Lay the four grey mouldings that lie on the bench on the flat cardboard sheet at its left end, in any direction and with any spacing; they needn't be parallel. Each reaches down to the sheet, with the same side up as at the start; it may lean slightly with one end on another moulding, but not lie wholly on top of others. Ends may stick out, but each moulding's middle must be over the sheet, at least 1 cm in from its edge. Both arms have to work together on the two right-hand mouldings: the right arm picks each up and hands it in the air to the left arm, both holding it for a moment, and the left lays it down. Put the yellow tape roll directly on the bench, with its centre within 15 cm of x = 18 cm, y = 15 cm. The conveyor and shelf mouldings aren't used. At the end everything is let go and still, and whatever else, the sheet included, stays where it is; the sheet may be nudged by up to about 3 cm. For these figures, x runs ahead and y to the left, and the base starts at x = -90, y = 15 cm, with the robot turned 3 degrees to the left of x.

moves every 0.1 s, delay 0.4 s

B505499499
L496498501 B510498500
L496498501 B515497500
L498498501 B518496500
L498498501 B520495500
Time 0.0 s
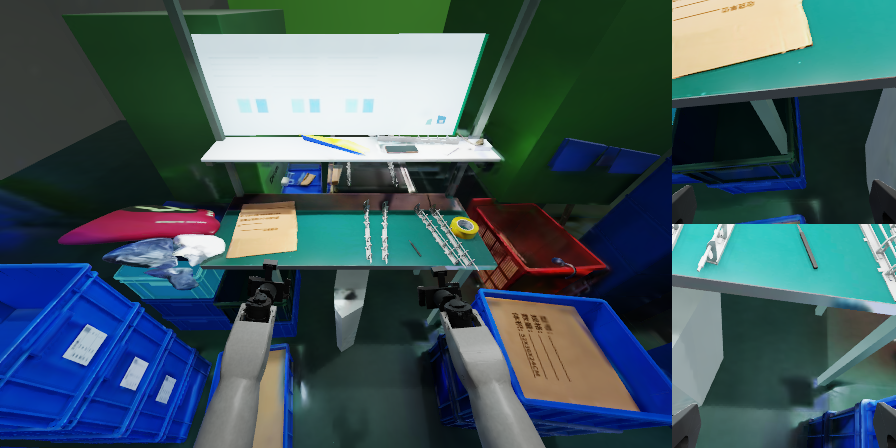C544 R589689361508562578599484502089e581655210 L443683365491559580599516499089e451656213 E500544

L498499501 B520495500
B520495500
B520495500
B520495500
B520494500
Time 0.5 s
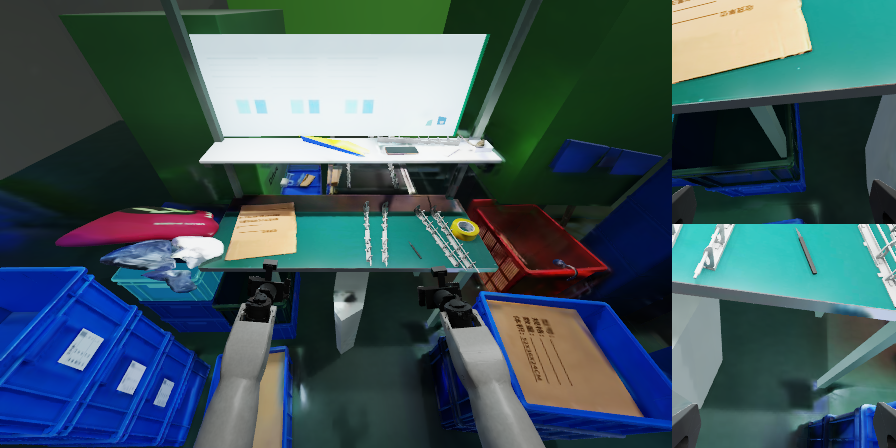C545 R588689360508562578599484503089e582656209 L443683363490559580599516500089e451656211 E500544

B520494500
B519494500
B519495500
B519495500
B520495500
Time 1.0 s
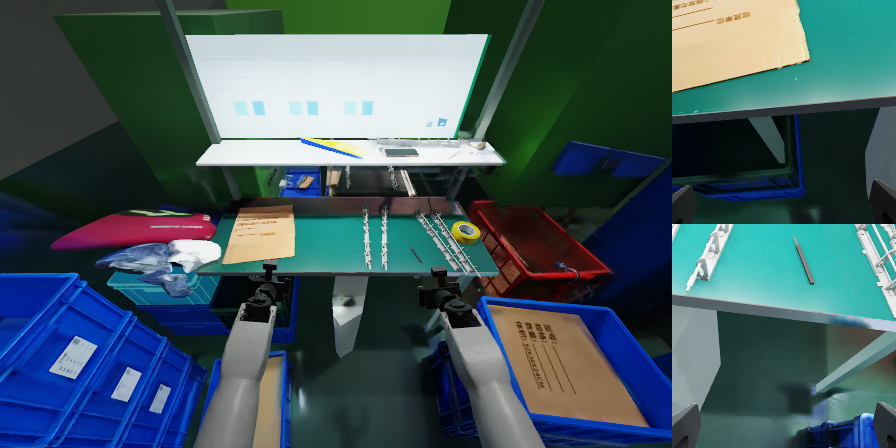C544 R589686361509562578599484502089e581653210 L443680366491559581599516499089e451653213 E500544

B520495500
B520495500
B520495500
B520495500
B520495500
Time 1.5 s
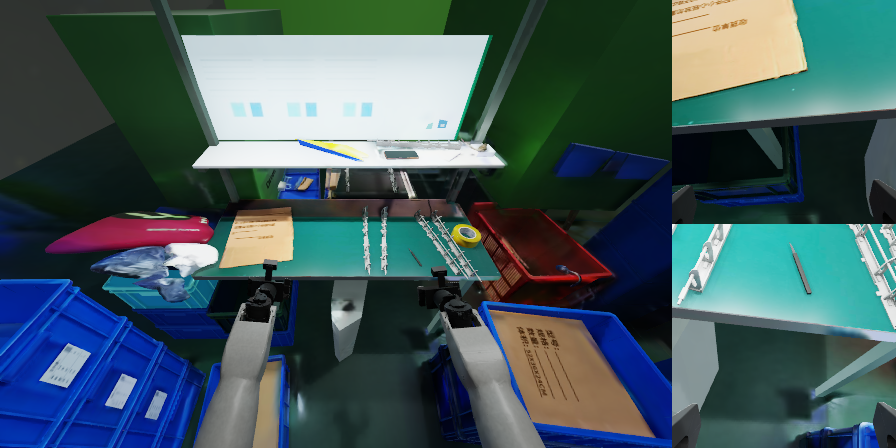C544 R590687361508562578599484502089e583653210 L444681365491559580599516499089e453654213 E500544

B520495500
B520495500
B520495500
B520495500
B519494500
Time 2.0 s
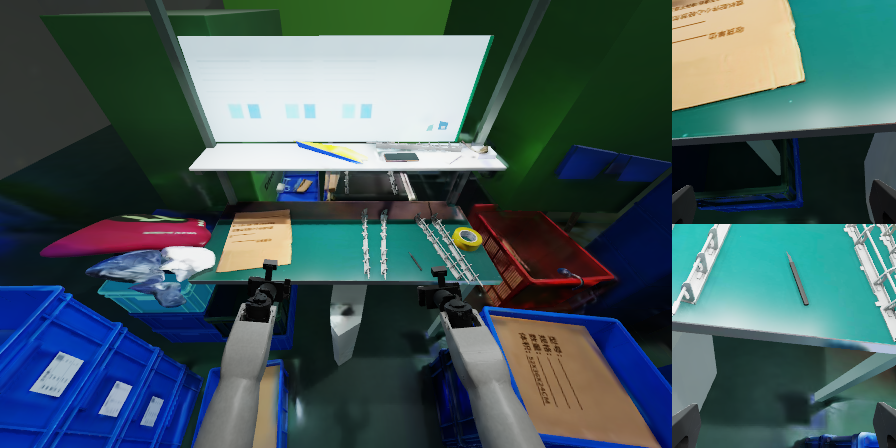C544 R588686360508562578599484503089e581653209 L442680364490559580599516500089e451653211 E500544

B519494500
B519494500
B520495500
B520495500
B520495500
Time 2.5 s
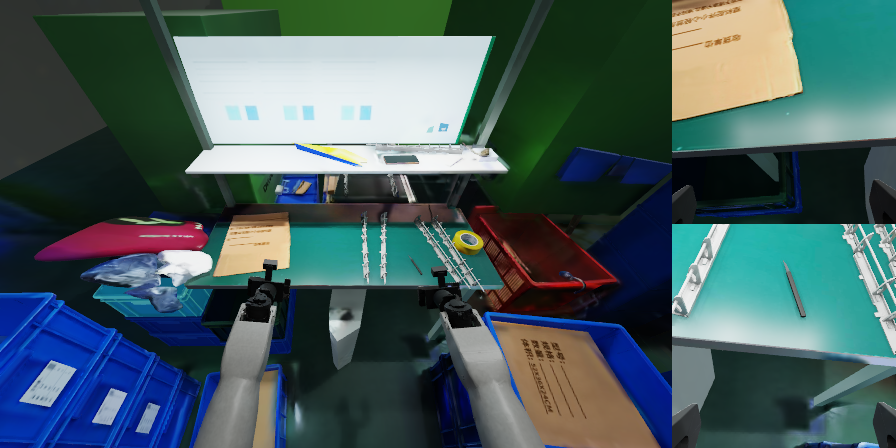C544 R587686361508562578599484503089e580653210 L441681364491559580599516500089e450653212 E500544

B520495500
B520495500
B520495500
B520495500
B520495500
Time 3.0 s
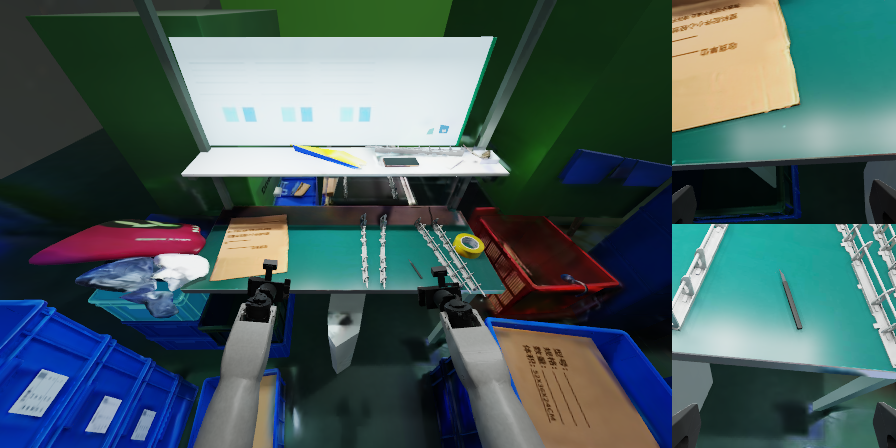C543 R588682363509562578599484502089e580649212 L442676368491559581599516499089e450649215 E500544

B520495500
B520495500
B520495500
B519495500
B519495500
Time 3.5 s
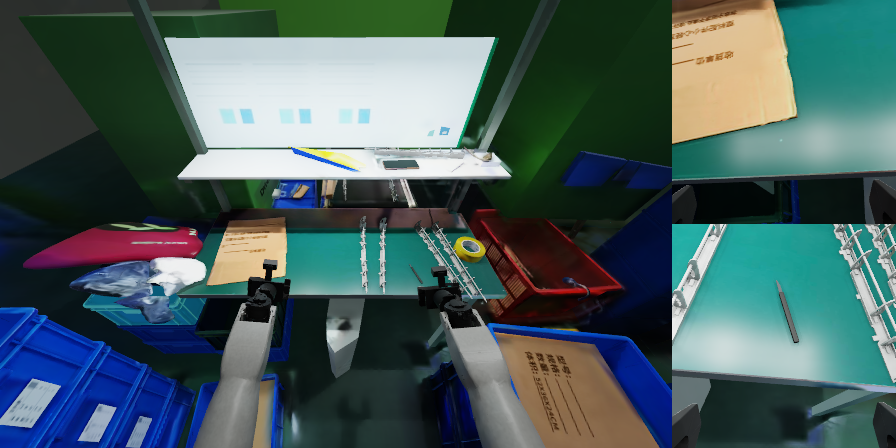C545 R588688361508562578599484503089e582655209 L442682363490559580599516500089e452655211 E500544

B519495500
B520495500
B520494500
B520494500
B520494500
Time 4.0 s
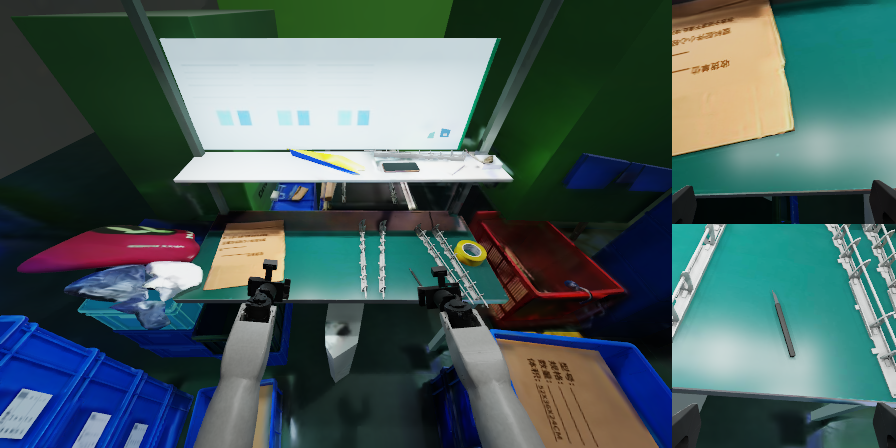C544 R593685362509562578599484502089e585651212 L447679367491559580599516499089e455652214 E500544

B520495500
B520495500
B520495500
B520495500
B520495500
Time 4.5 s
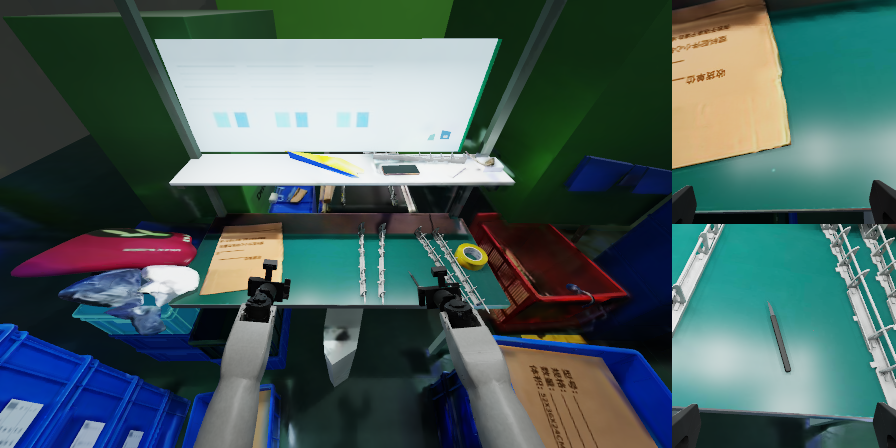C543 R587686362508562578599484503089e580653211 L441680366491559580599516500089e450653213 E500544

B520495500
B519495500
B519495500
B519495500
B520495500
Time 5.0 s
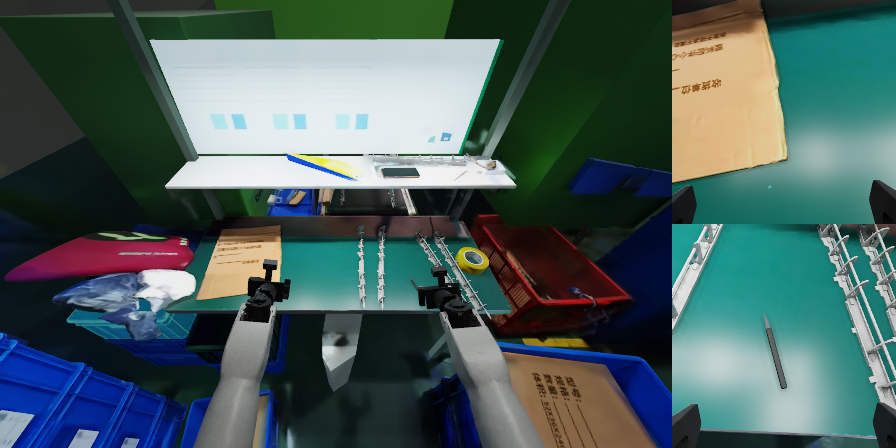C544 R586687359509562578599484501089e577654208 L440682365492559581599516498089e447654212 E500544

B520495500
B520495500
B520495500
B520495500
B520494500
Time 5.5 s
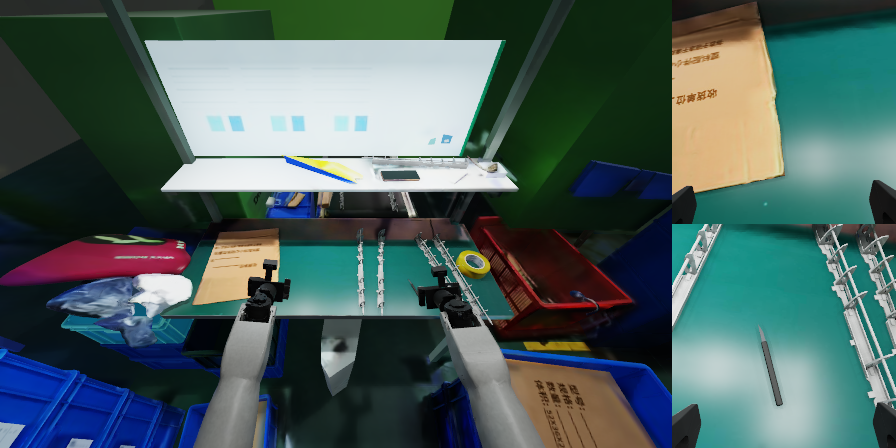C545 R588690361509562578599484502089e580656210 L442684365491559581599516499089e450656213 E500544

B520494500
B520494500
B520495500
B520495500
B519495500
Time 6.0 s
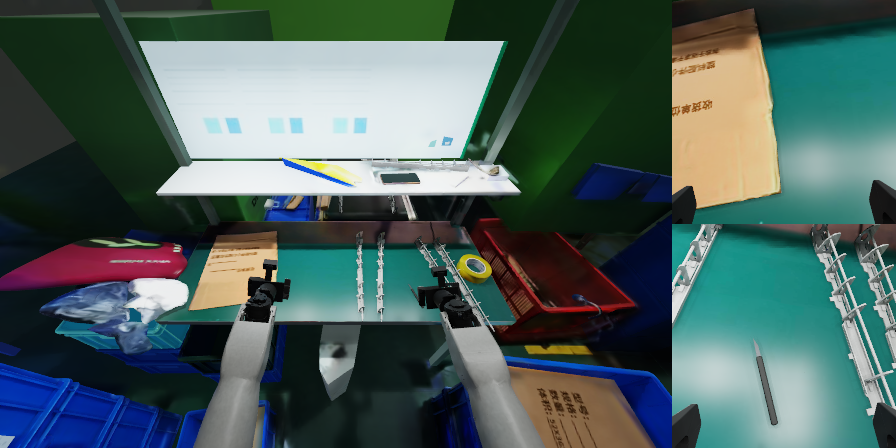C544 R584685359508562578599484503089e577652208 L438680363490559580599516500089e447652210 E500544

B519495500
B519495500
B520495500
B520495500
B520495500
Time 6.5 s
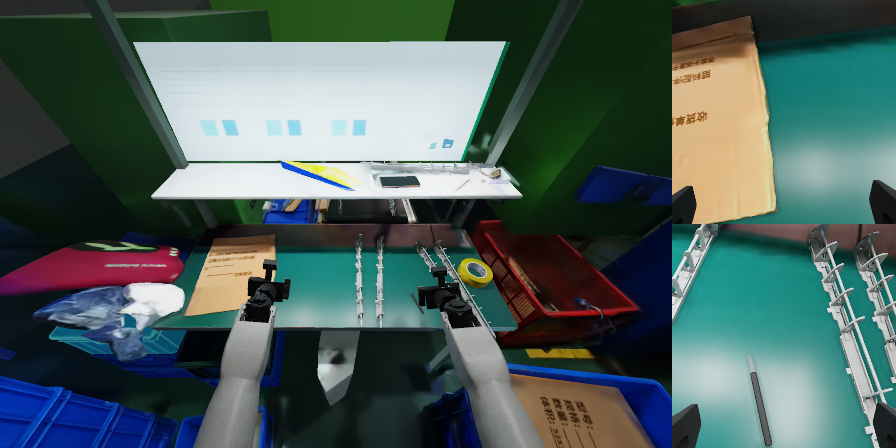C544 R588686361508562578599484503089e581653210 L442680365490559580599516500089e451653212 E500544

B520495500
B520495500
B520495500
B520495500
B520495500
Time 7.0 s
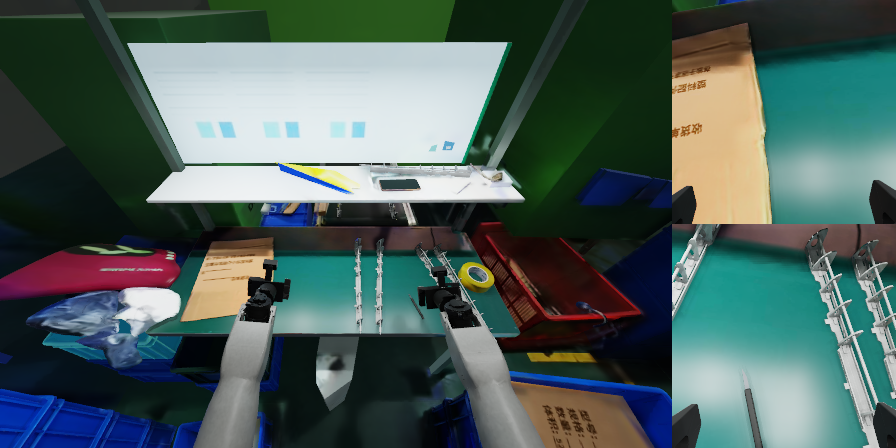C545 R585691362508562578599484503089e578657211 L439685365490559580599516500089e448658213 E500544

B520494500
B519494500
B519494500
B519495500
B520495500
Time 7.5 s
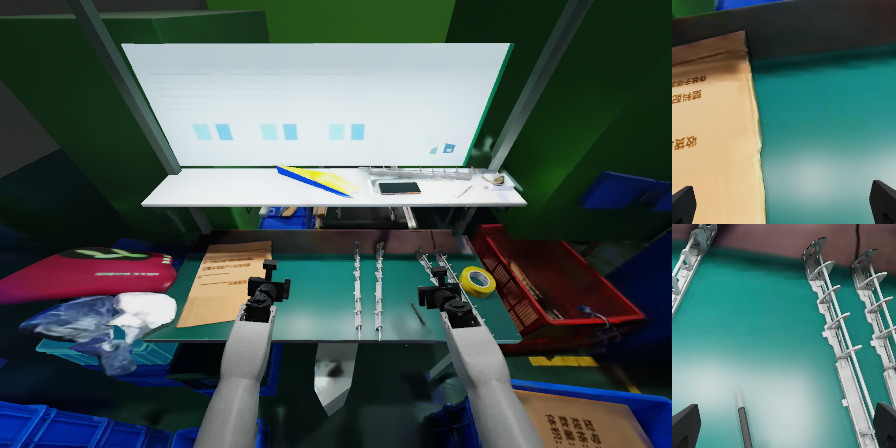C544 R589687361508562578599484503089e582654210 L444681365491559580599516500089e452654212 E500544

B520495500
B520495500
B520495500
B520495500
B520495500
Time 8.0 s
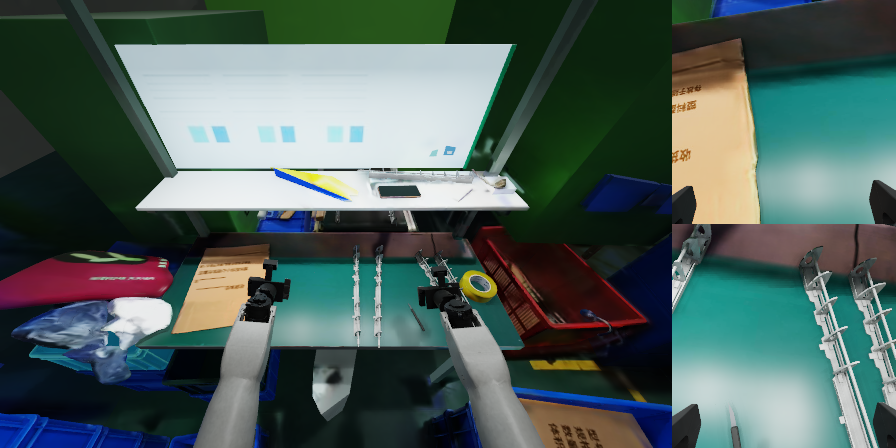C544 R588686363508562578599484503089e581653211 L442680366491559580599516500089e450653214 E500544

B520495500
B520495500
B520495500
B519495500
B519495500
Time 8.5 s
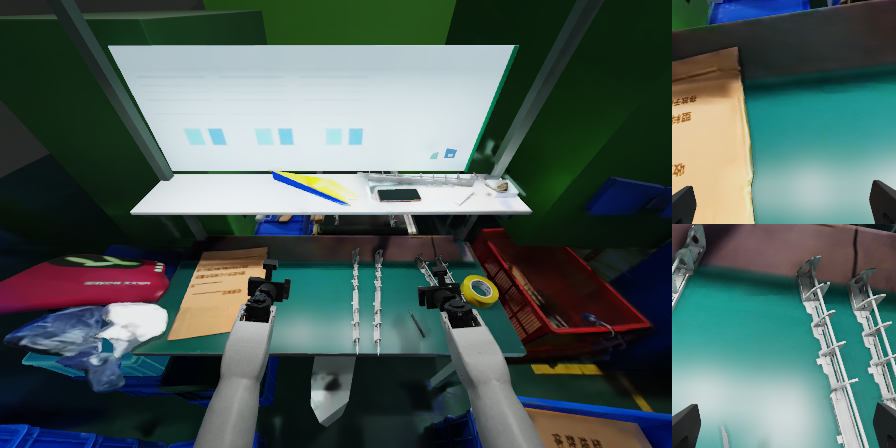C544 R590686360508562578599484503089e583653209 L445680364491559580599516500089e453653211 E500544

B519495500
B520495500
B520494500
B515496500
B510497500
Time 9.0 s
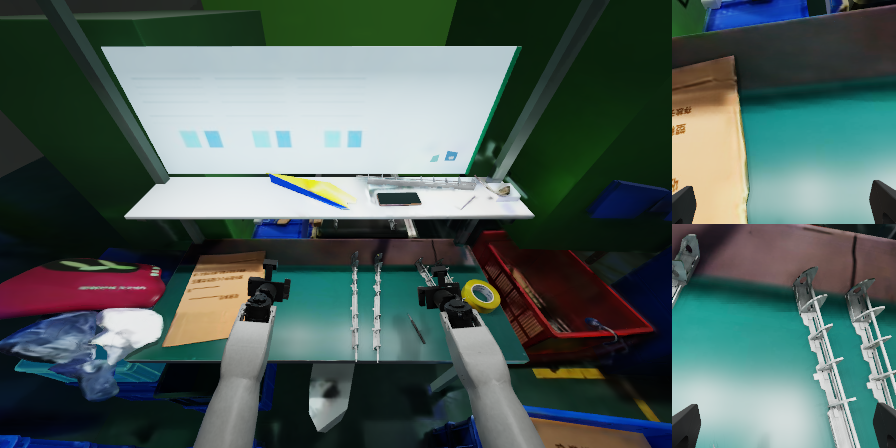C544 R591686360508562578599484503089e584652209 L445680364491559580599516500089e453653211 E500544

B506498500
hold
hold
hold
hold
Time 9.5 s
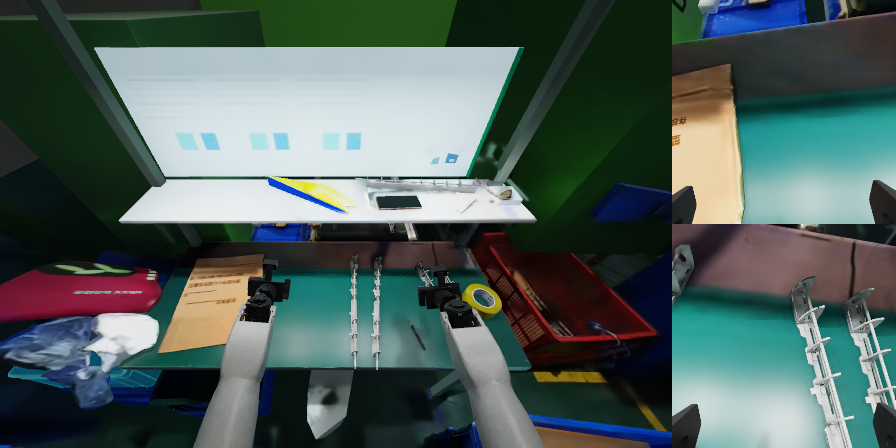C544 R590687361508562578599484503089e584654209 L445681363490559580599516500089e454654211 E500544

L503499501e500500501
L512498506501501499500e499500504
L524497512502502497500e498500509
L539494518503504495500e498500514
L548491522504505494500e497499519
L554491523504505493500e496498522
L560492522504505493500e495498525
L564493520503505493500e494497527
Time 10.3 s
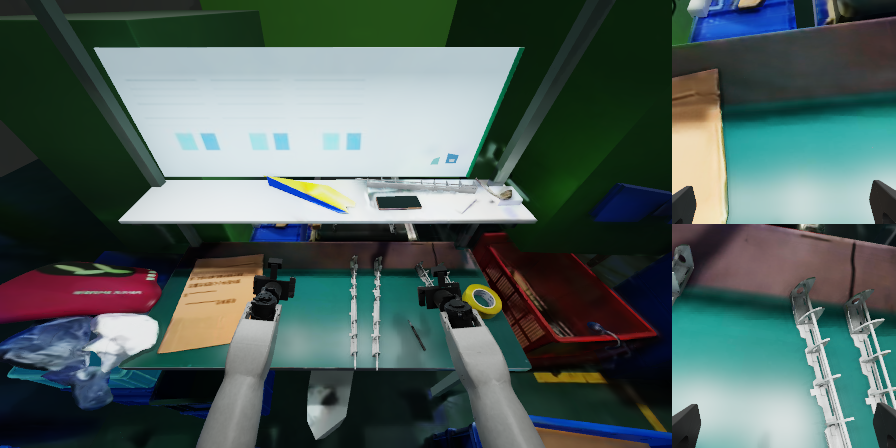C544 R583683362508562578599484503089e576650211 L444677368494558581599513498089e445650216 E500544

L566496516501505493500e493496529
L564499512500504493500e492494531
L560503508499503494500e491493531
L555509503497503496500e491492531
L548515499495502498500e491491531
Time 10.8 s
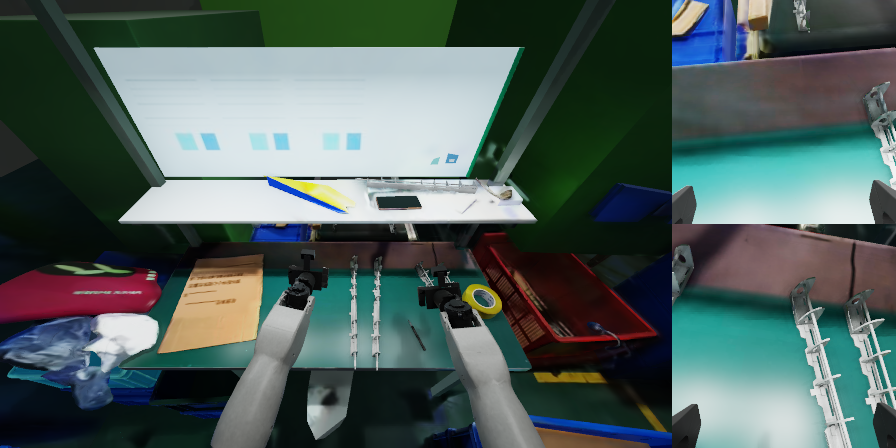C544 R583683362508562578599484503089e576650211 L480675377511554584599499488089e444649228 E500544

L540519495494500499500e490490531
L531523492493499500500e489490529
L521527489493499502500e489489527
L511529489493498504500e488489525
L503530488493497505500e489489524
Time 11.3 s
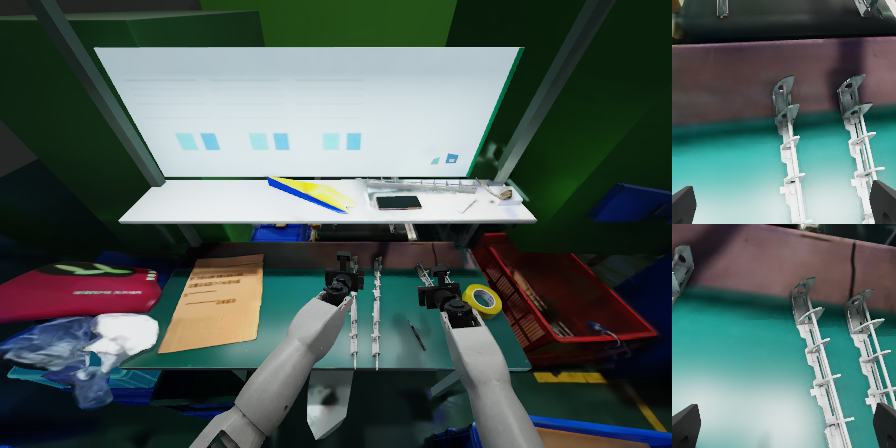C544 R583683362508562578599484503089e576650211 L511682375519559578598489485089e440646242 E500544

L496528489493496505500e490489522
L491525490493496506500e490490520
L488522492494496506500e492491517
L488517495496496505500e493492514
L489513497497497504500e495494510
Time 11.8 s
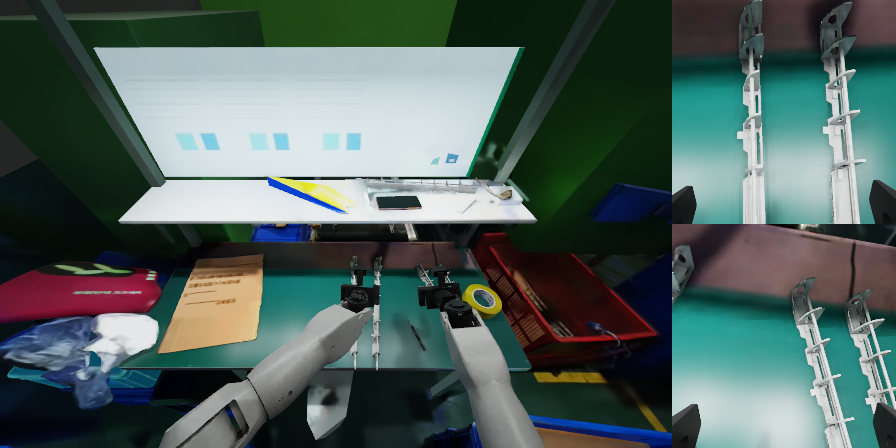C544 R583683362508562578599484503089e576650211 L519698365513571569599492489089e436641253 E500544

L492507499499498502500e497496506
L495502501e498498503
L496500502
L498500502
hold
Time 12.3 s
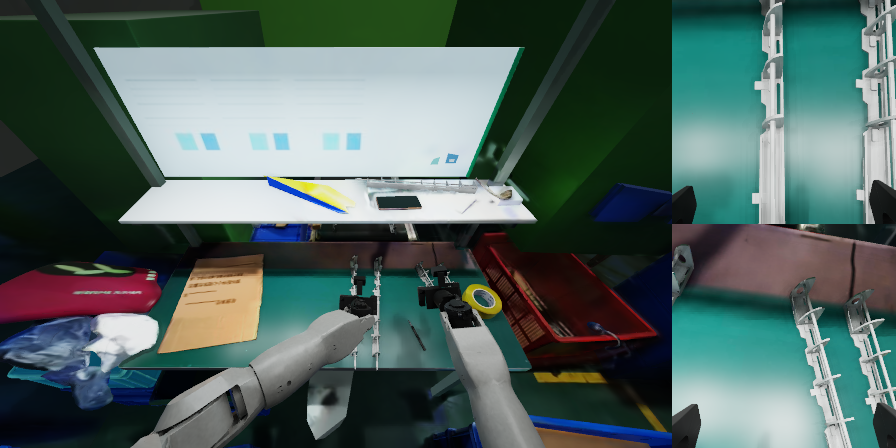C544 R583683362508562578599484503089e576650211 L516707361505577564600499494089e433638258 E500544

hold
L499511505500500501460
L500521510500500501460
L501533515499500500462
L506537517500501499483
L507527513
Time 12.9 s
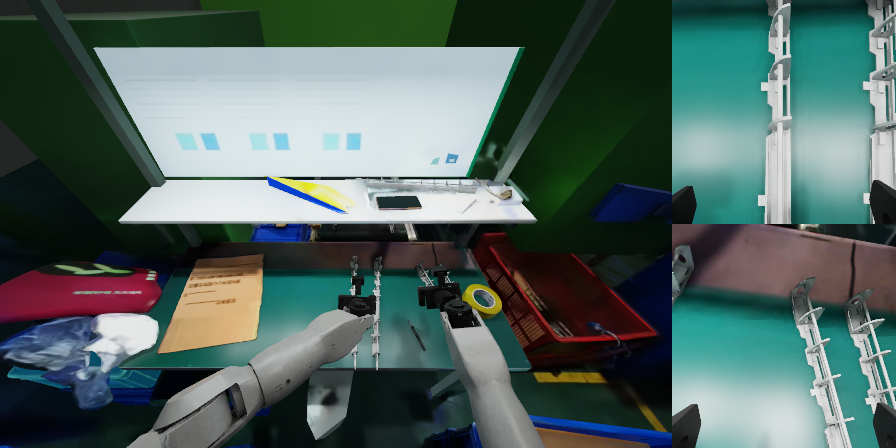C544 R583683362508562578599484503089e576650211 L514707362504577564600499495082e433637259 E500544

L505517509
L505506505500500500465
L501501503500500501464
L502499501500500500479
L502499501
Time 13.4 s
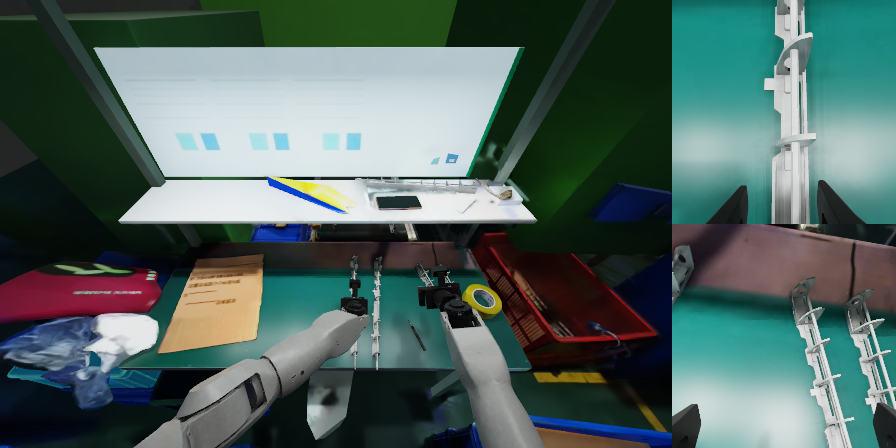C544 R583683362508562578599484503089e576650211 L514723368504577564600500495036e441637263 E500544

L502499500
L503499500
L502499500
hold
hold
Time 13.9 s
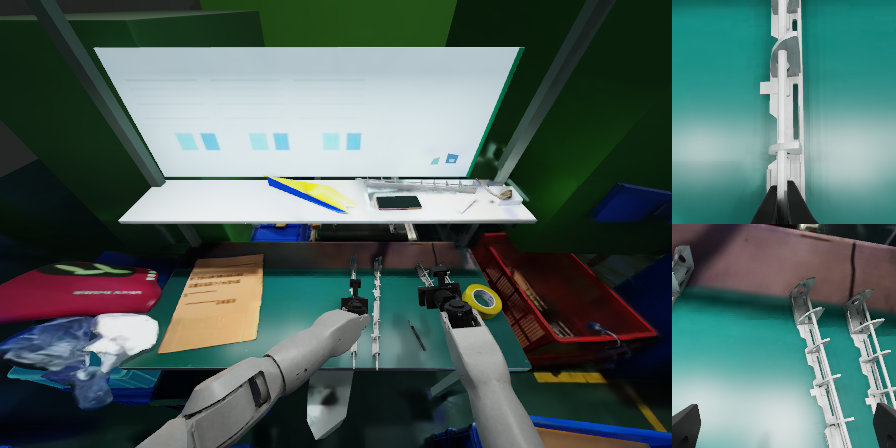C544 R583683362508562578599484503089e576650211 L513724369503577564600500495005e442637263 E500544

hold
R508504492499500501500 L500489500
R516507484497499501500 L500478500
R531514469495499502460 L499460499
R543519458493499503460 L492449500
R551522450491498503461 L468461500
R551524448491498502482 L450478497501499501496
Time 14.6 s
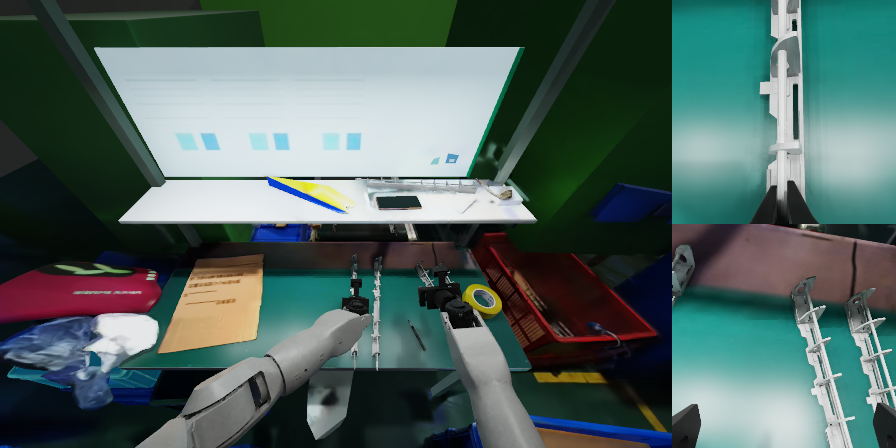C544 R584684361507563578599485503089e577650210 L515721368503577563600500495005e441637263 E500544

R551522448491498502500 L431495493500498503496e452496478
R550522448491497503500 L420505490499497504496e451495473
R549522448491496503500 L421509486498497503496
R552522449491497502500 L423508486498498502496
R547525454491498501500 L425504489499498502496
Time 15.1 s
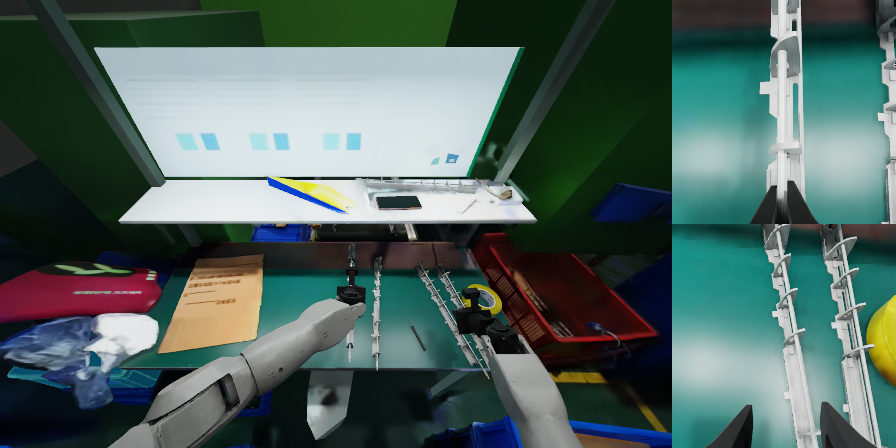C544 R605692341501572569599492507035e591646196 L506701369504576565600499495005e427634261 E500544

R541527460491497501500 L423502492500497503496
R525525478493498501500e524488498 L423502491500497502496
R513521494494499500500 L424502491500497502496
R503510503 L423503489499497502496
R499501505 L423503489499497502496
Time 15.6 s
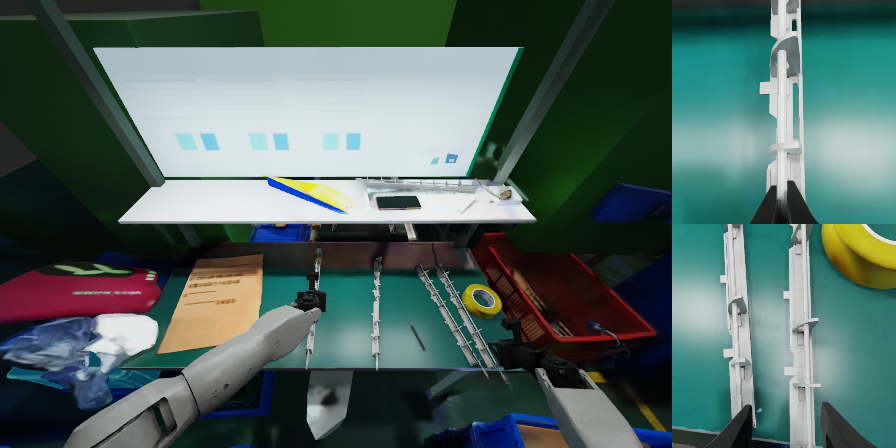C545 R630706318494581558599498512035e608641183 L471708365499577563600503498005e405633251 E500544

R499499502 L423501490500497503496
L423501491500497503496
L424502491499497502496
L422503490499497502496
L421502490499497503496
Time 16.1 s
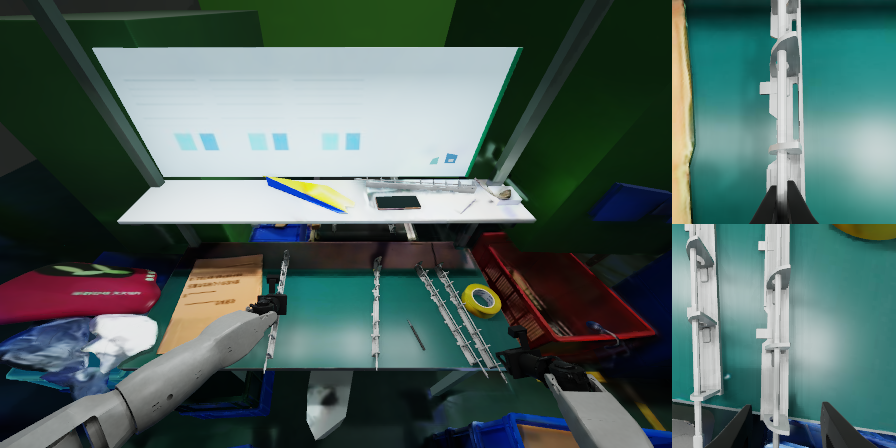C545 R636713314493585553599499514035e614638184 L432708361494577563600506503005e385621242 E500544

L421501490499497503496
L422501491500497503496
L422500491500496503496
Re505497499 L422501490499496503496
Re506497499 L423501490499497502496
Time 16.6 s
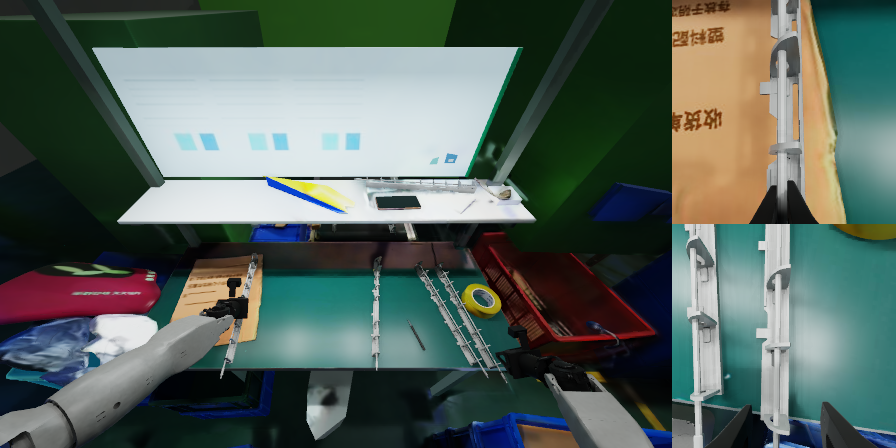C545 R636713314493585552599499514035e614638184 L401709358491578562600508505005e374611237 E500544

R502500500 L428500491500497502496
R503500499 L433499492500497502496
L451498495
L466499497500498502496
L485498501
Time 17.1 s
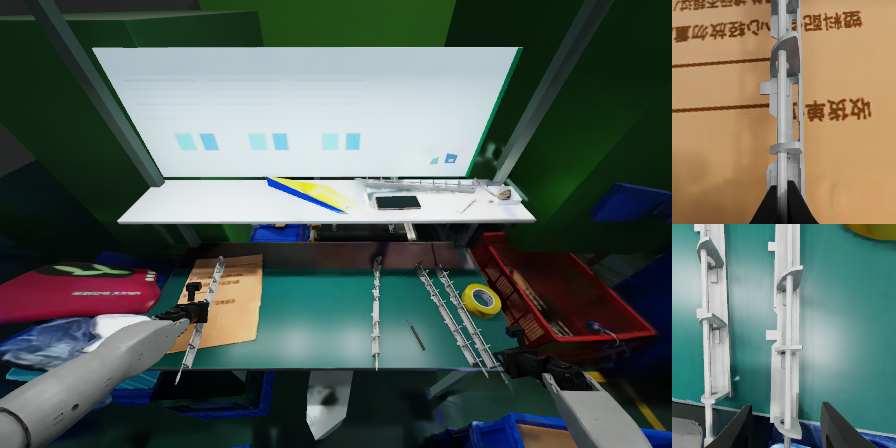C545 R634713315492585552599501514035e615638184 L366710355486578561599510509005e368604234 E500544

L495497503
L500498502
hold
hold
hold
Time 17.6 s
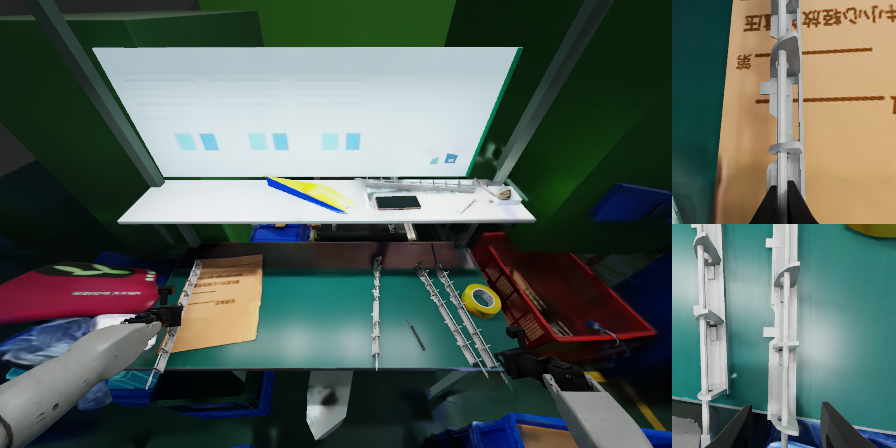C545 R635714314493585552599500514035e615638185 L346710352482578560598513513005e367602234 E500544

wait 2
R499509504498500500500 L500511500
R498517508496500499500 L500523500
R499525513495500499500 L500535500
R498527517494500499500 L503542499500500499496
R500520515495501499500 L504533498
R501512512497501499500 L503520499
R500504507499500499464 L502507501500500499523
R501502502500500499464 L495500501500500500523
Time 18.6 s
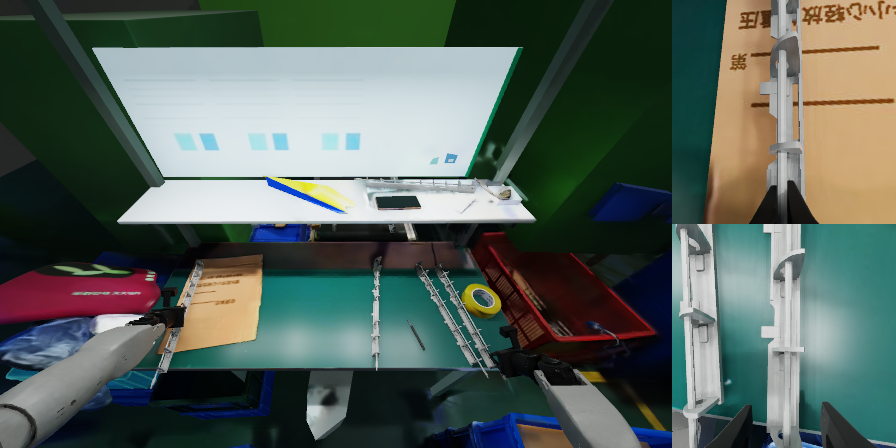C545 R634723317493588546599501514035e615639190 L346720353483577562598513512005e371607236 E500544

R501501500500500500479 L495499500500500501518
R500501499499500500495e504498500 L496500499
R500501499499500500495e504498500 L497501498
R501501499500500500495 L497501498
L497501498
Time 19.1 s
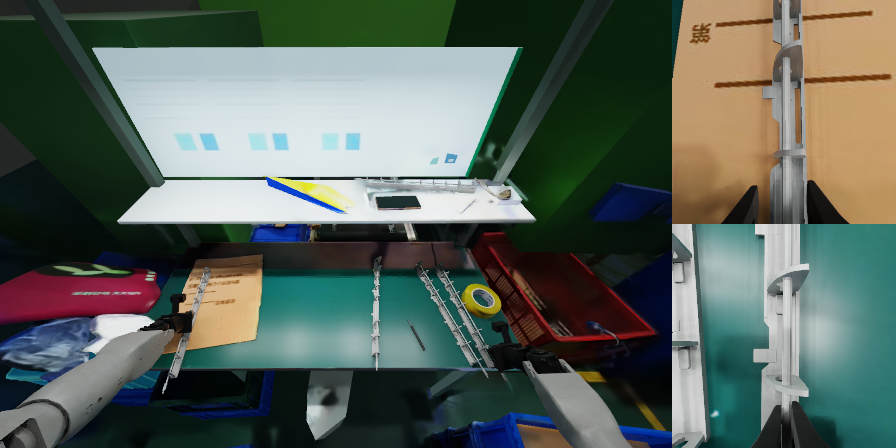C545 R634725320494589544599500514005e615641196 L349726353484577561599511511026e376613239 E500544

L498501499
hold
hold
hold
R499489500502500500495 L500490500
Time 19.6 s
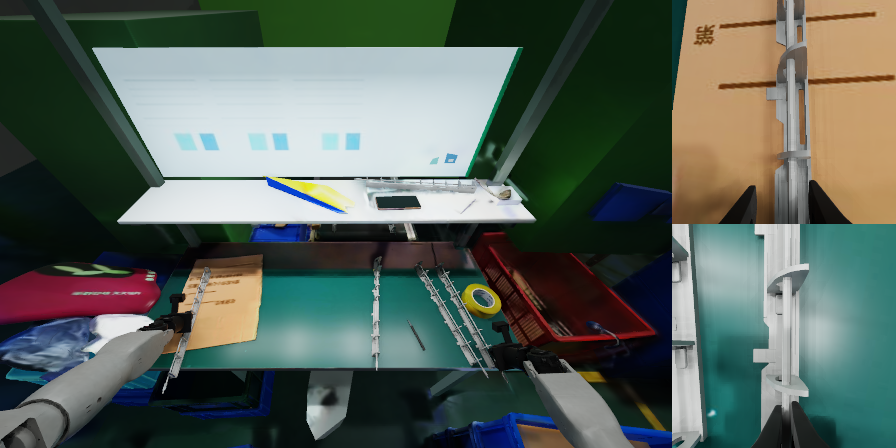C545 R634725320494589544599499514005e615640196 L348726353484577561599511511027e375612239 E500544

R500478500505500501495 L501480500
R497461500509499502495 L499459500500500500510
R498447502513499502495 L496446499500499500510
R478456506510493501495 L497437497500501500506
R459475508505487501495 L498434497
R440490513501480500495 L518448496499508500500
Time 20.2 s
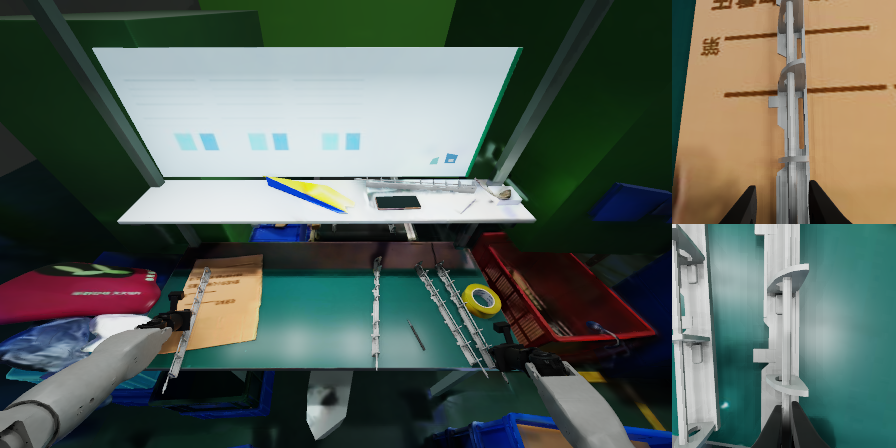C545 R634719319493587549599500513005e616639192 L349718354484577561599512512031e371606236 E500544

R435492518501478499495 L536462495499515499500
R435492522500477498495 L553482494499521499500
R437489526501477497495e519496537 L568499492498524498500
R438489527501477497495 L572504492497525497500
R439489527501477497495 L572500495498525497500
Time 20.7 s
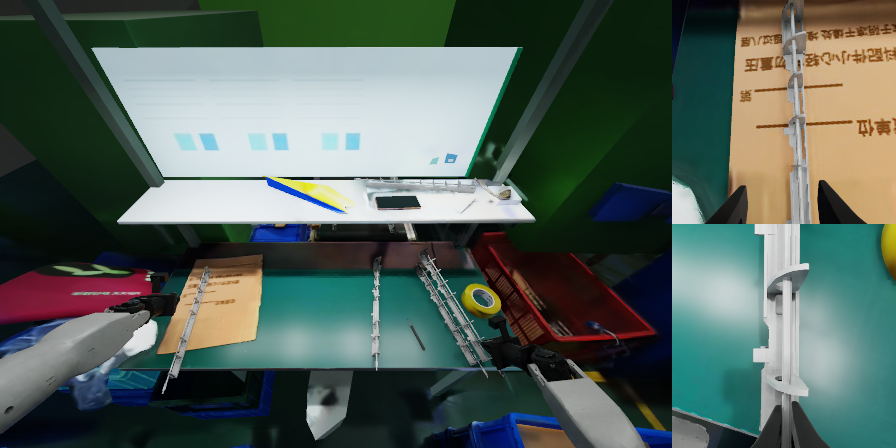C545 R612709321479584551593501536005e620636190 L352688354489576564599512503036e360589229 E500544

R439489528502478498495 L569497499499524498500
R436490528502478498495 L570496500499524498500
R433491527502477498495 L571498499499525498500
R429491528502475497495e486505559 L571498498498525498500
R424491530502474497495e480506564 L571499497498524498500
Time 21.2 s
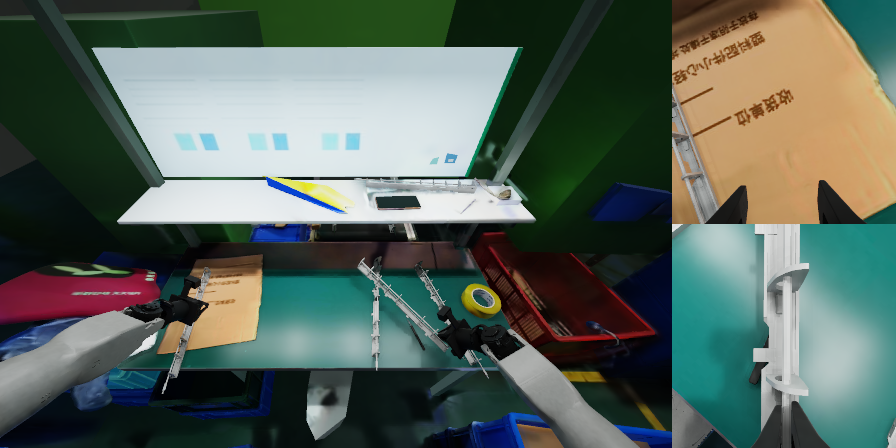C545 R579707329464585537572500570005e625635207 L385690349518580557591508460036e359586229 E500544

R416490530502472498495e472506570 L572496499499524498500
R409491531502470498495e465505574 L572496500499525498500
R408490531502469497495e459503576 L572497499498525499500
R427490528503476498495e465501562 L547496502500514499500
R424489528503475498495e460499563 L548495503500514498500
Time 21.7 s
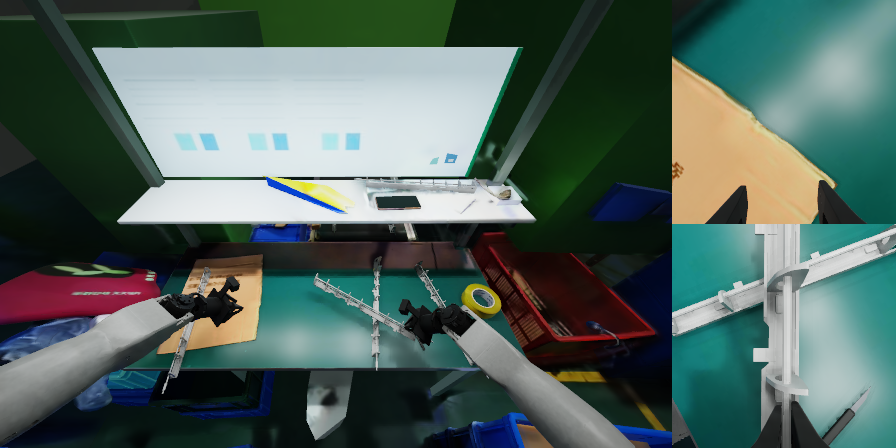C545 R555708335457587525548499588005e622637225 L415690346540581543568505427036e362591235 E500544

R445489523503482498495e469498547 L530499498499510499500
R439489524503481498495e462497549 L540499501499515500500
R438491523502480499495 L551502500499518500500
R435491523502480500495 L560504503500519500500
R450489520503486500495 L547507504500511498500
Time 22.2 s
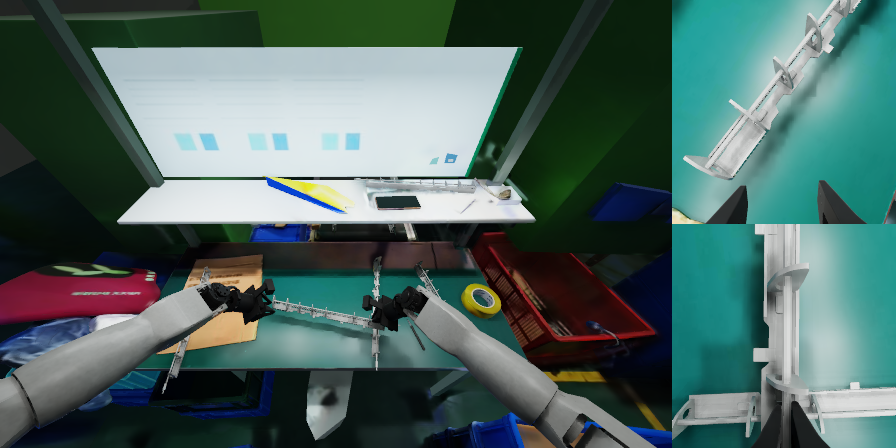C545 R527708342454588509516498599005e609639247 L442690344553582524540501409036e368599244 E500544

R466491515503491500495 L528511503500505498500
R485495507501495500495 L509509502
R499500505 L498506500
R502499502
R500498502
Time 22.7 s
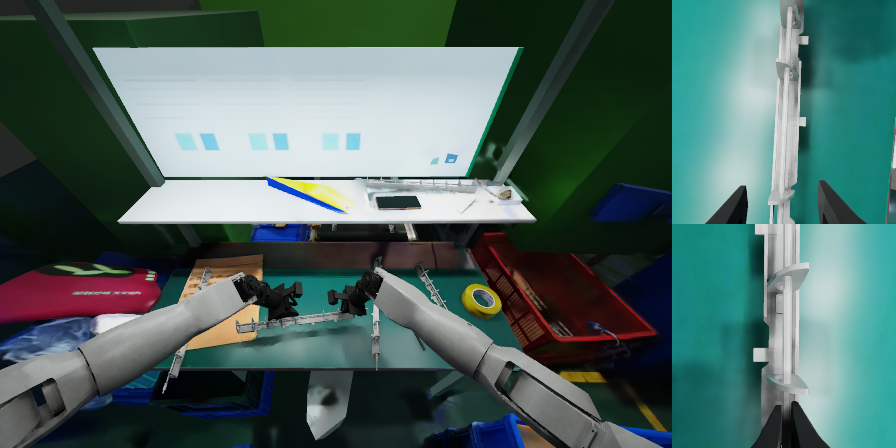C545 R500706349455589498486496599005e592637266 L464692343557582509517499401036e377605255 E500544

hold
hold
L504509501
L507519502
L509528504
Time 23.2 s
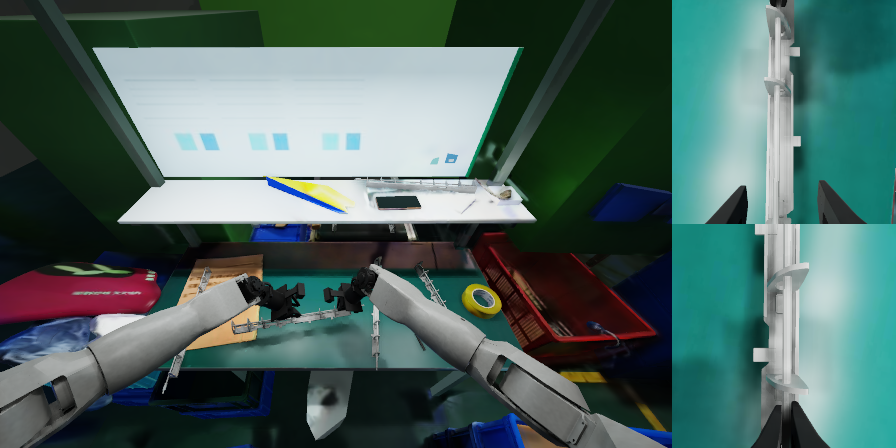C545 R499706350455589497484496599005e589636268 L464694344557582509517499401036e379607256 E500544

L518533501499502499500
L516526500
L510517501
L505507501500500500464
L501502501500500500464
L499501501500500500479
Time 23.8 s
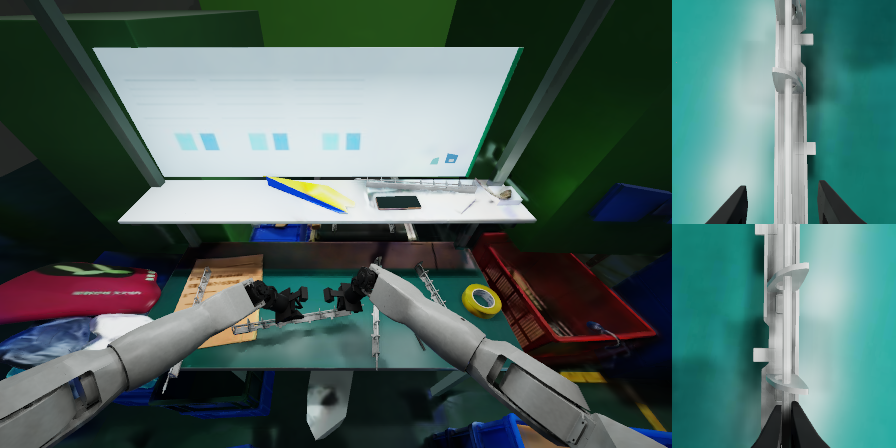C545 R499706350455589497484496599005e589636268 L467706345557582509516499401036e383611258 E500544

hold
hold
hold
hold
hold
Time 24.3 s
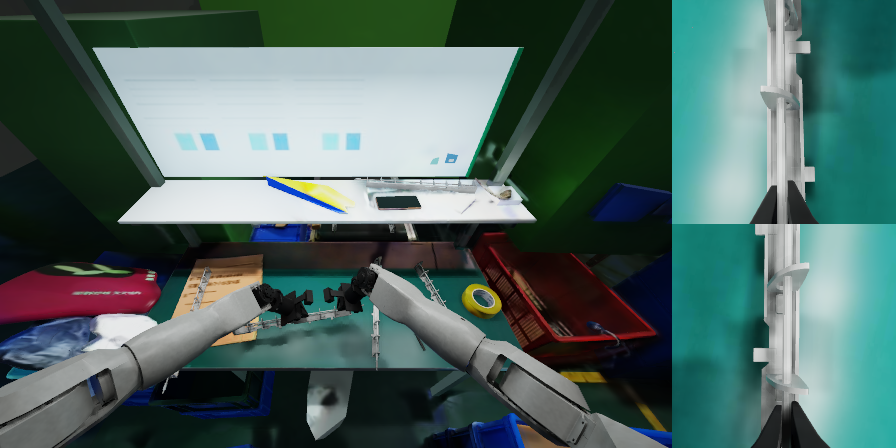C545 R499706350455589496484496599005e589636268 L470708345557581508515499401005e386613259 E500544

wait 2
R500501500500500500532
R501500500500500500532
R504491500500500502524
R508482500499500504505
R524475495499504506500 L490499498
R539472494499509507500 L480499496
R556490485498516504500 L457501495500496501496
R542508484498512500500 L466501496500496501496
R541515477497512499500 L458502495500495501496
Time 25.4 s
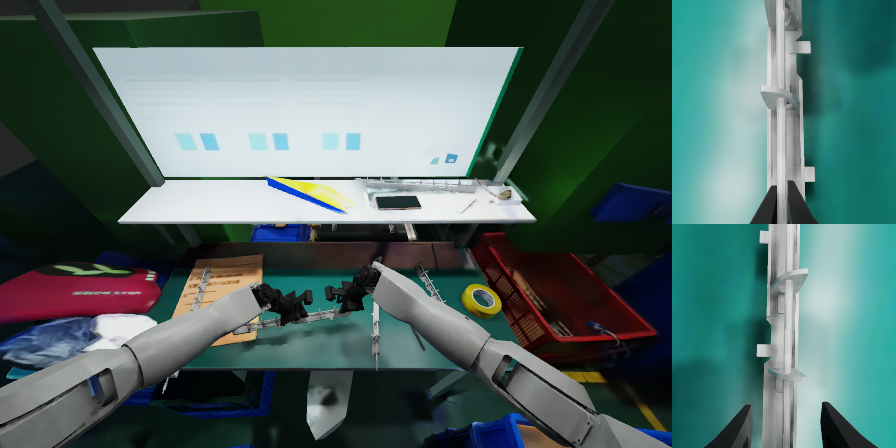C545 R500698351450587497484494599035e594636266 L469708345557581508515499401005e385613258 E500544

R523509482497508501500 L475500498500497500496
R531507481498511502500 L464500501500489499496
R529507490499510500500 L474500501500490499496
R539508486499513500500 L458502499499486500496
R529509486498510500500 L468502500499490501496
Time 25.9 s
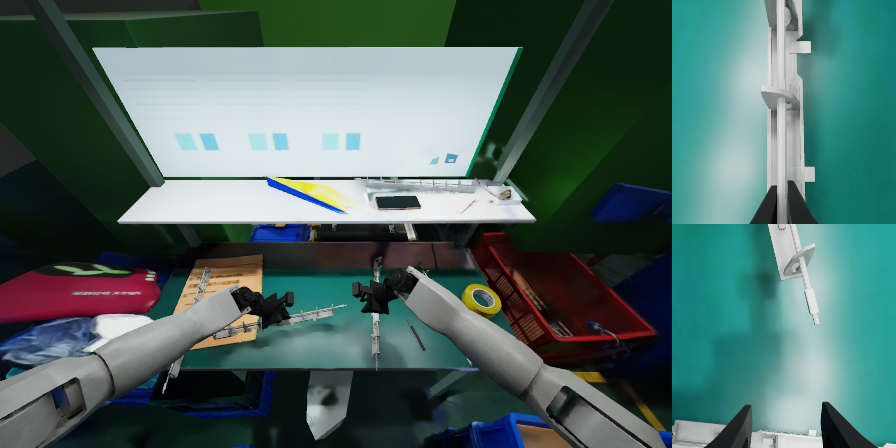C545 R520695345447584507506496600035e610636252 L451708344556582511520500402005e378608253 E500544

R539511478497514501500 L462503501499485501496
R553512477498519501500 L454502505500479501496
R566513474498524501500e523499438 L446501506500474500496
R573518468497526500500e521498433 L442505500498475501496
R576518465497528501500e516497430 L441505501498475501496
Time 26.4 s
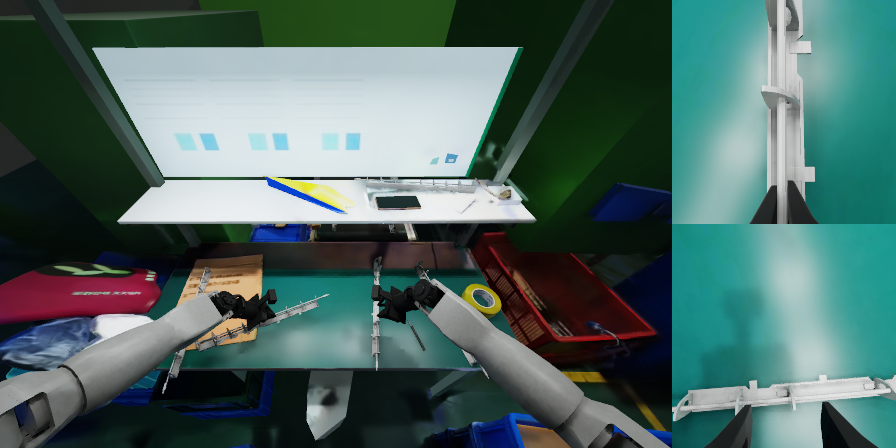C545 R535696343448584517524495597035e617637240 L438708345553582522539499408005e374605248 E500544

R580518463497529501500e513496426 L443503504499475500496
R588518463497532501500e508495424 L445502504500475500496
R595519461497534501500e504494422 L444504503499474500496
R600519459497536501500e498494422 L445505502499474500496
R603520457498537502500e492495423 L445504503499475501496
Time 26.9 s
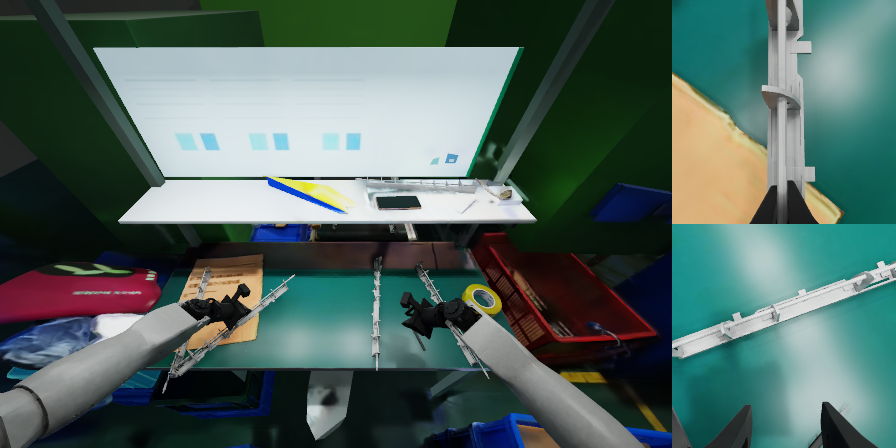C545 R558699337454583532553496585035e624636220 L413708350539582542574499433005e369602240 E500544

R605521455498538502500e486497426 L446503503499475501496
R605522453498539502500e479499431 L445503504499475500496
R597526456496536501500e477501444 L450503504499477500496
R585530460495532501500e476504459 L454503503499479500496
R546532473494519501500e483505482 L471503502500485499496
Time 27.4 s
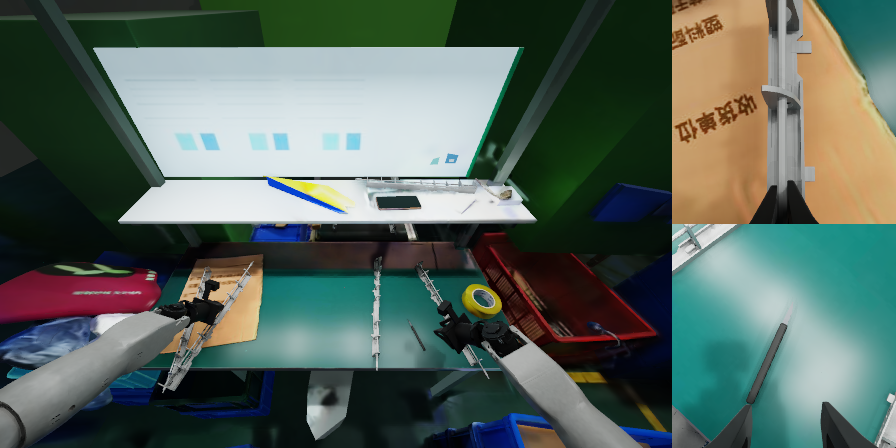C545 R587701330467582547579497561035e625635200 L385708354516582556596500473005e367601235 E500544

R508528489495506501500 L484504501500490499496
R491511502 L495504500499496499496
R499500505 L500503500
R502499502
hold
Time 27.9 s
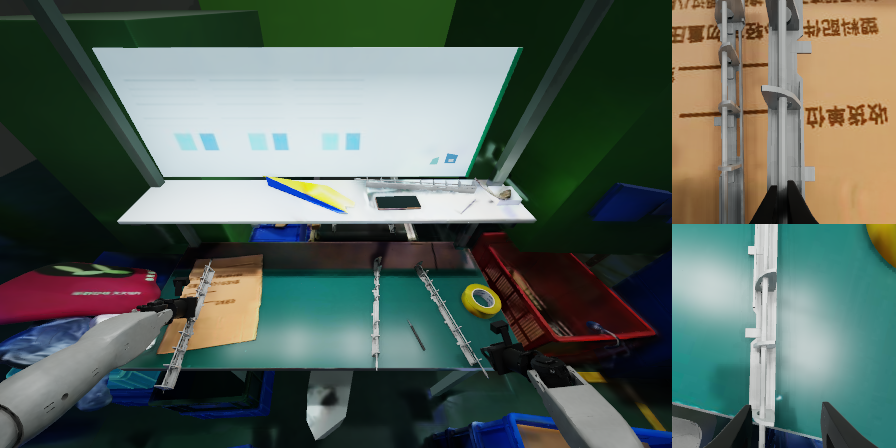C545 R622712317490585552597498523035e618636184 L361707357494582557600501508005e368602235 E500544

hold
hold
R499509503498500500500 L501508500
R498518506496500500500 L501516500
R499525512494501499500 L501527501501499501496
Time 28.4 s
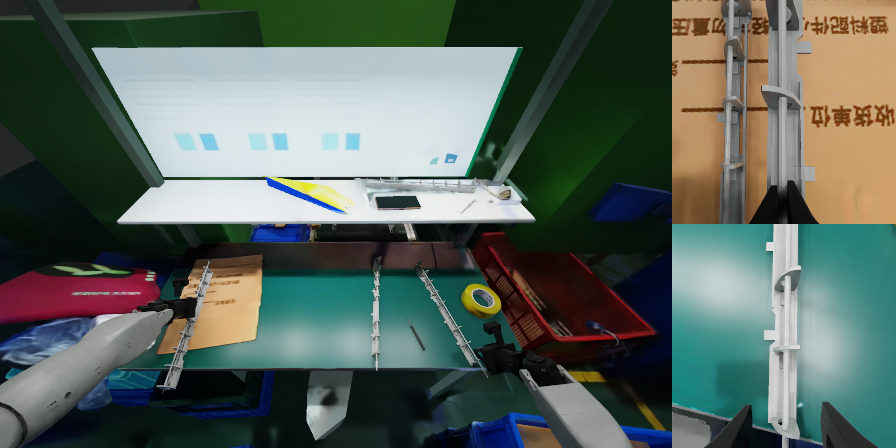C545 R619713318488585552597500523035e617637187 L361708356494582556599500511005e369604236 E500544

R497529514493500498500 L504534502
R499521512495500499500 L506533501
R500513510497501499500 L506527501500499499496
R499507503 L502514503
R500504499e505498503 L500507505
R500502498499500500464e507497501 L499501504500500500523
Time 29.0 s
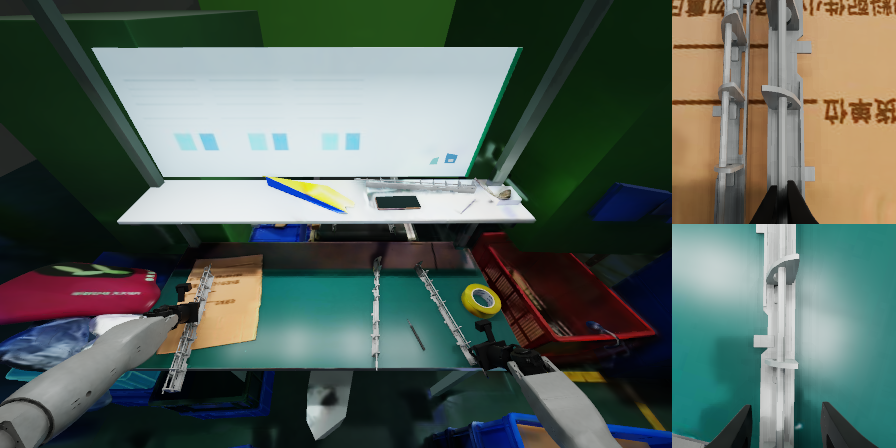C545 R619724322490589544597500523035e616640194 L360721355493583556599501512005e373610238 E500544

R499501498499499501464 L499499503500500500523
R501501499500500500479 L499498502501500500518
R502501499500500500495 L500498502
R500501499500500500495
R500500500500500500495
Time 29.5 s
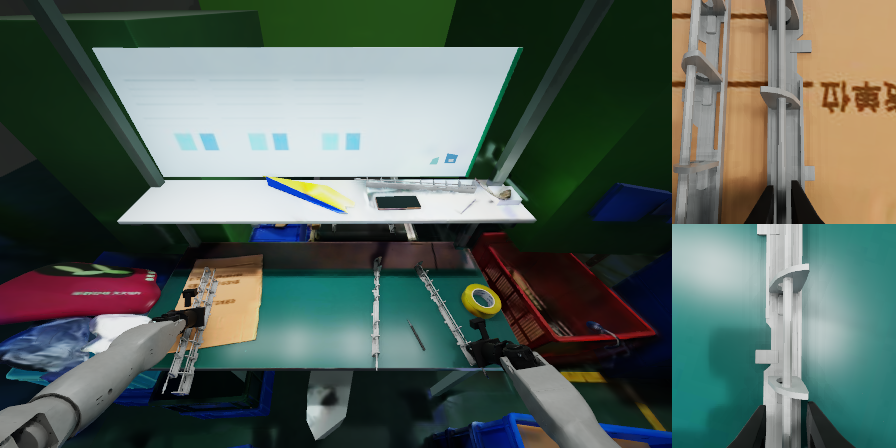C545 R618726323490590543597500523013e616640198 L361726356493583556599500512017e377614240 E500544

hold
R499490500502500501495 L500490500
R499479500505500501495 L500480500
R498461500509499502495 L499459501500500500510
R497450500512498503495 L494447498500500501510
R479461503509492503495 L495437498500501501506
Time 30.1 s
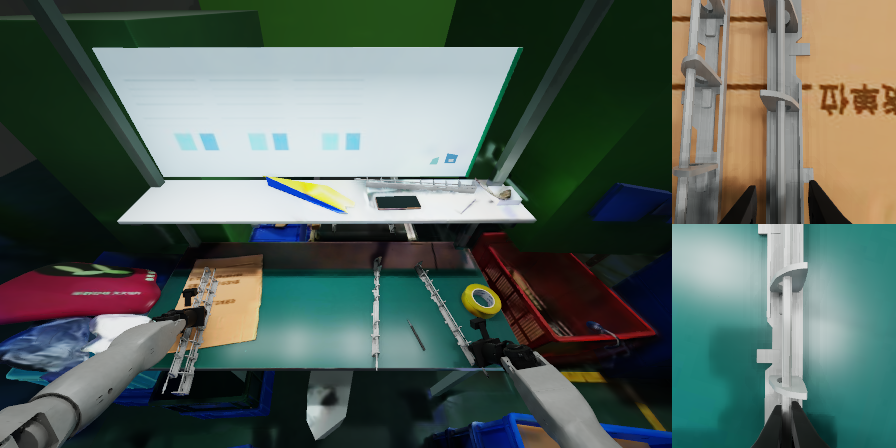C545 R618725323490590543597500522005e617640197 L362725356493582556599500512027e376613240 E500544

R461478506504486502495 L496434497
R441491512500480501495 L515448496500508501500
R435492519500477499495 L529463494500515501500
R435491524500476499495 L544483491499521501500
R440489527500477498495 L558498490499524499500
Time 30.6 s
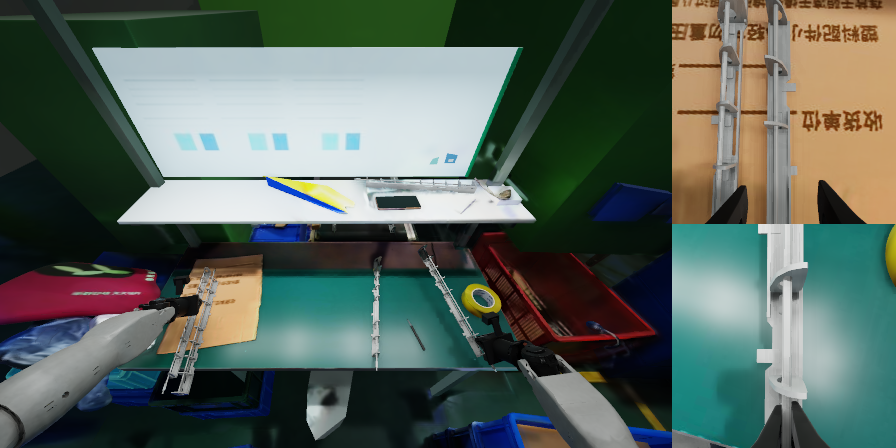C545 R612708324482583553595501531005e620636192 L363699357493582557599499512036e366600234 E500544

R441490527500477498495 L562501492499525499500
R438492526500476498495e504499557 L560498495500524500500
R433493526500475498495e498500561 L559496497501524500500
R425493526500472497495e490502567 L560496497501525499500
R418493528500469497495e481503574 L561496497501525499500
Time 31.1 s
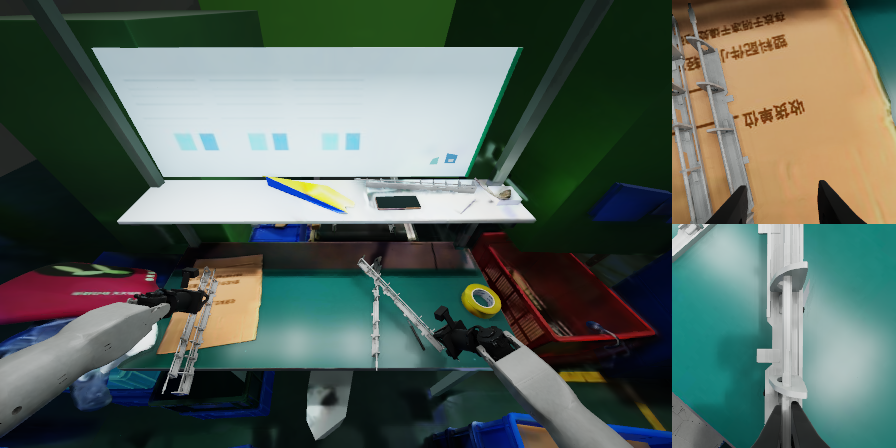C545 R580708329464584540577503564005e625636205 L380690353510582556598500481036e360590231 E500544

R411491531500467497495e472503581 L561497496501524500500
R401492531500464497495e462502587 L563497496501524499500
R394492532500462496495e452501593 L563496497501525499500
R392491533500461496495e444498595 L561496499501525499500
R410490529501467496495e450496581 L538495502501514499500
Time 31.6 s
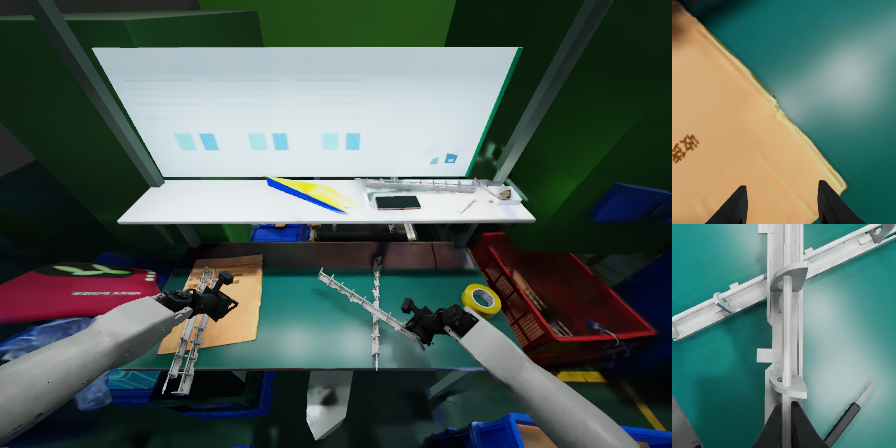C545 R557708335456586525554503584005e623636225 L409690349533583545581500441036e362592234 E500544

R406490530501466496495e442493583 L540495502501514499500
R425489526501473497495e451493567 L527498499501510500500
R425489526502473497495e446491565 L536498499501515500500
R424490526502473497495e440488562 L550498497501521499500
R438490522502479498495e448489549 L559500499501523499500
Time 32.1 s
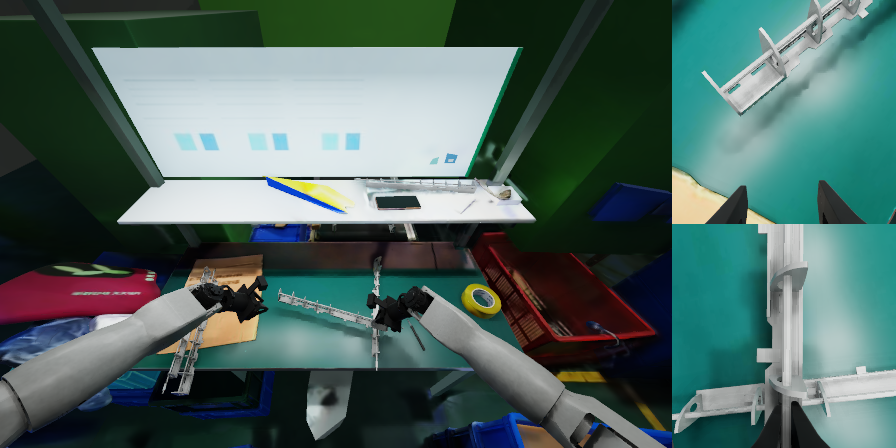C545 R530709341453588508523504597005e612637247 L436690346548583529553499415036e367598242 E500544

R451490518502485499495e459491536 L558503501501520498500
R476492512501494500495 L538509503501512499500
R494497504 L520513505501504500500
R505503500 L507509503
R504503499 L499505501
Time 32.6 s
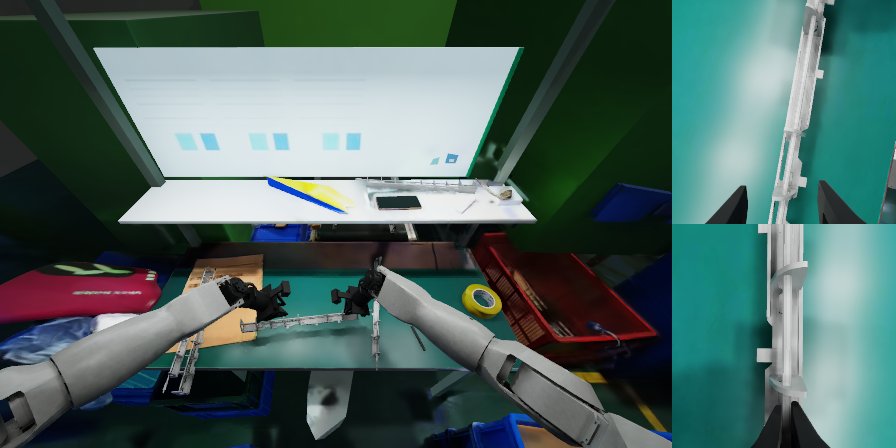C545 R500707349457590491485503599005e593634269 L458692343556582511521499402036e373603251 E500544

hold
hold
hold
L503509501
L506518502500501499500
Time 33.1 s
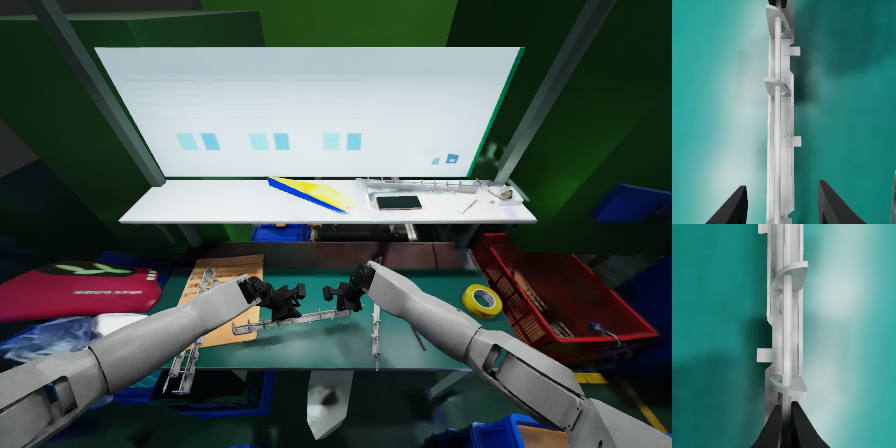C544 R497703349457590490483503599005e587629272 L463691343557582509517499401036e378603255 E500544

L509528503
L518534500500501498500
L517527499
L511518498
L506507500500500499464
L501503501500500500464
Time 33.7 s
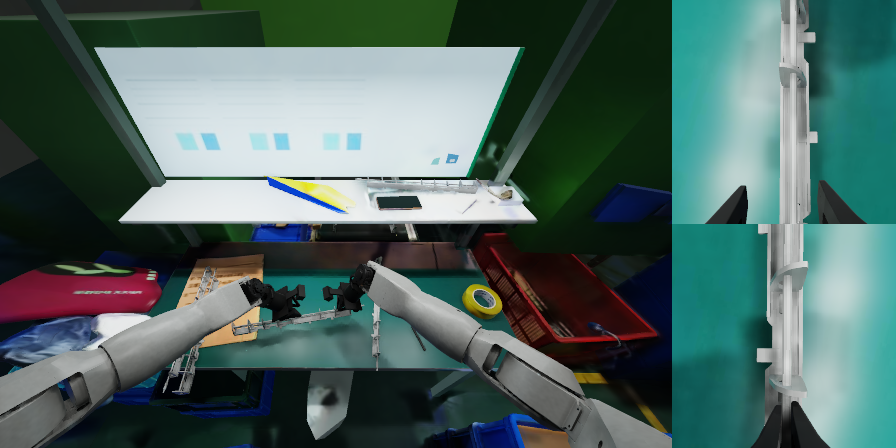C544 R497703349457590490483503599005e587629272 L464699345557582511517501401036e381606256 E500544

L499501501500500500479
hold
hold
hold
hold
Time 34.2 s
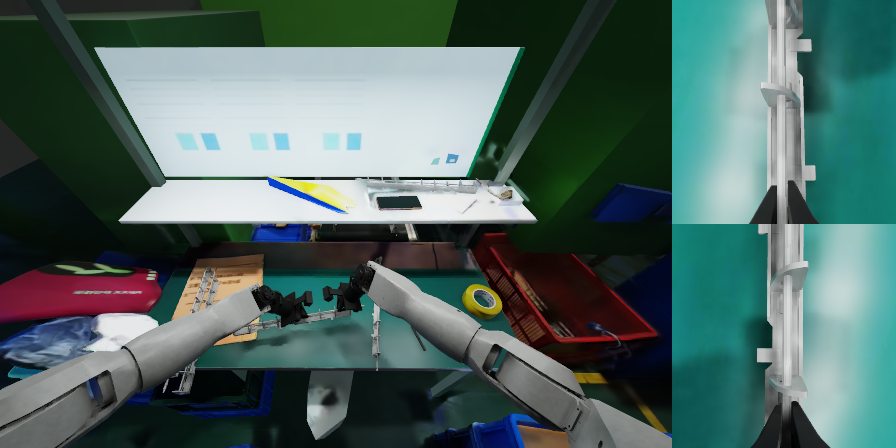C544 R497703349457590490483503599005e587629272 L468705344558581510516500401005e385610257 E500544

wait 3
R500500500500500500532
R500500501500500500532
R504490501500500502524
R508480502500500504505
R527472504499504507523 L490499498
R545472506499507507523 L478499496
R565488504500512504512 L455500495500496500496
R574505501499515501500 L438501495500491501496
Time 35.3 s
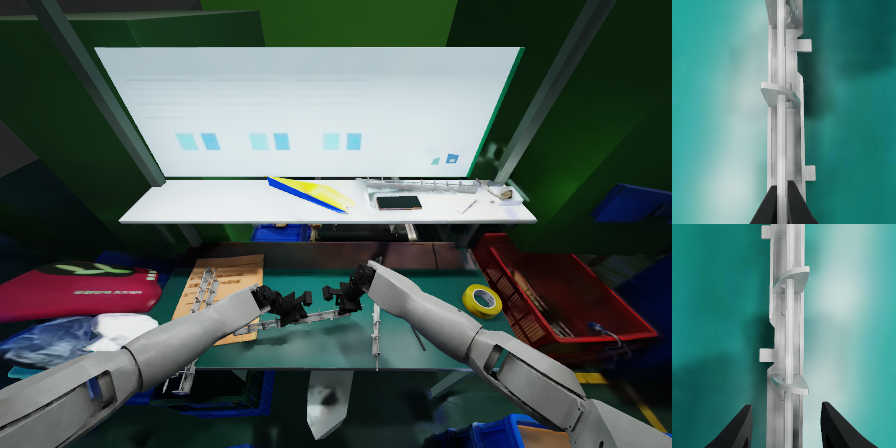C544 R497699349454588489483503598035e591629271 L468705344558581509516500401005e384609257 E500544

R574514496498517501500 L432502498500483501496
R574514496499517501500 L433502503499476501496
R571513495499516501500 L442503504499473501496
R571511497499516500500 L448504503499474501496
R572510498500517500500 L454504502499475500496
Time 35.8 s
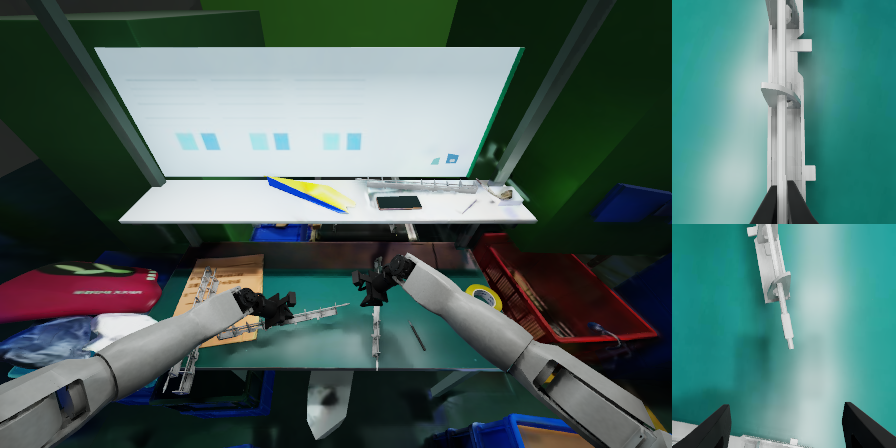C544 R525690354445584501504501600057e609628261 L448704344557581517528501404005e378605251 E500544

R572510498500517500500 L455504503499475500496
R572511496499516500500 L454503504499474500496
R571512496499516501500 L454503504499474500496
R570512497500516501500e515498472 L451503504499474500496
R571511498500517500500e512498474 L452503504498474500496
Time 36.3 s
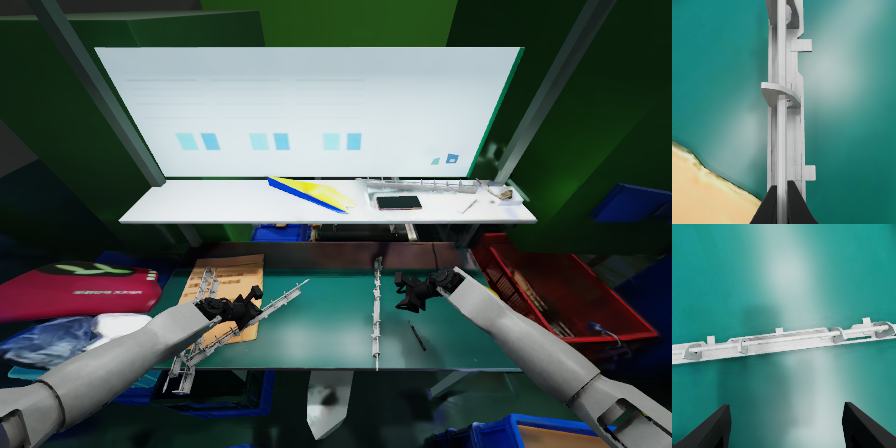C544 R555693354445582517530501595057e623626247 L423705349543581539565501424005e370601241 E500544

R568512496500517501500 L451504504498474500496
R568511496500516501500 L452504504499474500496
R569512496500516500500 L452504505499474500496
R569511498500516500500 L454505504499475500496
R569508500501516500500 L461511504499478500496
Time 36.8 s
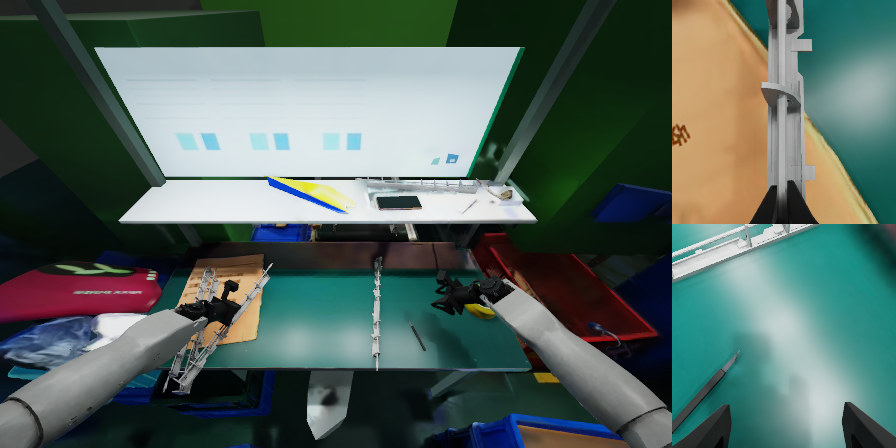C544 R590695356451580534557500582057e632624234 L401705353522581554593500463005e368600235 E500544

R569508500501516500500 L472518504499482500496
R561512501499515500500 L487532502499490499496
R553517502498513499500 L499543500500496499496
R530517505497508498500 L504536499
R509515508496503498500 L507523500
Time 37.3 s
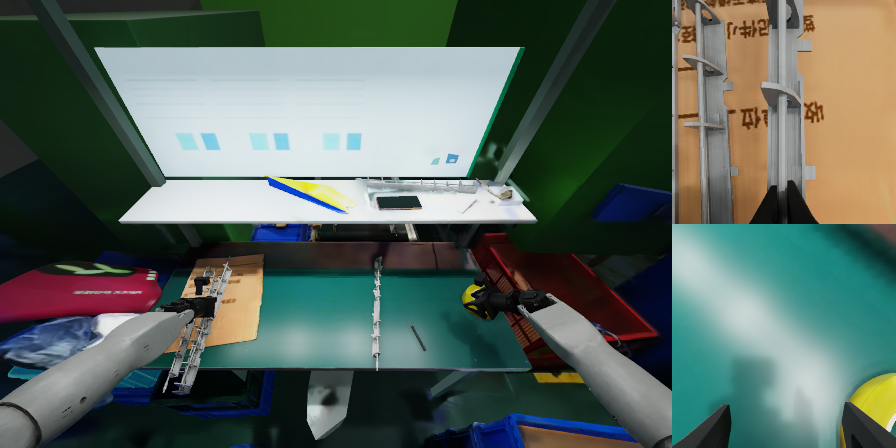C544 R623698357461579548578500563057e636622228 L375705357495581558600502506005e370603234 E500544

R497508507 L506509505
R497502505 L500503507
L496501504501500500523
L499500502500500500523
R501501499 L500498502500500500518
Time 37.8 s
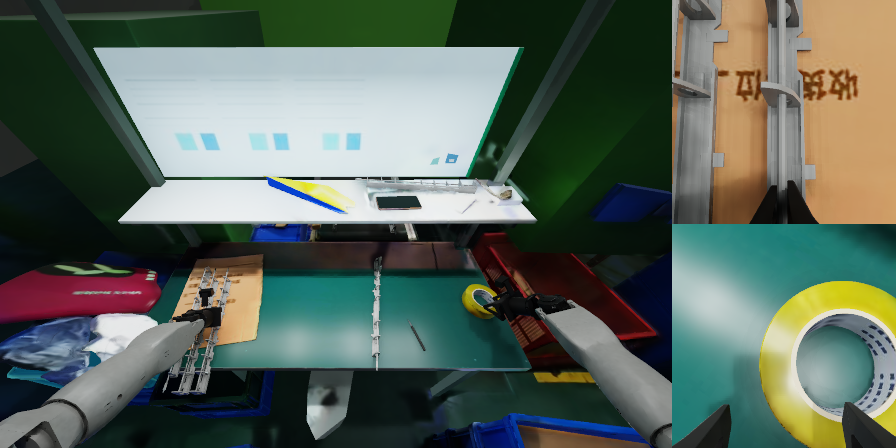C545 R643709358471582550587500550057e636625231 L377726356493583556599501512005e378616238 E500544

R502501499 L501498502
hold
hold
hold
L500488500
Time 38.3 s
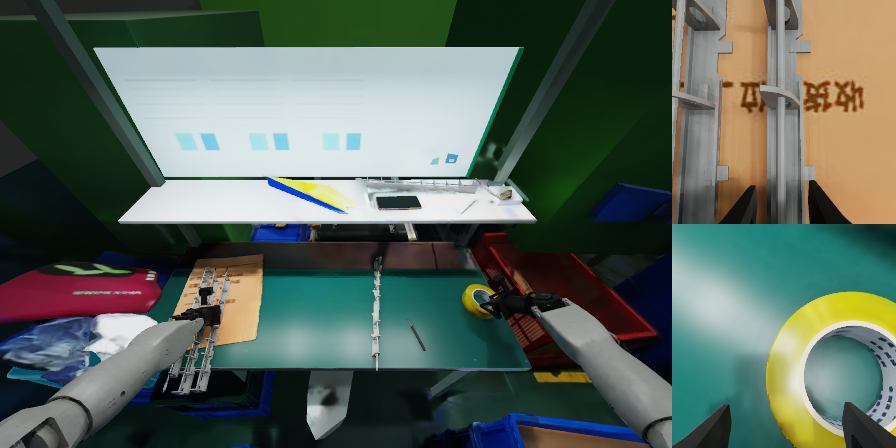C545 R642709359471582550587500550057e635626233 L375726358493582556599501512027e379616239 E500544

L500477500
L509463500500501499510
L514455499500501500510
L539470496500503499506
L560488496500504497500
L574501496500504496500
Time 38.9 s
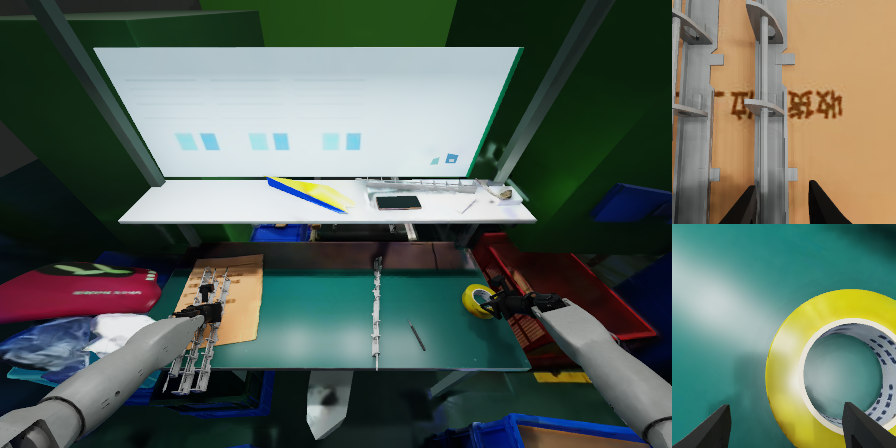C545 R642710359471582550587500550057e635626233 L377720359493582557599500511029e377614238 E500544

L584508493499504494500
L582507494499504495500
L577503497499504496500
L576501499500504496500
L578501499500504495500
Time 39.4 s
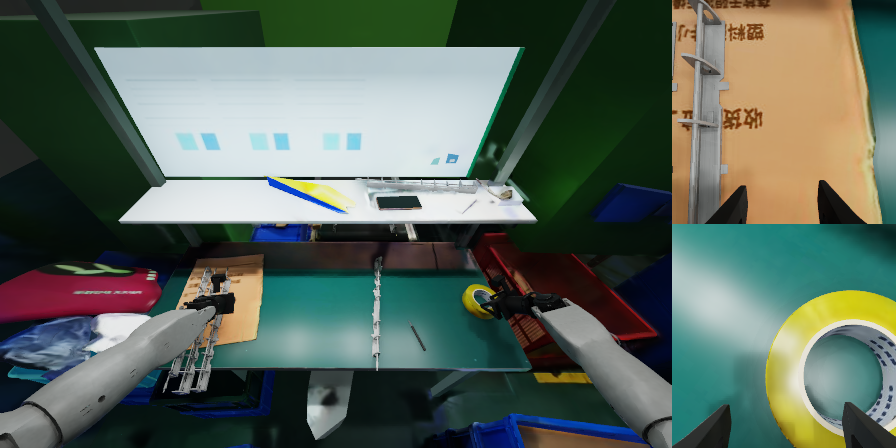C544 R641706358471582549586500550057e634622233 L396703359496581558600498509036e373608235 E500544

L578500500500504495500
L578499501501504496500
L578499501501505496500
L578499501500505496500
L577498501500504496500
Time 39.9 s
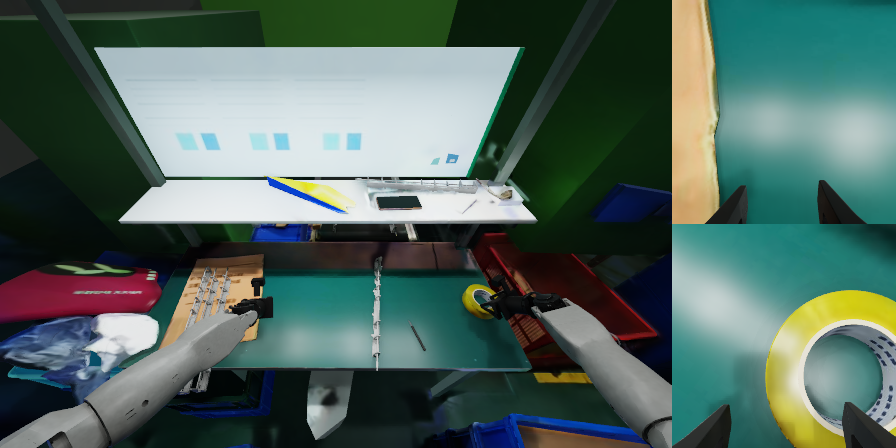C544 R641706358471582549586500550057e634622233 L432706356505582557600492503036e383618237 E500544

L578497502500503495500
L577498501500504495500
L578499500500504496500
L575499500500504497500
L576499500500504496500
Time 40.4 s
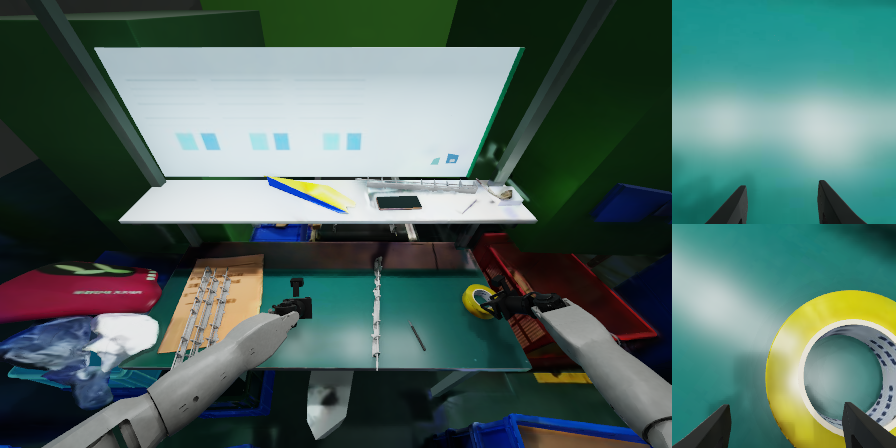C544 R641706358471582549586500550057e634622233 L468706356513581557599486497036e399628243 E500544

L576498501500504496500
L576499501500503496500
L571502503500503497500
L566506503500503497500
L544510506
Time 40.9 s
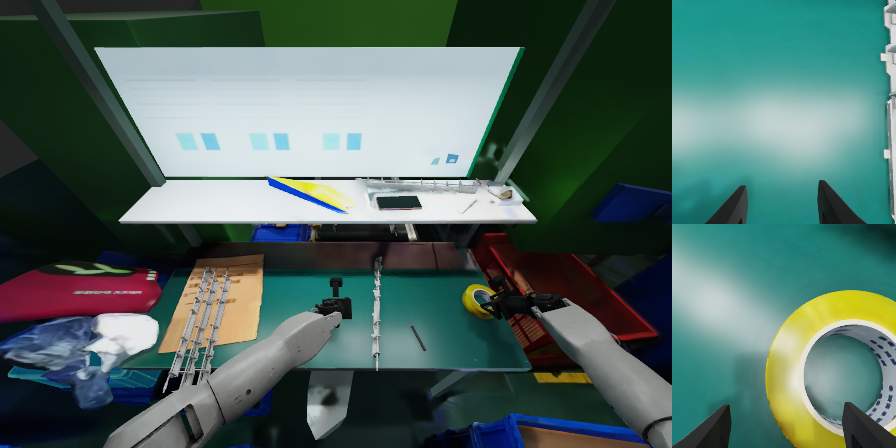C544 R641706358471582549586500550057e634622233 L508706356523580555597480489036e421637251 E500544

L524513507
L507510505
L497506503
L498501501
hold
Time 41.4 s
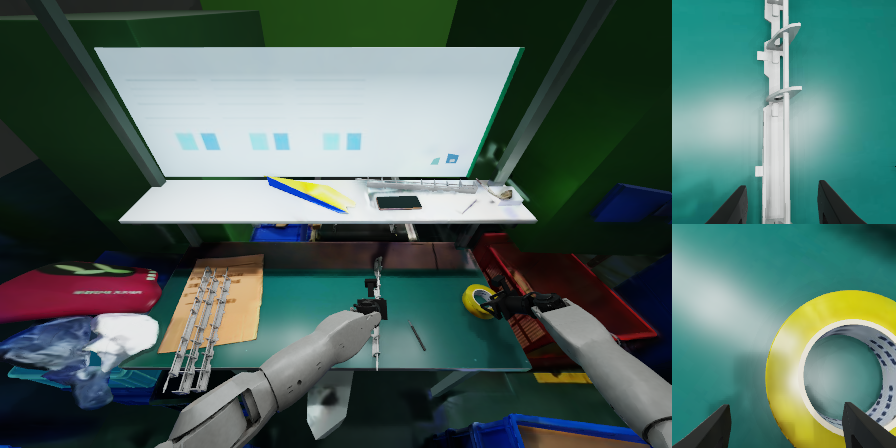C544 R641706358471582549586500550057e634622233 L535708356529579553596475485036e440640256 E500544

hold
R498508503498500498500 L502508505
R497516505496501497500 L505517508
R494526511493501496500 L507526512
R488534515491500495500 L514527512
R487531516491500495500 L514520508
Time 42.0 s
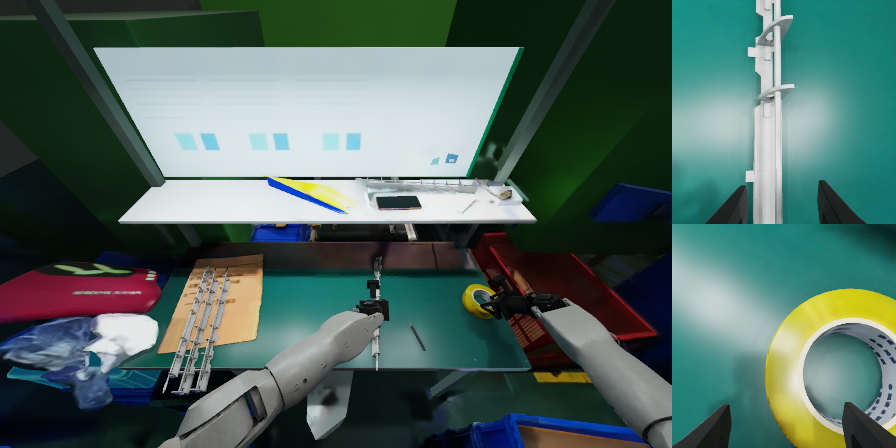C545 R643710358472582549587500550057e634626234 L537715358528580553596476485036e444644259 E500544

R488523517493500496500 L510513506499499499500
R492514513496500498500 L506505503
R496508511498501499500 L502502501
R498505505499501499460 L500501499500500500464
R499502502500500500460 L500501499500500500464
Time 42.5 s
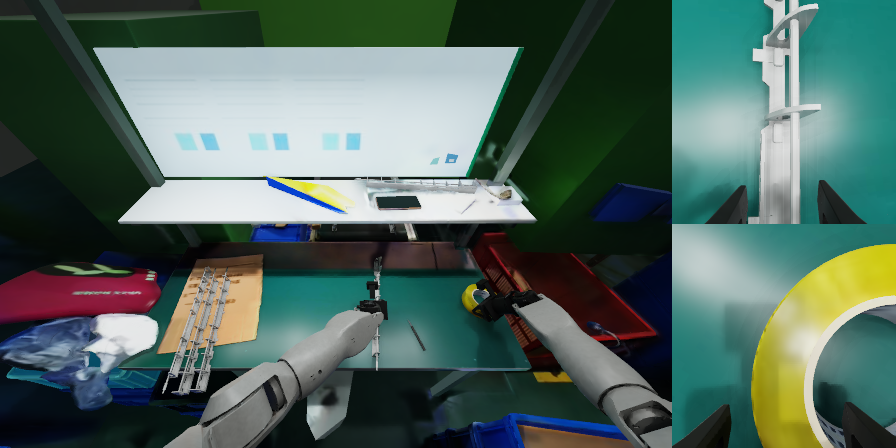C545 R640727362480592535587500550057e626628247 L540726363528580554596476486036e452643262 E500544

R499500500500500500460 L500501499500500500479
R498500500500500500467
R499501500500500500467
R498501500500500501467
hold
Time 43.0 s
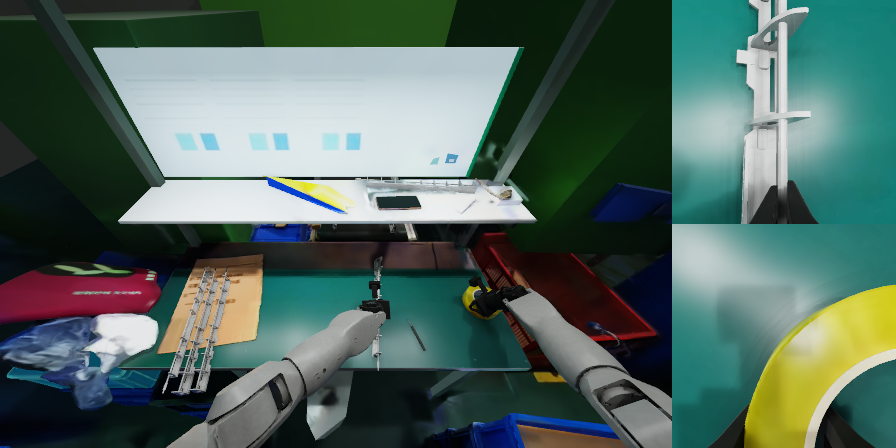C545 R639728364482592534587499549033e622628253 L541726363528580554596475486005e454643263 E500544

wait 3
R500489500501500501490 L500490500
R500479500502500502490 L500480500
R496464499505499503490 L499462500
R500450502508499502490 L497450501
R483455503507494501490 L480458499
R465470500504490499490 L462473497500499499496
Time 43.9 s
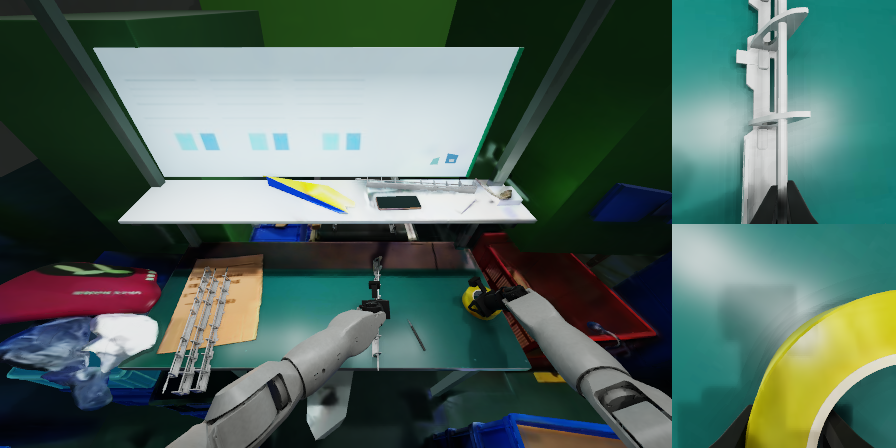C545 R636727362479592532587502550032e624628250 L540724363528580554596476486005e451643262 E500544

R444487497502487499490 L440492495500497500496
R431496495501485500490 L428505493499496500496
R427499495500484500490 L424509491499496500496
R430497498500485500490 L426506492499496500496
R434493503502486499490 L430502493499496499496
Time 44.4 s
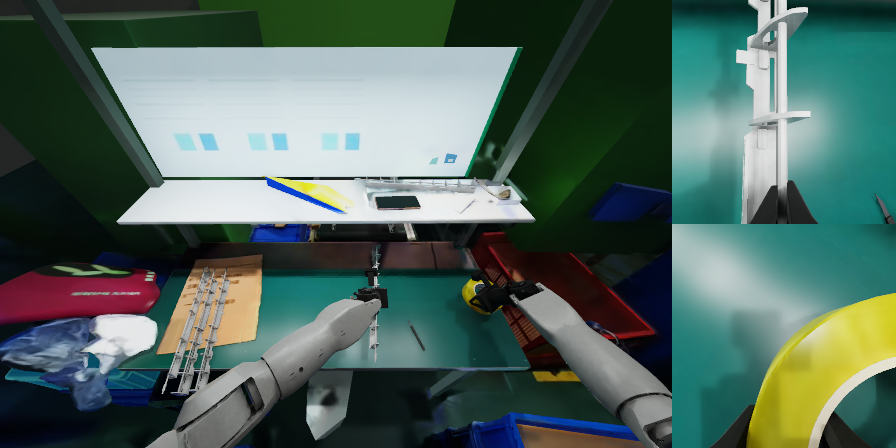C545 R626711361474590536581499559032e631627240 L530704364529578555596474487005e437642259 E500544

R435489506503486499490 L431501494499496499496
R434489506503485499490 L431501494500497499496
R432491504502485500490 L430503493500497500496
R431492503502485500490 L427504493500496500496
R429491504502485500490 L429503493499496499496
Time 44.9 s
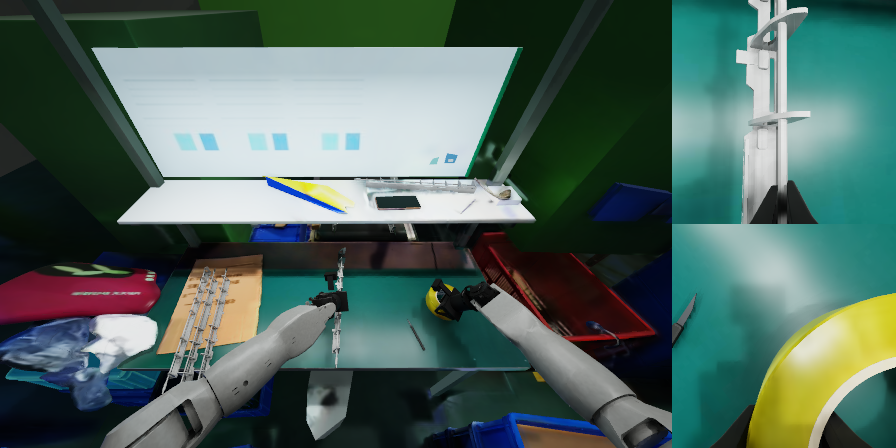C545 R592715355467591525564502577032e627630240 L497707362526579555596472494005e415639251 E500544

R429490504502486500490 L430502493499496499496
R430489506503486500490 L430501493500496500496
R429490505503485500490 L430501493500496500496
R428490505502485500490e465507524 L430503492499496500496
R427490505502485500490e461506525 L429503493499496499496
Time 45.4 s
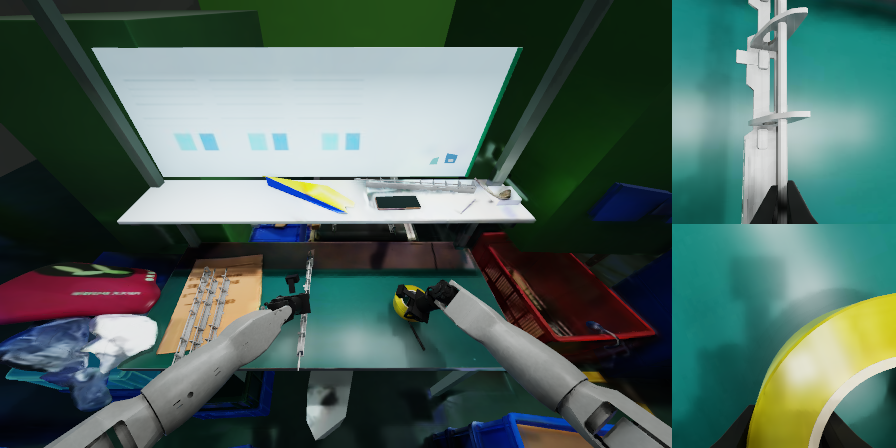C545 R557716351463592513539503592032e617634249 L461708359525579556595469501005e394629241 E500544

R426491505503485500490 L427503494500496500496
R429496503503486501490 L426503494500496500496
R435501504503487501490 L428503493499496500496
R456514507503492501490 L440512494499497500496
R473525507502495501490 L452522495499497500496
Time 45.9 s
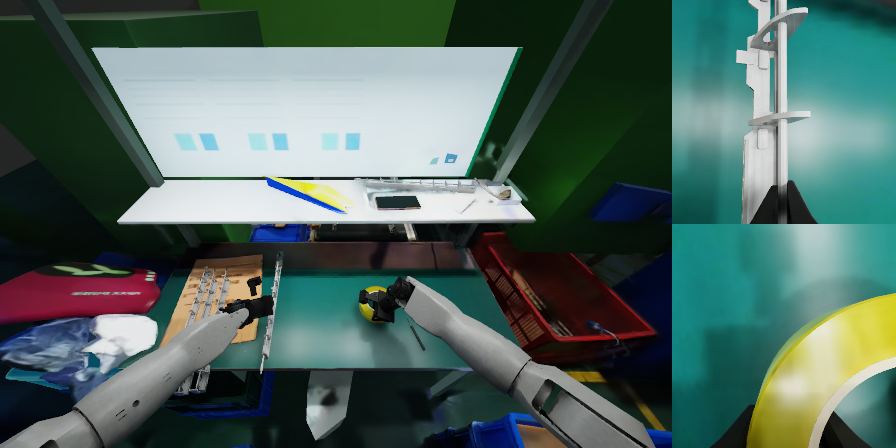C545 R528717348464593503517503599032e604637258 L432707357524578558594467506005e381620235 E500544

R488521507 L474533497
R497514506 L495539499
R498504508 L508532499
R498502507 L511516503
R498500506 L505506505
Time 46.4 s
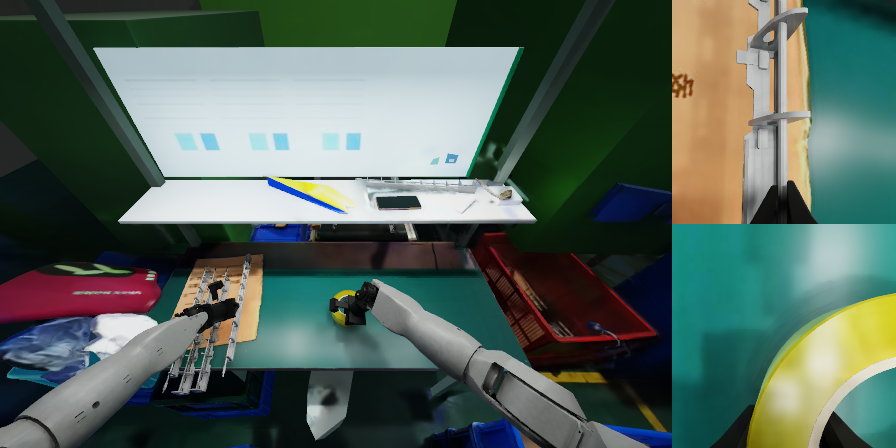C545 R506727346464593497500503600032e587639265 L398714355519578559594467513005e375614232 E500544

R498500506 L500504505
R499500506502501500531 L498503503501500501523
R500499506502501500531 L501500502501500500523
R500499506502501500528 L501499501500500500518
R499499503501500500508
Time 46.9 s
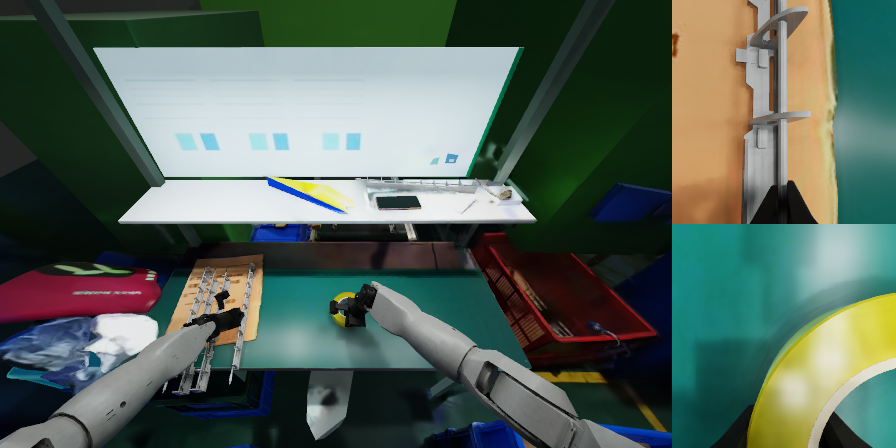C545 R506728347463593498500502600032e584639265 L402724355521579558593466512005e380619234 E500544

R500499502
hold
hold
hold
R503492500500500503500 L498493497
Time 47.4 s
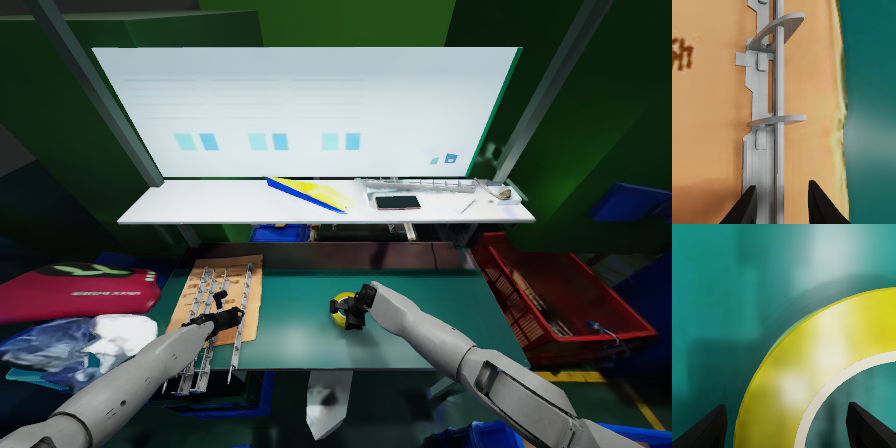C545 R506728349463593500501501600062e585639265 L401724355520578559593467512026e380619234 E500544

R506484500500500506500 L496485494
R514471499500500511500 L493473485
R525465499499501513500 L483465476
R533469496499501511500 L483466468
R534473495499500510500 L486470466
R525481494499499508500 L492481472
R517489495499500505500 L494489479
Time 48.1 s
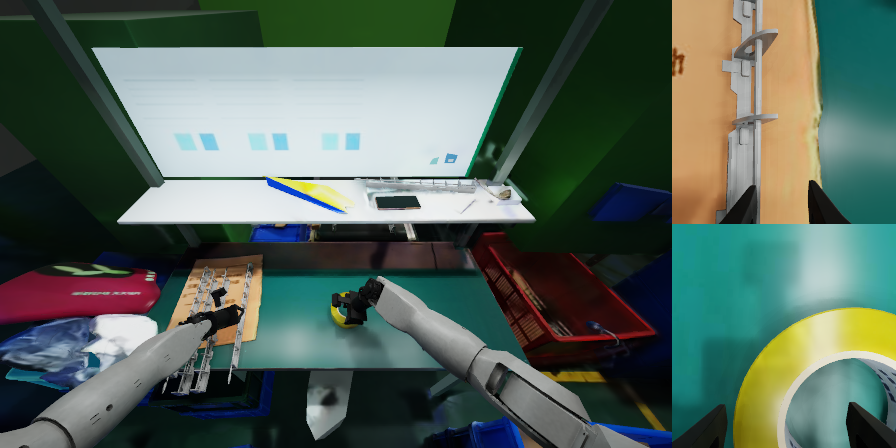C545 R507715351450586501500499600062e591638263 L401714352522577559593465512026e374613230 E500544

R508496497 L499496489
R500499495 L501499495
R498501496
R499501496
R499502496
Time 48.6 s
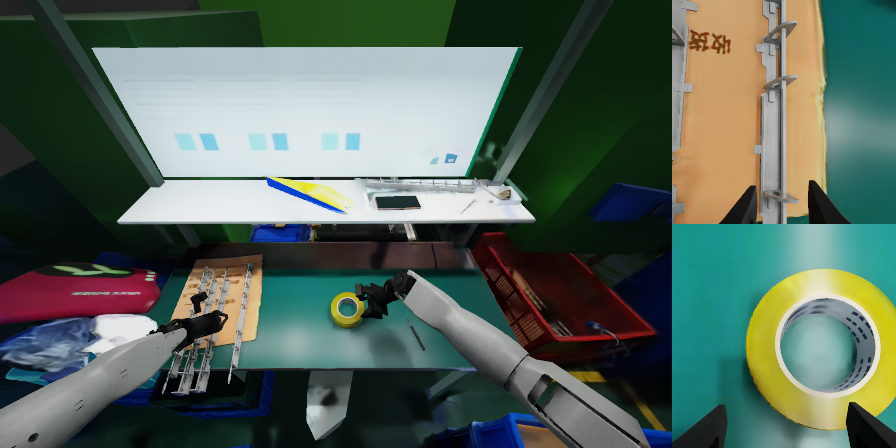C545 R520706351440580502502499600062e604636258 L395704341520578558594467512026e364600222 E500544

R499502496
R500502497
R500501498
hold
hold
hold
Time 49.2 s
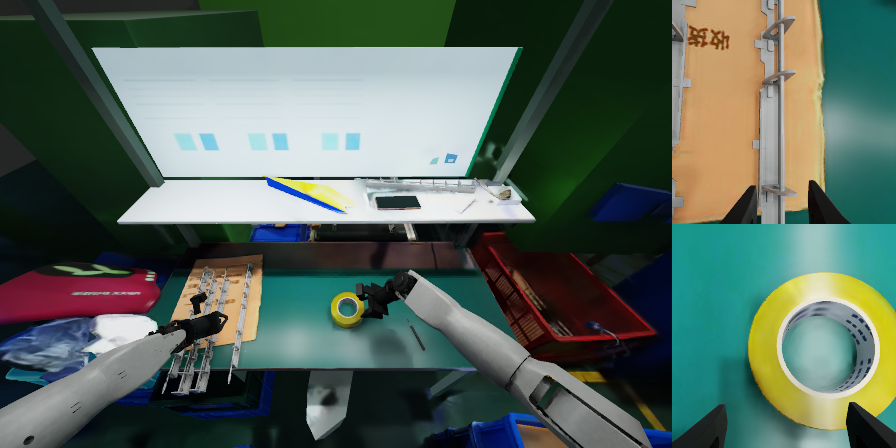C545 R519706351440580501502500600062e604636258 L396704341521578559593467512026e364600222 E500544

hold
hold
hold
hold
hold
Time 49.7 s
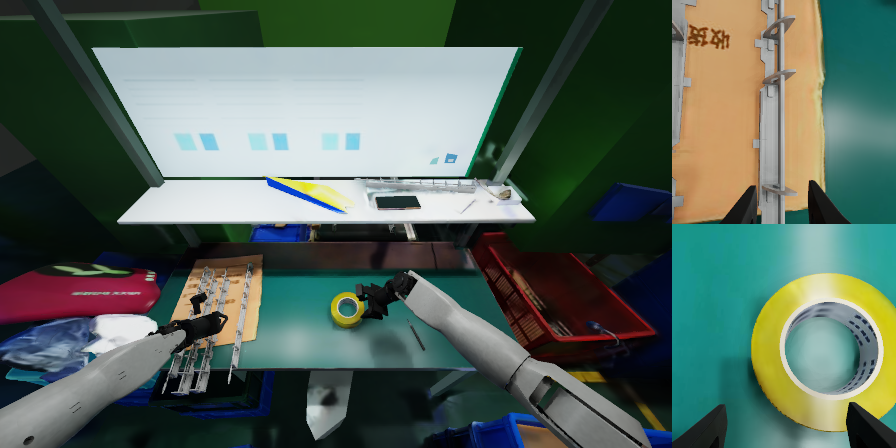C545 R519706350440580501502500600062e604636258 L396704341520578558593467512026e364600222 E500544

hold
hold
hold
hold
hold
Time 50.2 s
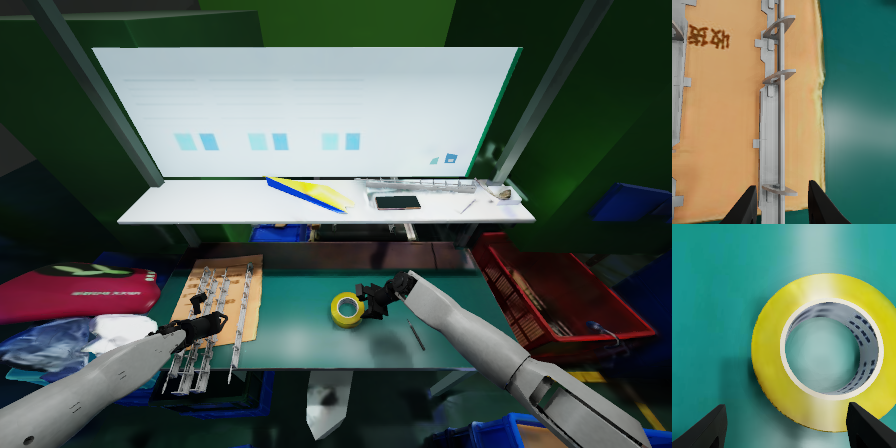C545 R519706350440580501502500600062e604636258 L396704341521578558593467512026e364600222 E500544

hold
hold
hold
hold
hold
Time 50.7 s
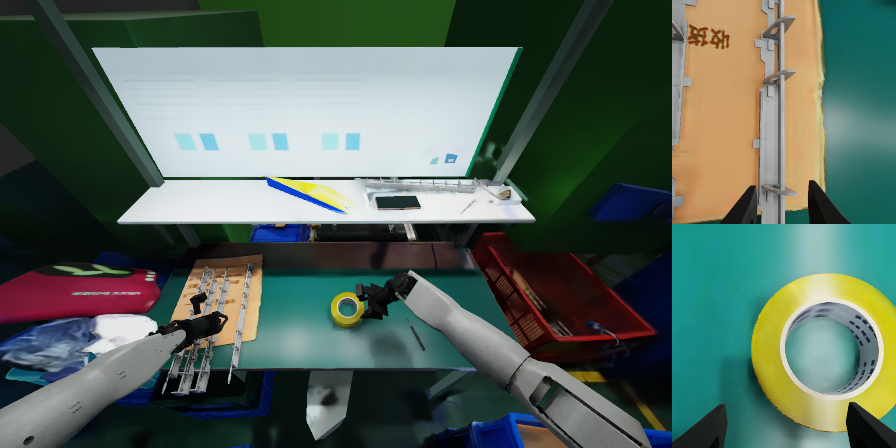C545 R519706350440580501502500600062e604636258 L396704341521578558593467512026e364600222 E500544

done
